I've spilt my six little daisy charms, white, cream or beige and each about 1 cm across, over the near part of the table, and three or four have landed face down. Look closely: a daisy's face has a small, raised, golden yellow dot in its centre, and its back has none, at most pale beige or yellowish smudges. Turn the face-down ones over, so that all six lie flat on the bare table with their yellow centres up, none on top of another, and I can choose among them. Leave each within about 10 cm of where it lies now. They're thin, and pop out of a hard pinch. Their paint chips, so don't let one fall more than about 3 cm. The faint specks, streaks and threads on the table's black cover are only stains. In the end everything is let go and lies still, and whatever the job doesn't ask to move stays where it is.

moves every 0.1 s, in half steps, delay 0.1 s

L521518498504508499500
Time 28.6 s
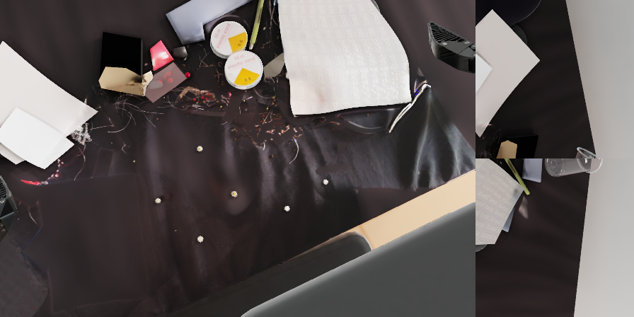C579 R568658335453558567581499558108e607645217 L414660278496559581600498507108e462647166

L542536494506514500500
L568570483507520496500
L584582484509528497500e546454418
L597596477510530495500e521444417
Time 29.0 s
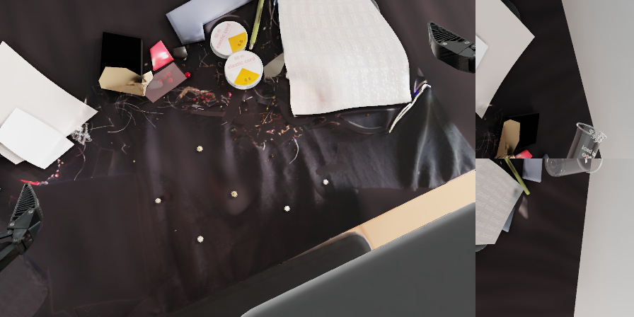C579 R568658335453558567581499558108e607645217 L424666279505553585600499494108e469644160

L598600474509532497500
L598600474509532497500
L592594478509530497500e471476472
L576576484507524498500e453482482
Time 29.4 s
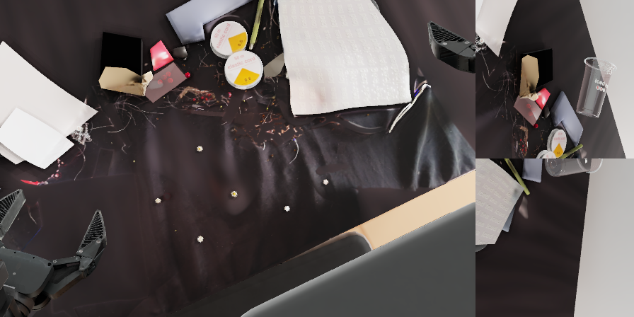C579 R568658335453558567581499558108e607645217 L442683275525544586596500472108e471637149

L564564484505520497500
L534534492503512497500
L511514497e487498500
hold
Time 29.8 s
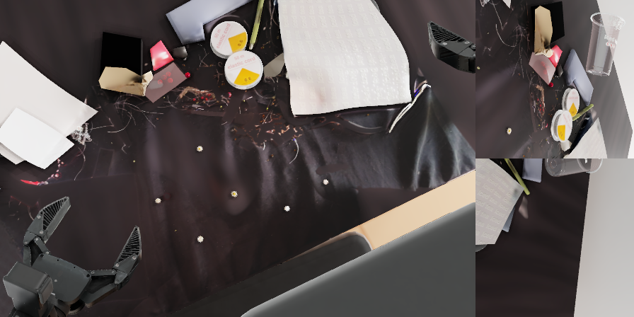C579 R568658335453558567581499558108e607645217 L452693273535541584592499462108e466635147

hold
hold
hold
hold
L513514498502500501460
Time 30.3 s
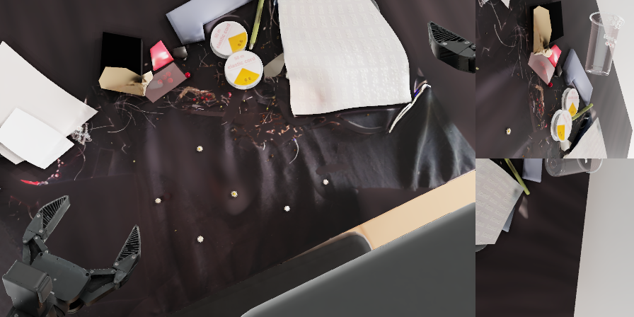C579 R568658335453558567581499558108e607645217 L452693273536541584592499461108e465635147

L528526496502500501460
L545546491498500499460e497496495
L551550491498500499460e490496497
L550548488498502499460
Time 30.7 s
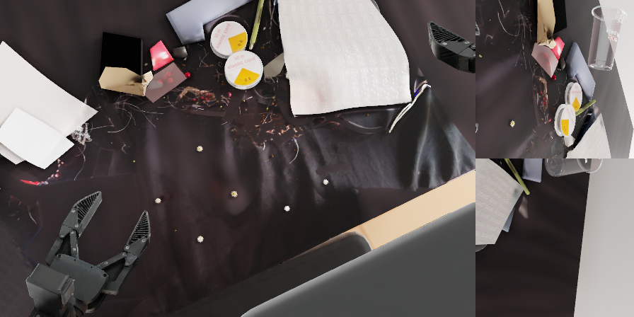C579 R568658335453558567581499558108e607645217 L459699273535540585592501462063e465635147

L544542493498500499467
L524524497498498499480
L508508500500500500491e487498500
Le482496499
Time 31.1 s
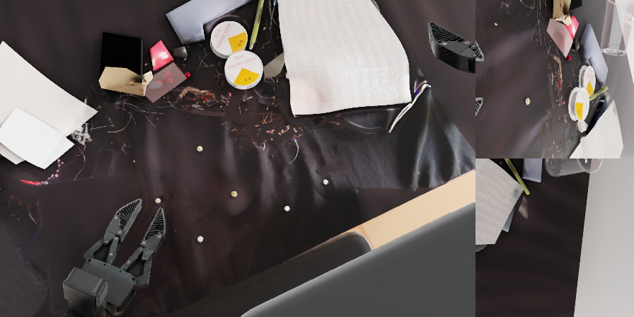C579 R568658335453558567581499558108e607645217 L465704272535540585593500462031e466635147

hold
hold
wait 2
L507504512
L513506525
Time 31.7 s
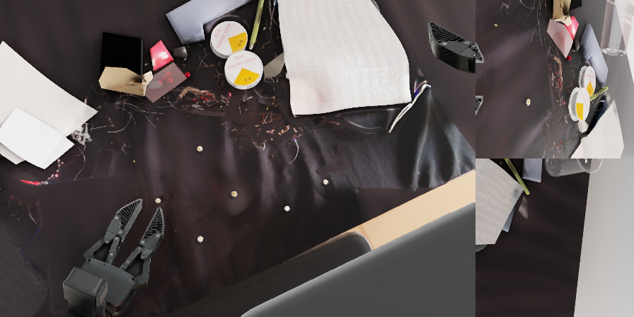C579 R568658335453558567581499558108e607645217 L465705272535541584592501461030e464636148

L513516521
L506524508e479508513
L500522500e473502506
L499514496
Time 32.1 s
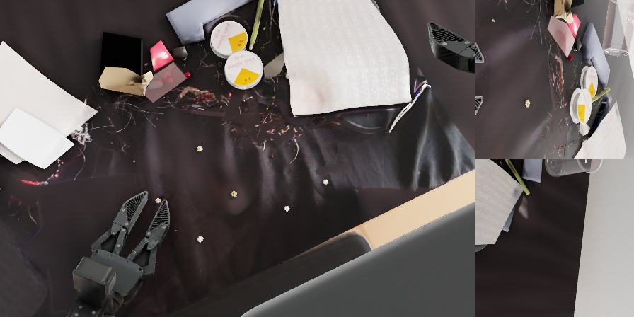C579 R568658335453558567581499558108e607645217 L466708275535541585592500462029e463637150

L501510498
L500512500
L500508500500500500487
L500504500498500499487
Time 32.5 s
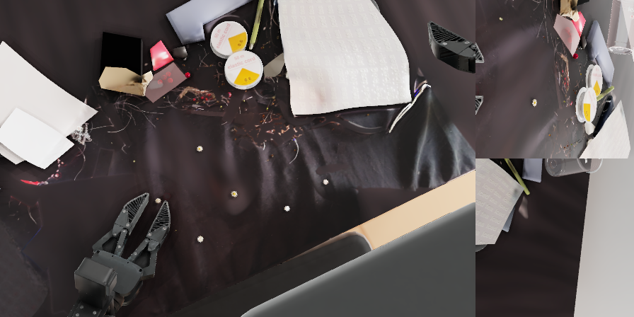C579 R568658335453558567581499558108e607645217 L467710275535540585592501461027e461638151

L501504498498500499490e488496498
L499504498e488496498
L499504498
L501504498
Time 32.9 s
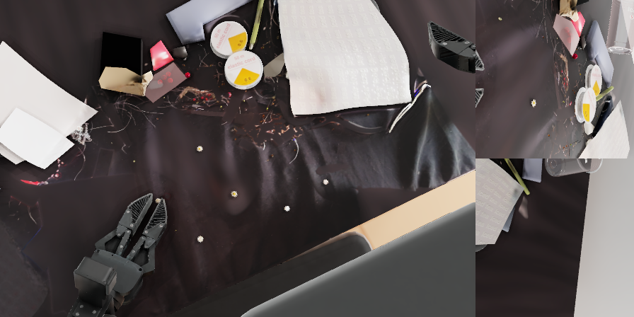C579 R568658335453558567581499558108e607645217 L467710275535540584592500461017e460638151

L501504498
L499504498
L499504498
L501504498
L501504498
L499504498
L499504498
L501504498
L499504498
L500504500
L501502502
L501504502498500499490
L502504501498500499490
L501504498500500500493
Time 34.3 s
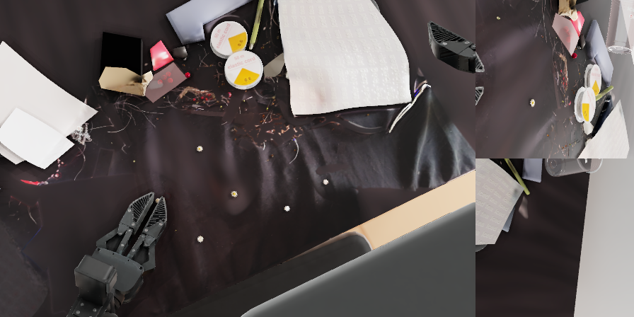C579 R568658335453558567581499558108e607645217 L467710275536540584592500461012e460638151

L499504498
L499500498
L501494498
L501480498
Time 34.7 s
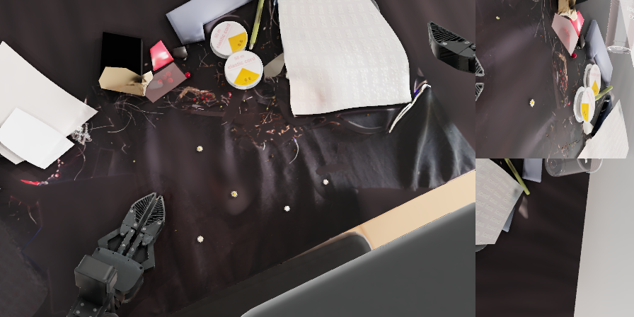C579 R568658335453558567581499558108e607645217 L467710275535540584592500461008e459637151

L501466498e489482482
L499468504e489488488
L501480504
L501488504
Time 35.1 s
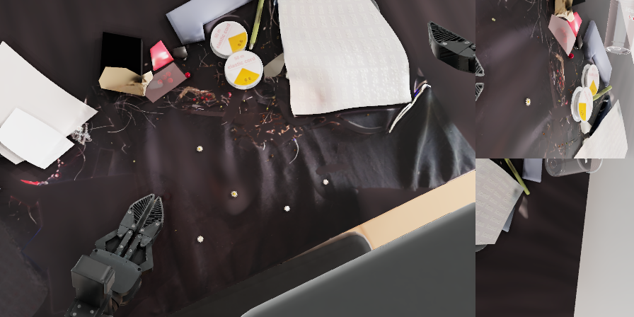C579 R568658335453558567581499558108e607645217 L467707275535542584592500461008e458636149

L501488504
L501488504
L501488504
L501492504
L501494502
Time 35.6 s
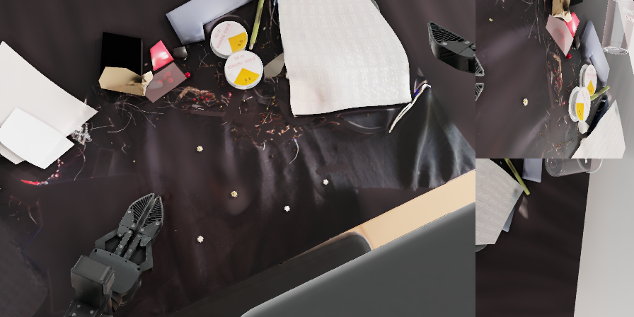C579 R568658335453558567581499558108e607645217 L467706275535541584592500461008e458636149

hold
hold
hold
hold
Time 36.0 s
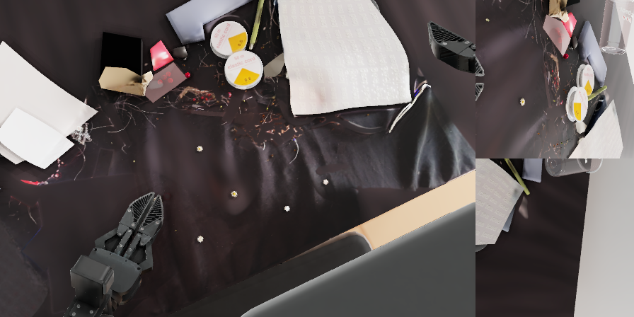C579 R568658335453558567581499558108e607645217 L467705275535540584592500461008e459636149

L500500500491492483500
L500500500483484468500
L500496500473476452500
L500494500468472442500
L499492502461466436500
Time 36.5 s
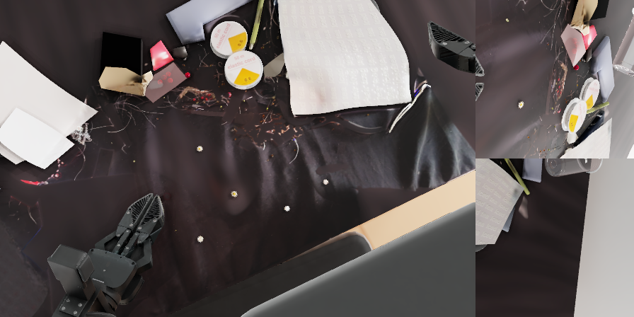C579 R568658335453558567581499558108e607645217 L467706274537544582591463479008e462637150

L497492503455460430500
L494490506452454425500e533532537
L489494507451450422500e543544559
L489502503447446421500
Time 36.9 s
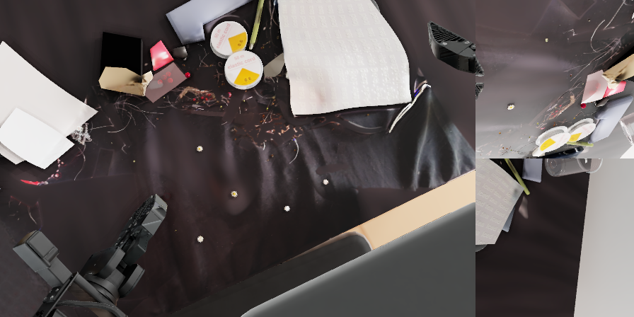C579 R568658335453558567581499558108e607645217 L468706274538553576556421526008e470642156

L488504505445442420500
L489500507445436418500
L494506498438432410500
L507514492432426400500
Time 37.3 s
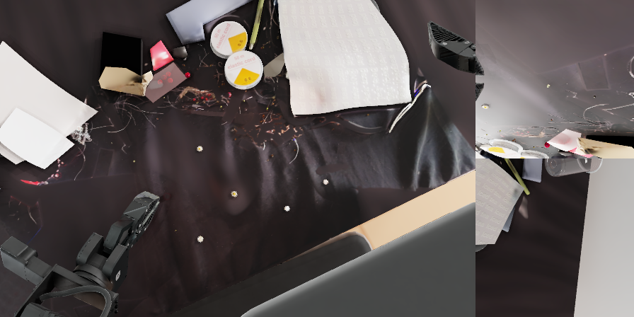C579 R568658335453558567581499558108e607645217 L464705276536558574509419559008e478647164

L520522483431426397500e515482471
L531520482440436408500e511484472
L527512487451442420500
L521508494461452436500
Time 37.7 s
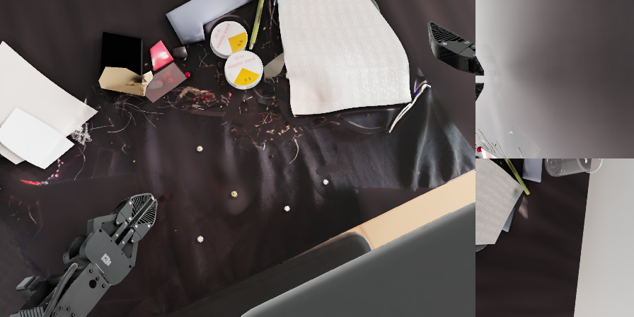C579 R568658335453558567581499558108e607645217 L464708274539563567433470568008e480645161

L513506500471462451500e498500499
L505504504482474469500e486500498
L503504503490486484500
L503502503496494493500
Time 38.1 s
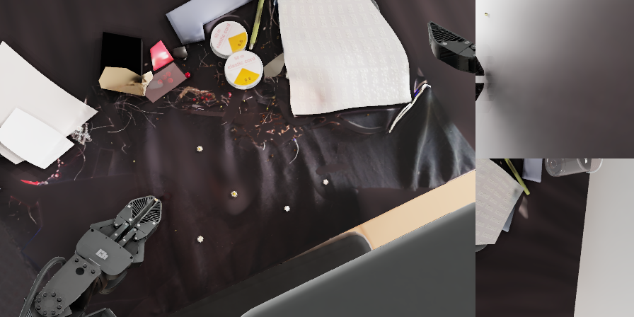C579 R568658335453558567581499558108e607645217 L466710273541563565416499554008e479644160

L503500505e468496488
L503500503500500500515e454494480
L505502497499504502515
L507500498500502500512
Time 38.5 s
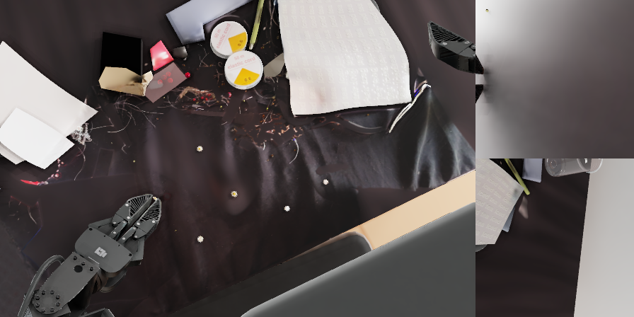C579 R568658335453558567581499558108e607645217 L465710274541563566415500553014e476644159

L504500499500500500505e489498495
Le485498493
hold
hold
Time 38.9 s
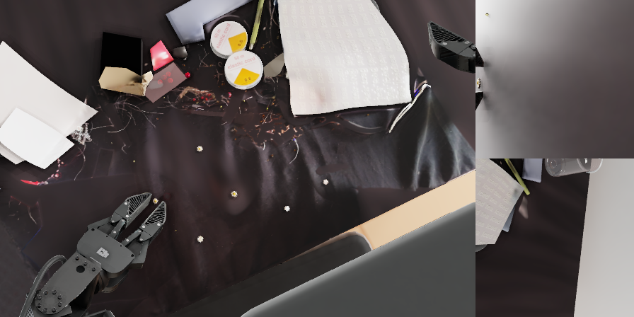C579 R568658335453558567581499558108e607645217 L466710274541563565416500554022e474644158

hold
hold
hold
hold
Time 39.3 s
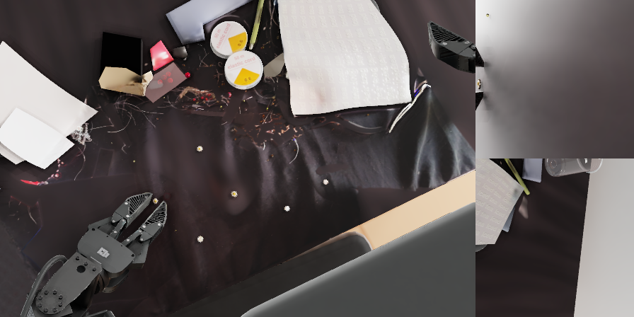C579 R568658335453558567581499558108e607645217 L466710274541563565416500554022e474643158

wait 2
L500486500503504503500
L500472500506508508500
L503474497514520521500e442478470
L504482493521532534500e421470463
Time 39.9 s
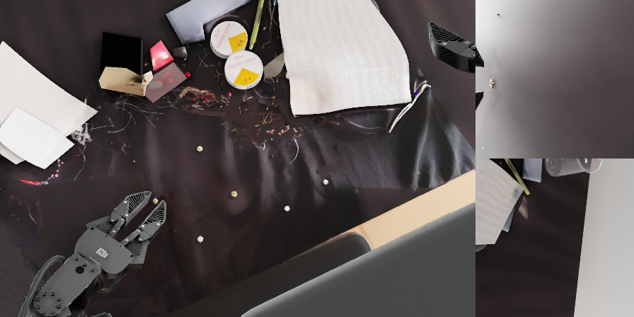C579 R568658335453558567581499558108e607645217 L466705275541562567419490558022e469641155

L514490483526544546507
L517492484532548554507
L522496477536554559505
L522496475539560564500
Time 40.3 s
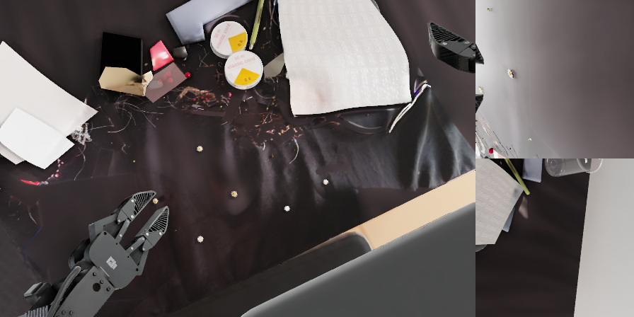C579 R568658335453558567581499558108e607645217 L469702273539562568454449573028e455635149

L525498472544562568500
L527498475550562570500
L528502471551562572500
L528500471554562575500
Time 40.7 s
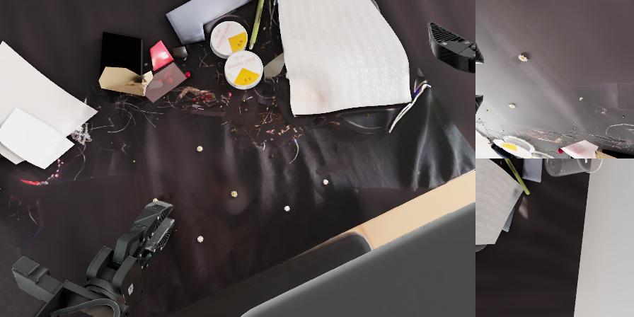C579 R568658335453558567581499558108e607645217 L473701268539557573521418553028e445628146

L529500473554554571500
L522502482533534543500
L525502480534534546500
L520504483549542565500e520492483
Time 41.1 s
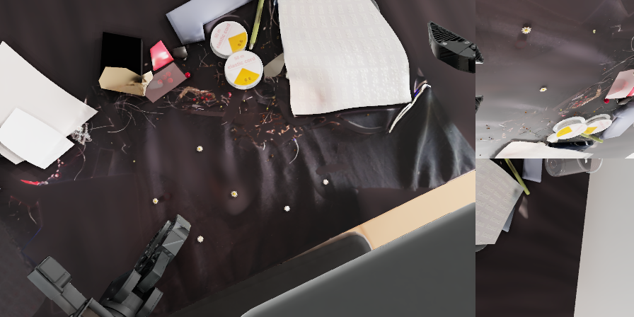C579 R568658335453558567581499558108e607645217 L476701265539550577562424518028e443624144

L533512473551546572500e528498483
L529520473544538568500
L526518477539534562500
L520520481532528554500
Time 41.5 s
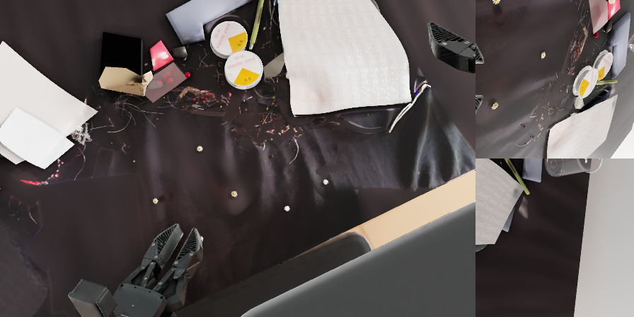C579 R568658335453558567581499558108e607645217 L482703261540542582591471470028e446624142

L514520488525522547500
L506526494515512532500
L503532497509506517500
L501526502504502507500
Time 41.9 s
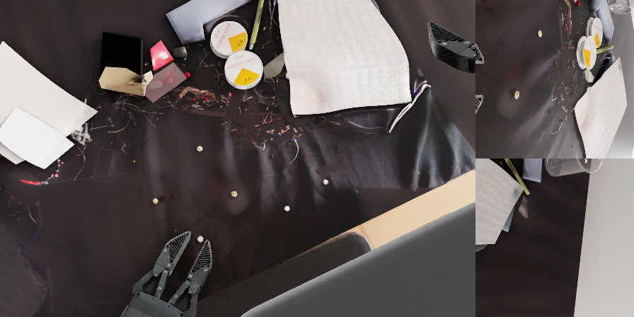C579 R568658335453558567581499558108e607645217 L484707259540541582591497458028e447625143

L502518507
L500508508
L499506504
L499504502499500502488
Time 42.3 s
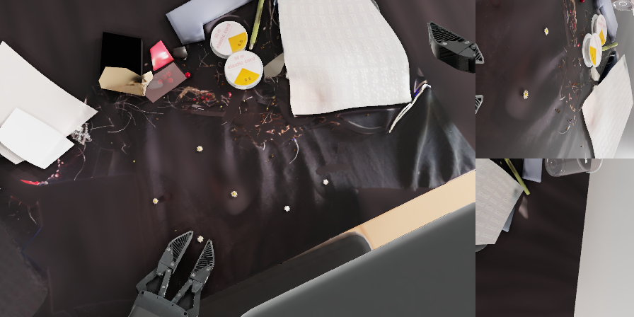C579 R568658335453558567581499558108e607645217 L484710259539540583590499457028e448628144

L499504502499500502488
L499502502500500500491
hold
hold
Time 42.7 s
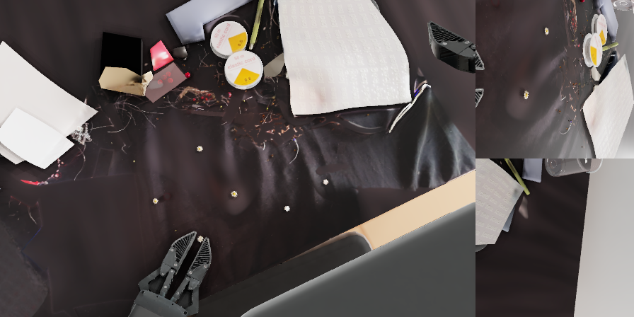C579 R568658335453558567581499558108e607645217 L484710259539541582590500457018e448628145

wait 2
L498504499
L498506499
L498506499500500500490
L499506498499500502491
L501506496498500501493
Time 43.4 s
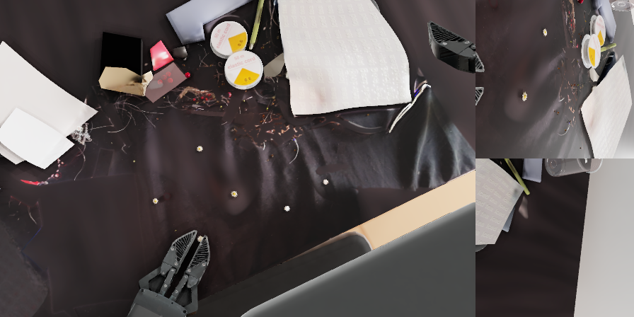C579 R568658335453558567581499558108e607645217 L484710260540540583590500457010e448628145

L501506496
L499502496
L499496496
L499482496
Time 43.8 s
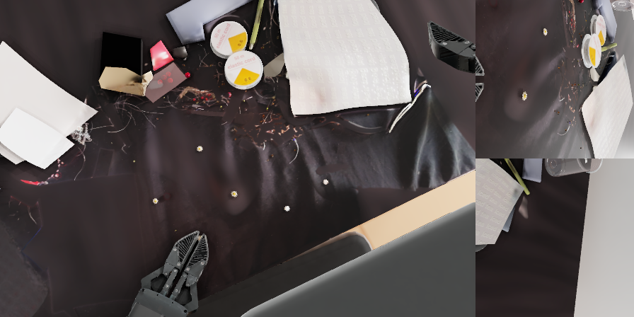C579 R568658335453558567581499558108e607645217 L484710260539541582590500457008e448628144

L499468498
L498472501
L499486502
L499494502
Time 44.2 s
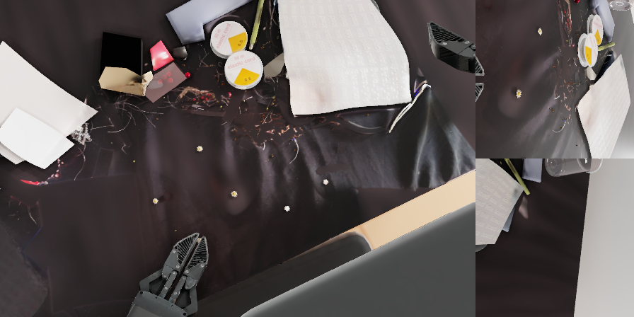C579 R568658335453558567581499558108e607645217 L484707259539542582590500457008e447625143

L499494504
L499494504
L499494504
L498496501
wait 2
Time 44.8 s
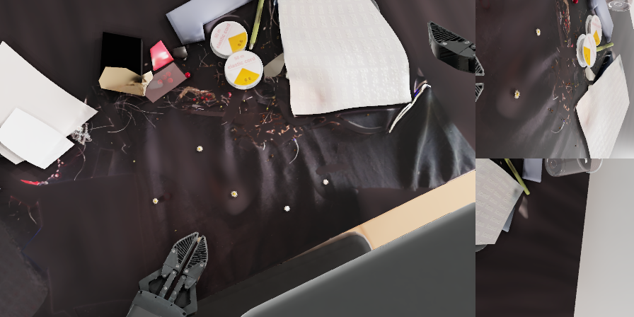C579 R568658335453558567581499558108e607645217 L484706259539541582590500457008e447625143

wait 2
L500498500493490483500
L500498500483482468500
L504496501473474452500
L501494502465470443500
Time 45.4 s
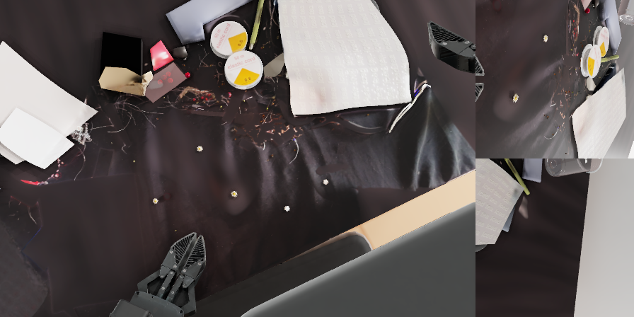C579 R568658335453558567581499558108e607645217 L483706259538543582592476470008e449625142

L503492503459462435500
L500490506455456430500
L500492506453450423500
L498496508451446422500e568520498
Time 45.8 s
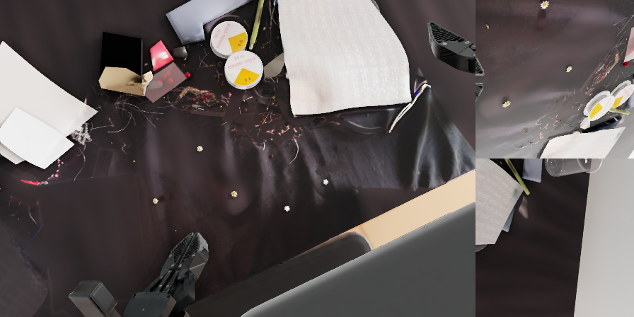C579 R568658335453558567581499558108e607645217 L484706260537550578569428514008e455625140

L496502507449440420500e585526503
L493500510450436418500
L489504509449434420500
L491502508451432422500
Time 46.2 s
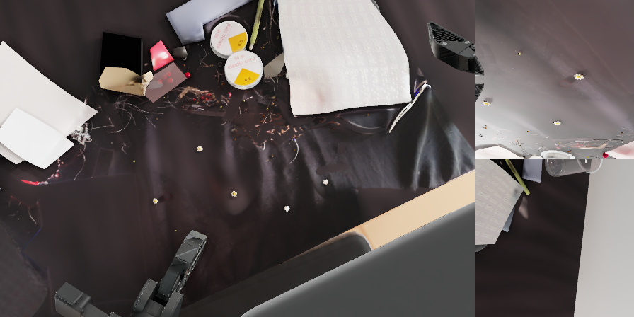C579 R568658335453558567581499558108e607645217 L484706260535558574511419558008e468628140

L496504507456432424500e563504507
L498508506458432426500e553500506
L504510501462440432500
L508500509469442436500
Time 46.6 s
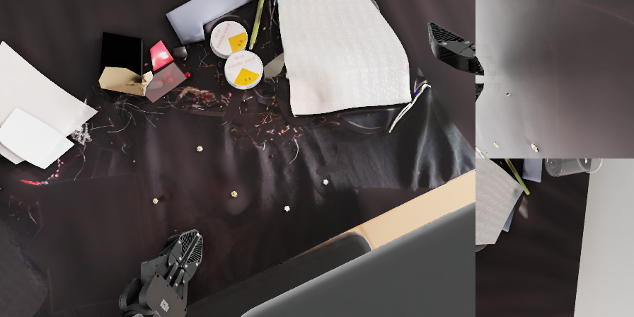C579 R568658335453558567581499558108e607645217 L482708261533563570442455568008e481630142

L502504507475450444500e540502512
L500502508479456452500e505502504
L499506504484472470500
L502502507493484483500
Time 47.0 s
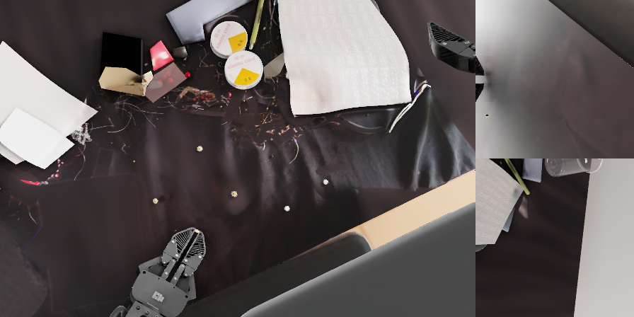C579 R568658335453558567581499558108e607645217 L482710261533564570411496546008e488630144

L502502507499492491500e475502494
L499500504e454502488
L500500500500502500514
L501500502500500500514
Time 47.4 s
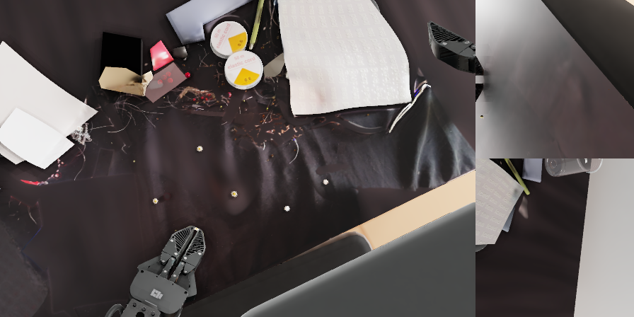C579 R568658335453558567581499558108e607645217 L482710261533563570410500543011e484631144

L501500504500500500511e473500494
L501500504500500500505e473500494
hold
hold
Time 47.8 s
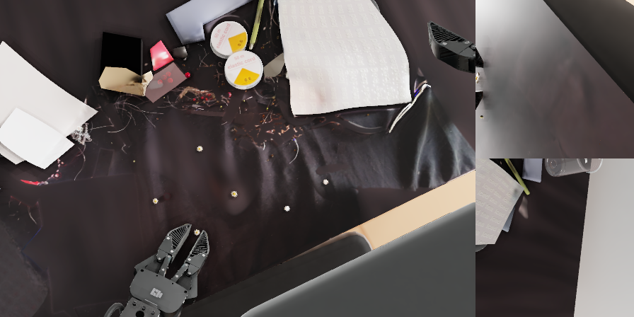C579 R568658335453558567581499558108e607645217 L482710262533563570410500543022e481631143

hold
hold
hold
hold
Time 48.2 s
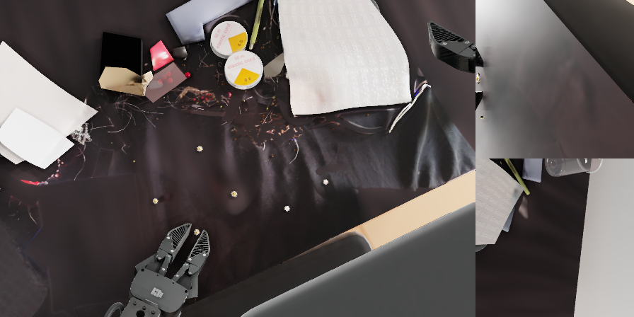C579 R568658335453558567581499558108e607645217 L482710262533563570410501543022e481631143

hold
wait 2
L500486500503504505500
L500472500505508510500
L509472499511524524500e429484480
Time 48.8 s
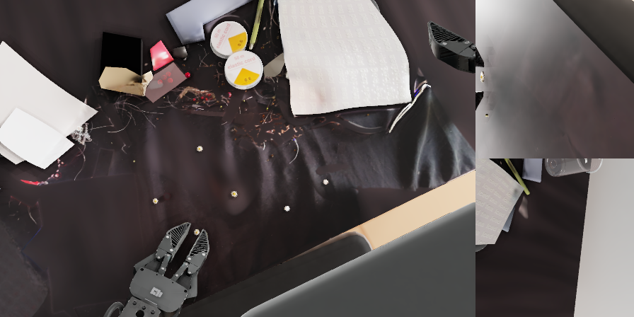C579 R568658335453558567581499558108e607645217 L482708262533563570410498544022e478630143

L515482500518538537500e405486483
L527488500523552549507
L534488504527556554507
L542488507532564560506
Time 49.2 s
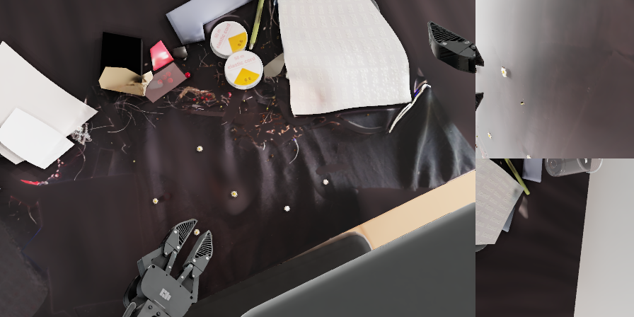C579 R568658335453558567581499558108e607645217 L486704263534563570437461567027e461628141

L544490507536570566500
L548492508544572568500
L552496508550574570500
L556500507556574571500
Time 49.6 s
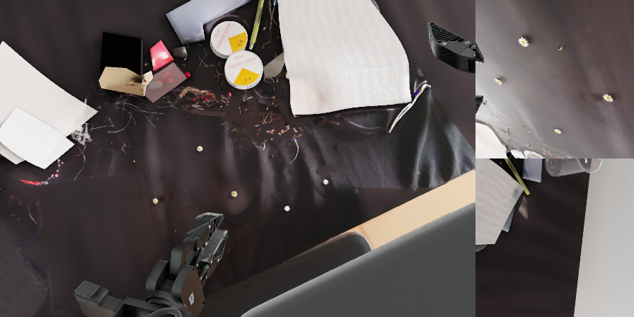C579 R568658335453558567581499558108e607645217 L493702265538560571494426567029e448628145

L556500509559574573500
L556502509559570573500
L553504510562566571500e494520527
L554510508561560569500e508524523
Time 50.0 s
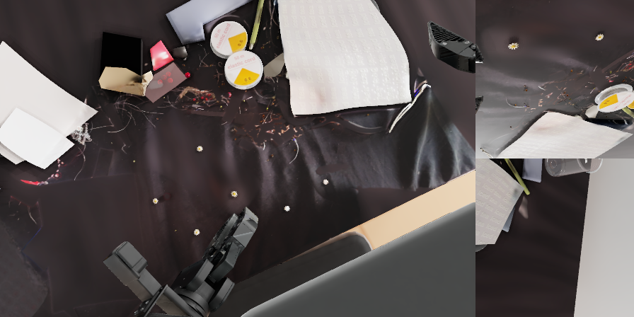C579 R568658335453558567581499558108e607645217 L503701268545550574561422515029e440631152

L550516509559552568500
L547514510552546562500
L544514507548542556500
L535514509541536550500
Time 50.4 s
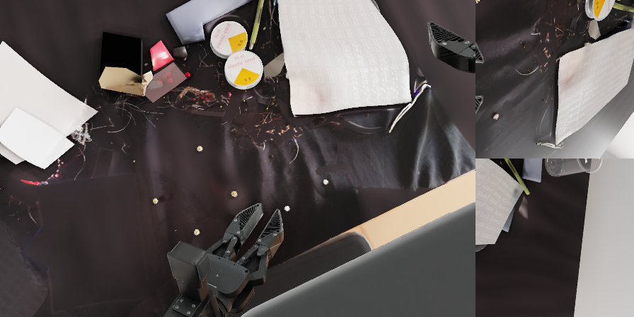C579 R568658335453558567581499558108e607645217 L514703270551542575586471457029e440636158

L530518505535530544500
L519524506521518527500
L513532504510510516500
L508526507504504507500e521514506
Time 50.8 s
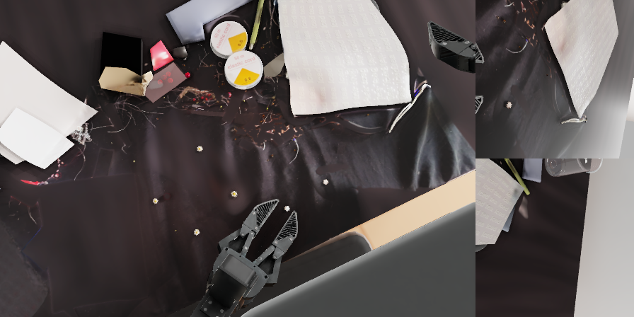C579 R568658335453558567581499558108e607645217 L518708271554541574581499442029e440639162

L506516506e520512502
L501510504
L500510500
L499504502500500500487
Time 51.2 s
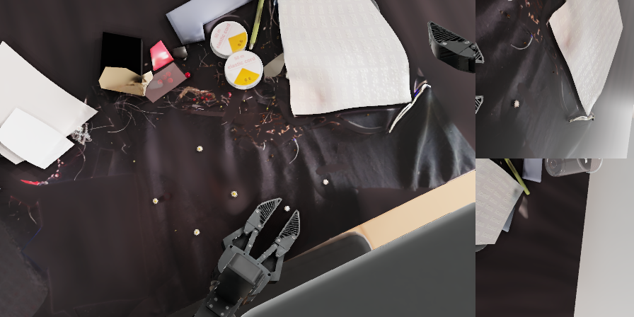C579 R568658335453558567581499558108e607645217 L519710271554541574581500441029e442640163

L499502502500500500487
L499502502500500500490
hold
hold
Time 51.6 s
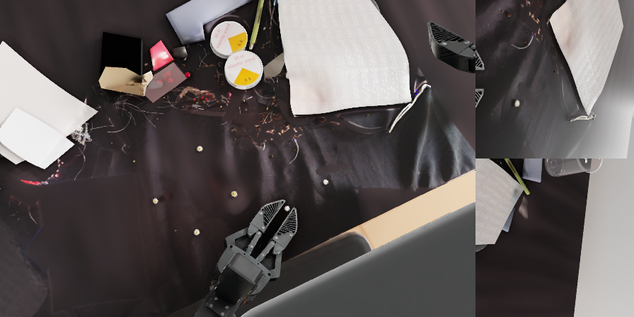C579 R568658335453558567581499558108e607645217 L519710272554540574581500441017e443640163

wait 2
L500504500
L500504500
L500504500499500502491
L499506498499500502491
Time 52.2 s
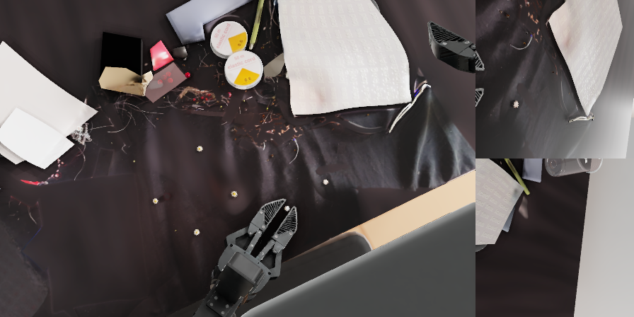C579 R568658335453558567581499558108e607645217 L519710272554540574581500441015e443641164

L501506498500500500493
L501506498
L501500498
L499494496
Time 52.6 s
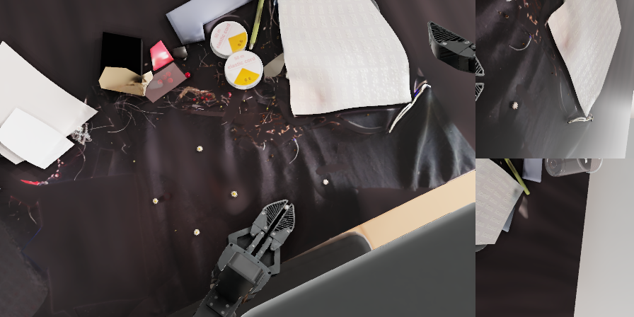C579 R568658335453558567581499558108e607645217 L519710272554540574581500441008e443640163

L499480496
L501468498
L501470504
L500482506
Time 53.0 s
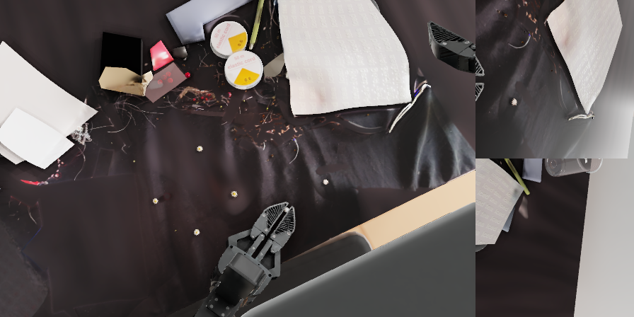C579 R568658335453558567581499558108e607645217 L519707271554541573581500441008e442639163

L499490504
L499490504
L499490504
L501490504
L501492504
L501496502
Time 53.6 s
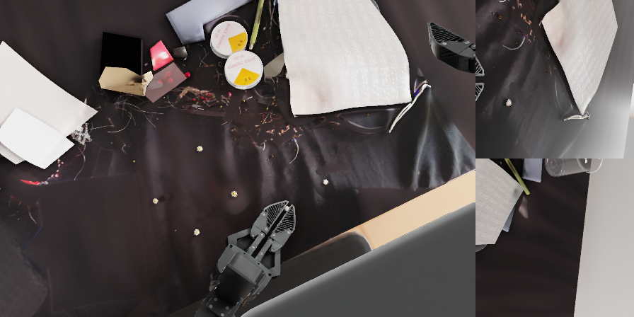C579 R568658335453558567581499558108e607645217 L519706272554541574581500441008e441639162

hold
hold
hold
L499498502488490486500
L499496502475482472500
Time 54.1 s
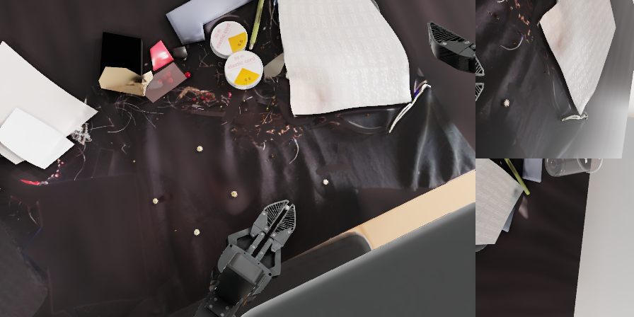C579 R568658335453558567581499558108e607645217 L519706272554541574582497442008e442639162

L502494501462474459500
L500496500456470451500
L499492502449462442500
L497494503442456438500
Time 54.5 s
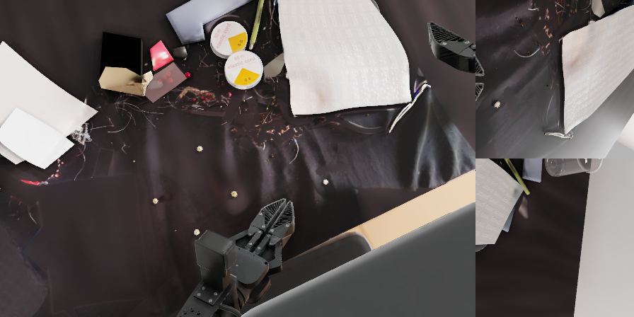C579 R568658335453558567581499558108e607645217 L519706272553545572584457466008e448639158

L498494506438450435500e587506470
L496500507435444432500e604506475
L492504506432438429500
L490508505432436429500
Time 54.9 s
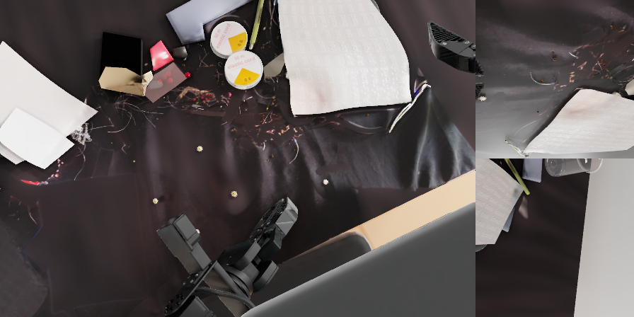C579 R568658335453558567581499558108e607645217 L519705273550554568546417532008e466640154

L493510504434432430500
L495508503435430432500e597486496
L496510501439432433500e584482500
L502510499445436435500
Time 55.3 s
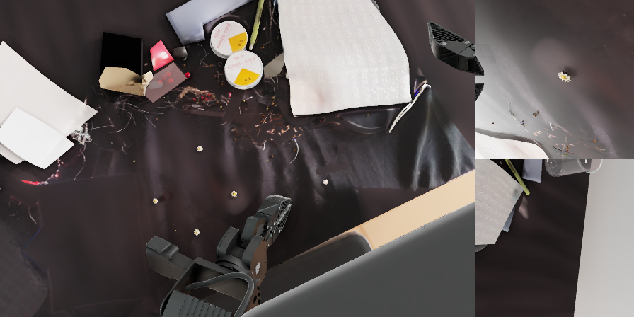C579 R568658335453558567581499558108e607645217 L517707274546561564479437575008e485639153

L501508502450438439500
L504504501455442442500e500500500
L507502504465452452500e493506504
L505504506472460460500
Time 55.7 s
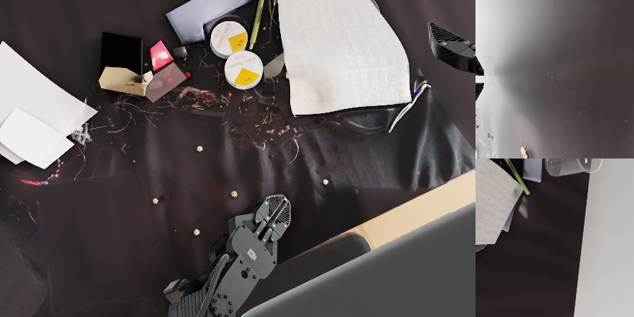C579 R568658335453558567581499558108e607645217 L517709274545564562429483569008e490638154

L502504507482472471500
L500504506489482482500e488508507
L498502506495492494500e470510503
hold
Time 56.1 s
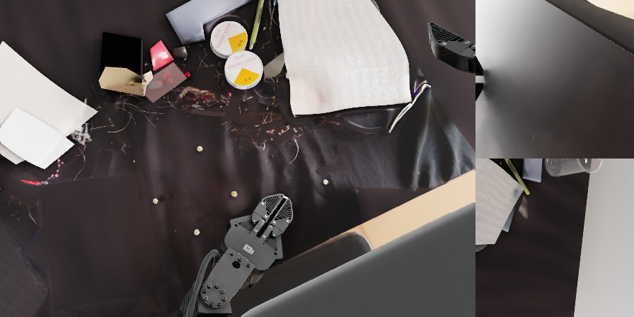C579 R568658335453558567581499558108e607645217 L517710274545563563419501558008e489639155

L499498502502502501515
L499500502502500501515e462510501
L499500502502500501512e464510502
L502498501500502500505
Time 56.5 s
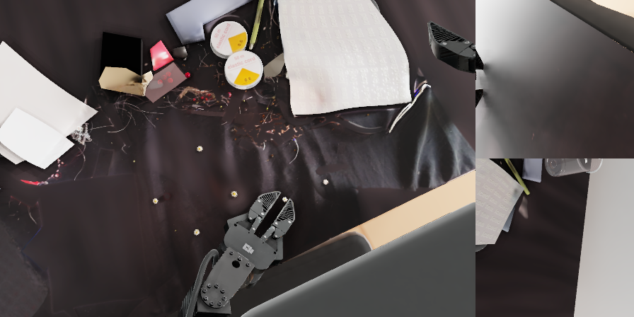C579 R568658335453558567581499558108e607645217 L517710274545563563419500558019e485640154

hold
hold
hold
hold
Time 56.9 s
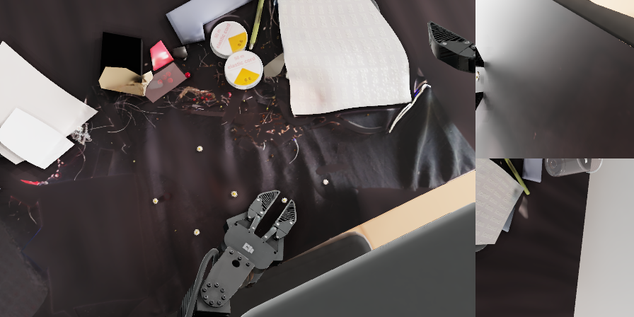C579 R568658335453558567581499558108e607645217 L517710274546563563419500558022e484640155

hold
hold
hold
hold
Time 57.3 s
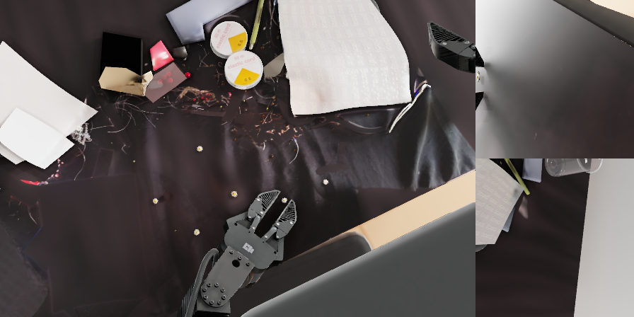C579 R568658335453558567581499558108e607645217 L517710274546563563419500558022e482640155

L500486500503504505500
L500472500506508508500
L506474502516524522500e429508501
L509484499524536532500e403514508
L510486503532548545507
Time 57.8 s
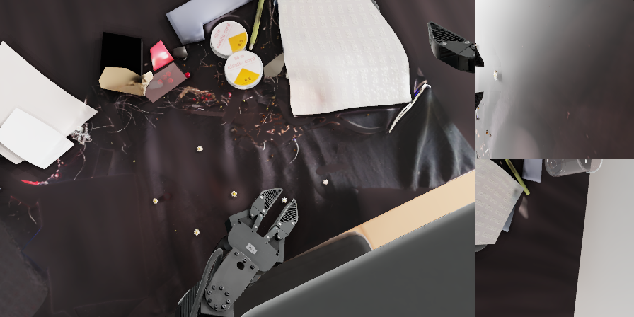C579 R568658335453558567581499558108e607645217 L517706275545563563429483569022e473641155

L517484507537554549507
L521488506544560555505
L524490505548566561500
L525494506556570563500
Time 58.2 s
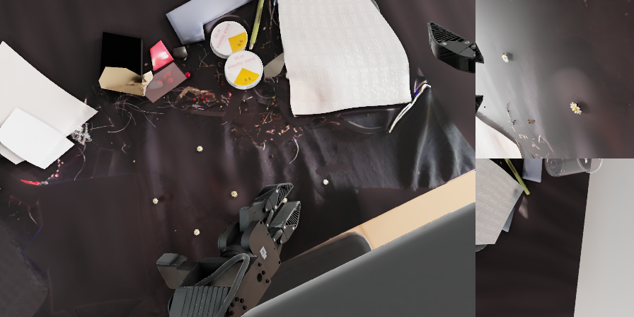C579 R568658335453558567581499558108e607645217 L521702276546562563477440576028e455643162

L527496508560572564500
L525502508564570565500
L526500510570570565500e454500547
L525506508572566566500e469502539
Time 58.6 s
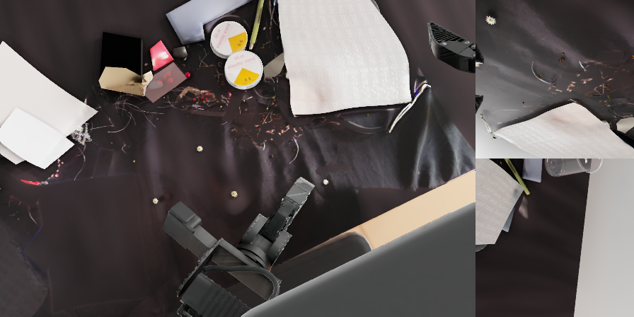C579 R568658335453558567581499558108e607645217 L526701278551555566536417542028e442644170

L523508507570560565500
L523512507566556564500
L523516507565552562500
L521518506560544558500
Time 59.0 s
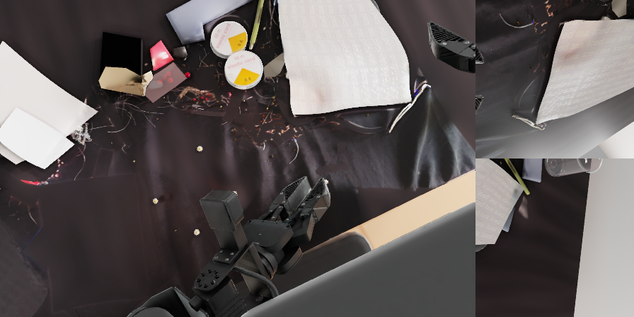C579 R568658335453558567581499558108e607645217 L531701281557544570579446470028e437644179

L520520504554540556500e503508526
L517516505546534548500e506508523
L515518507538526541500
L509526505523516528500
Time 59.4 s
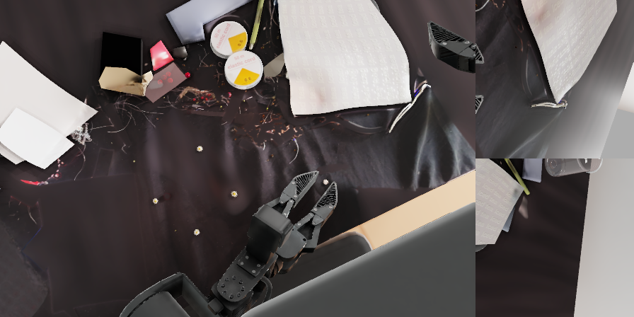C579 R568658335453558567581499558108e607645217 L534705282559540570578492439028e437645185

L508532502512510514500
L505526504505504506500
L506518506
L505506506
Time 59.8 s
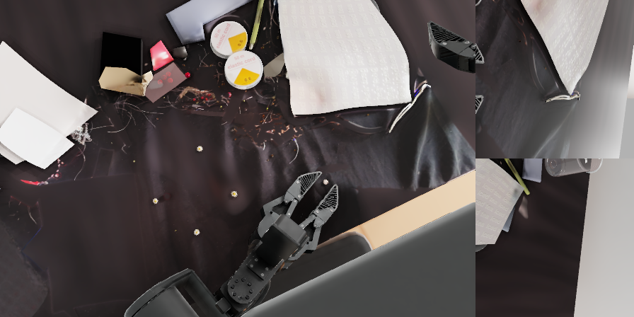C579 R568658335453558567581499558108e607645217 L535709282559541569576499435028e438646187

L501506502
L500504500499500502488
L502504501499500502488
L502502501502500501491
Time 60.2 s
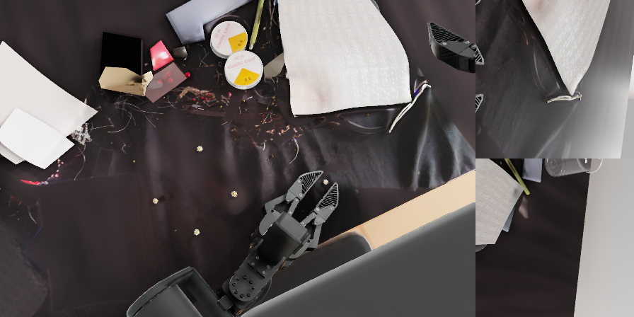C579 R568658335453558567581499558108e607645217 L535710282559541569576499435023e438647188

hold
hold
hold
hold
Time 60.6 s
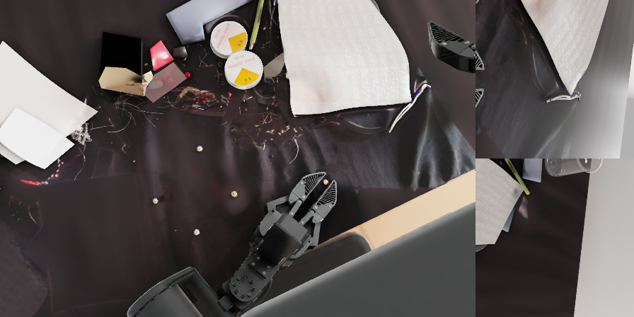C579 R568658335453558567581499558108e607645217 L536710283559540570576500435018e438647188

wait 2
L500504500
L500504500
L498504499498500501490
L498506499498500501490
L498506499500500500493
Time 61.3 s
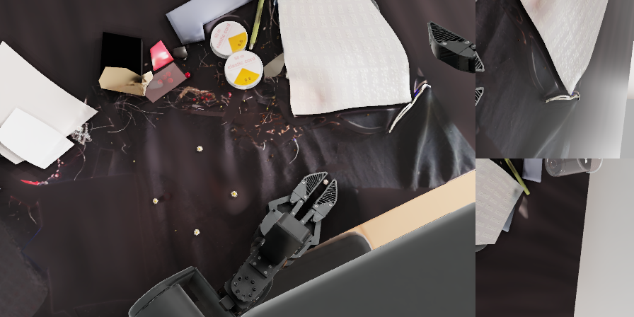C579 R568658335453558567581499558108e607645217 L536710283559540570576500435012e439647188

L498506499
L499500498
L499494498
L499480498
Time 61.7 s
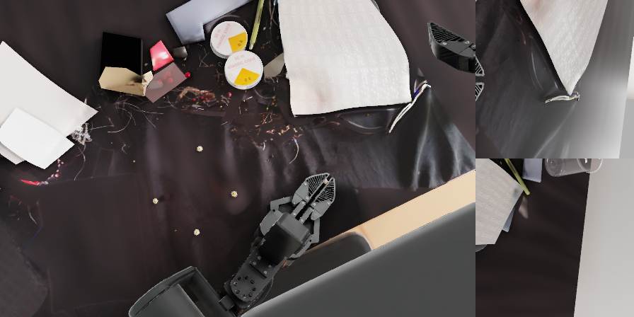C579 R568658335453558567581499558108e607645217 L536710283559541570576500435008e438647188

L500468500
L503470505
L500482506
L498490506
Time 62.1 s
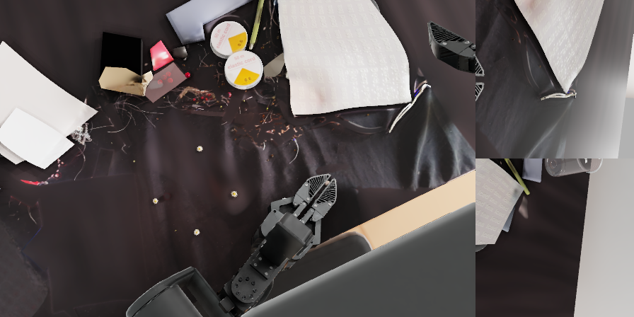C579 R568658335453558567581499558108e607645217 L536707282559541569576500435008e437646187

L501490504
L501490504
L501492504
L501492504
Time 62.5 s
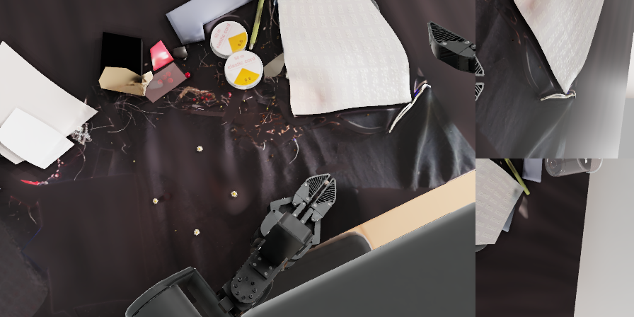C579 R568658335453558567581499558108e607645217 L536707282559541569576500435008e437646187

L499496502
hold
hold
hold
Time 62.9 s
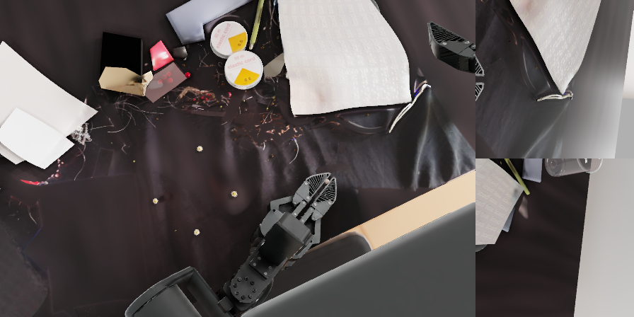C579 R568658335453558567581499558108e607645217 L536706282559540570576500435008e437646187

L499498502485492487500
L500498500473484473500
L502494499462474461500
L505494497451468454500
L502494499443460447500
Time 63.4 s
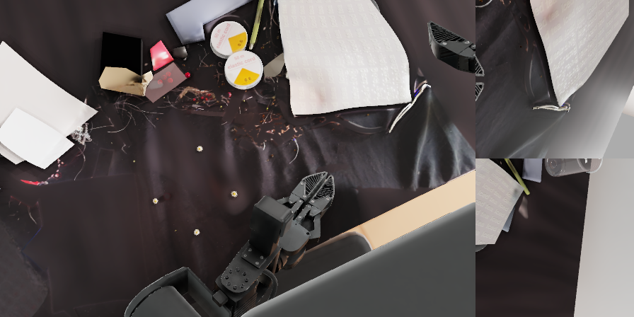C579 R568658335453558567581499558108e607645217 L535706282558544568581464454008e441647183

L500494500438456443500
L502498499431450439500e569510444
L500500500429444437500e587510441
L499502498427436432500
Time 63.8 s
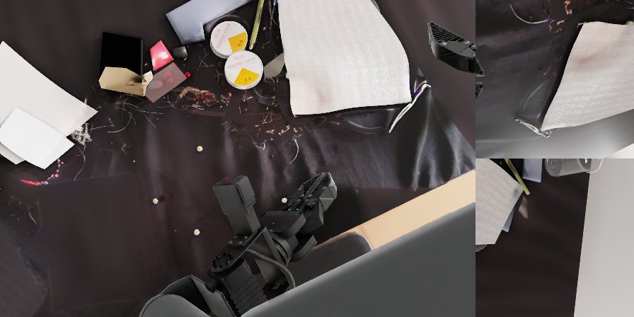C579 R568658335453558567581499558108e607645217 L535705283556551565566425502008e450648176

L497508495426434433500
L499508498428432434500
L499508496430430435500
L499510496434432436500
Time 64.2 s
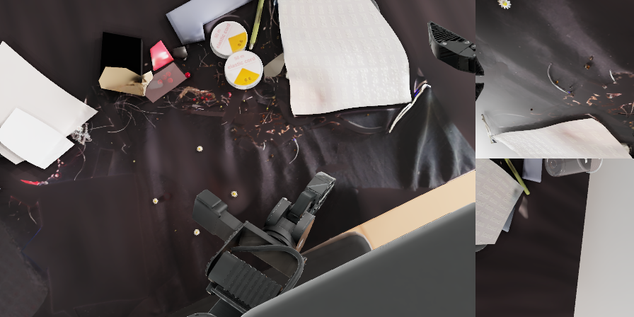C579 R568658335453558567581499558108e607645217 L535706282552559562510424564008e469648167

L501508496438432437500e596480481
L499506498444436443500e578480490
L503504497451442447500
L504504499460450452500
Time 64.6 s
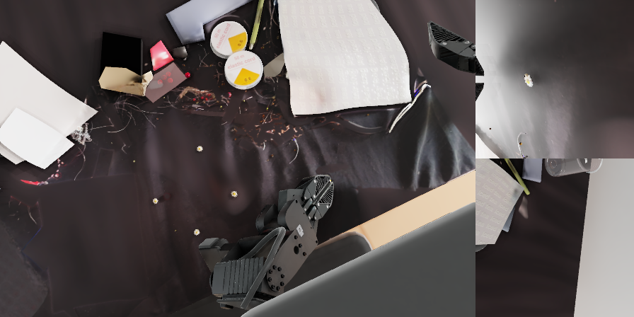C579 R568658335453558567581499558108e607645217 L534708282550563559444472578008e487645163

L502506501466458460500e495506509
L501504502478472475500e489508509
L501502504490484486500
L501502502496492493500
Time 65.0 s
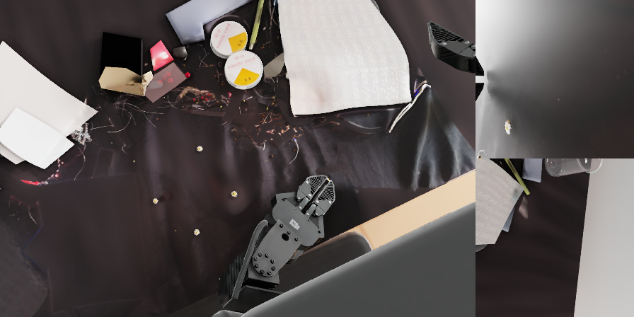C579 R568658335453558567581499558108e607645217 L535710281550563559425497566008e488645164

L502502501e473510506
L501504498498500499515e458514508
L499500502501502502515
L501500502501500502512
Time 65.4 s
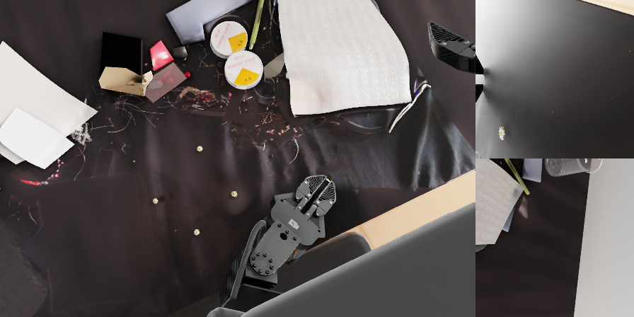C579 R568658335453558567581499558108e607645217 L534710282550563559424500564018e484646165

L504500499500500500505e489504503
Le484504504
hold
hold
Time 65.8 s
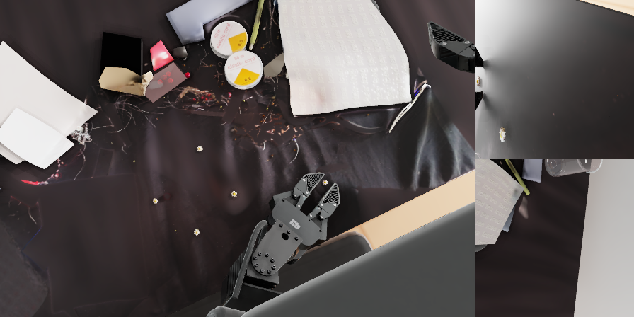C579 R568658335453558567581499558108e607645217 L535710281550563559424500565022e483647165

hold
hold
hold
hold
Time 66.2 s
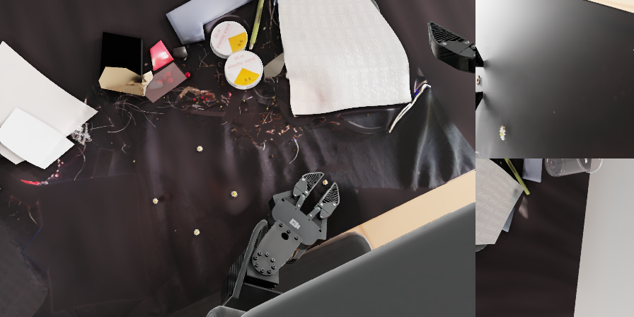C579 R568658335453558567581499558108e607645217 L535710282550563559424500565022e483647165

hold
L500488500502502501500
L498478499501504502500
L494464494514518517540e436508503
L491456489526532531540e401510507
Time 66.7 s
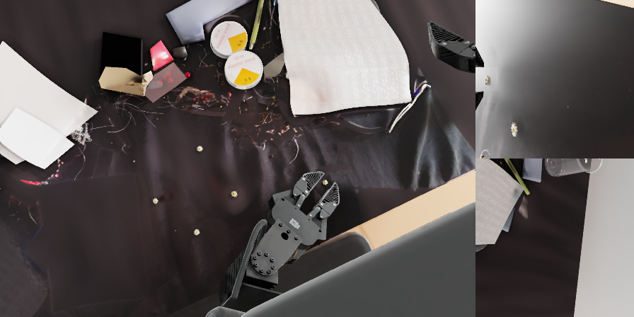C579 R568658335453558567581499558108e607645217 L534706281550563559427494568031e476647166

L483450480540550546540
L485444474547560552540
L480450471546560554540
L482452471545558551536
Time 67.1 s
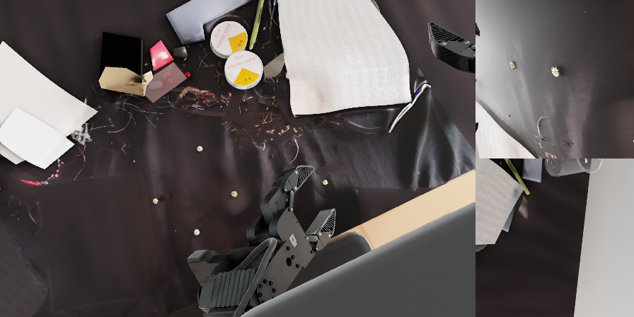C579 R568658335453558567581499558108e607645217 L530697277550563560460456580078e457647167

L488462478534544540523
L491470483523530528511e457484504
L499482489511516512500e485492495
L499494496503506503500
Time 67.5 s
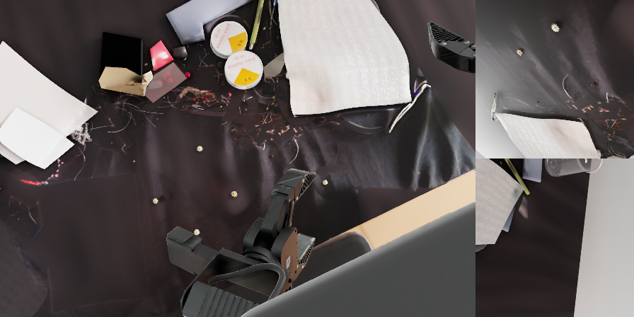C579 R568658335453558567581499558108e607645217 L528690273550563560496433574108e443644170

hold
hold
hold
hold
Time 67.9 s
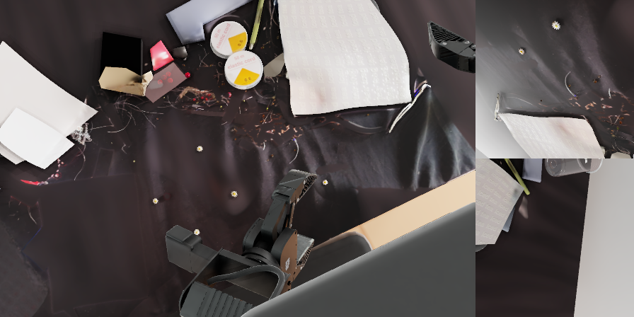C579 R568658335453558567581499558108e607645217 L527690273551563559497432574108e443643169

hold
hold
hold
hold
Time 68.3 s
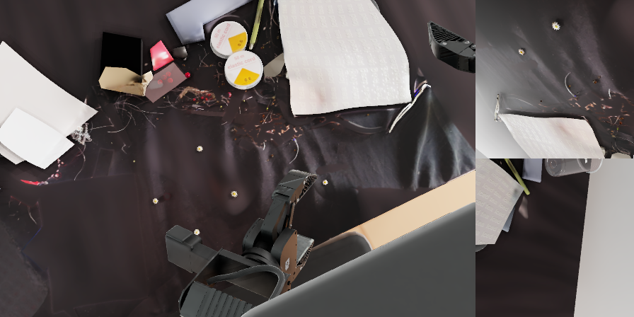C579 R568658335453558567581499558108e607645217 L527690273551563559497433574108e443643169

hold
hold
hold
hold
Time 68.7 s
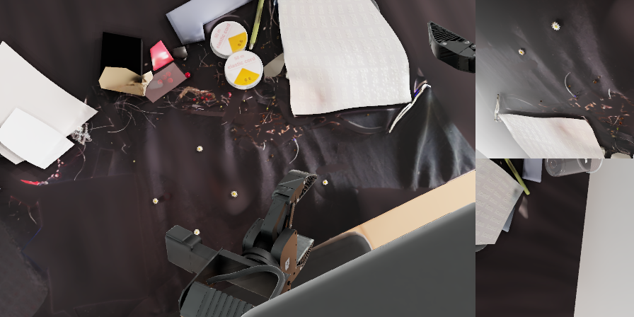C579 R568658335453558567581499558108e607645217 L527690273551563559497433574108e443643169

hold
hold
hold
hold
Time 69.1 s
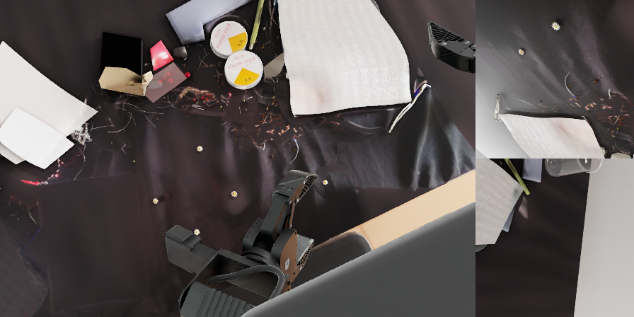C579 R568658335453558567581499558108e607645217 L527690273551563559497433574108e443643169

done
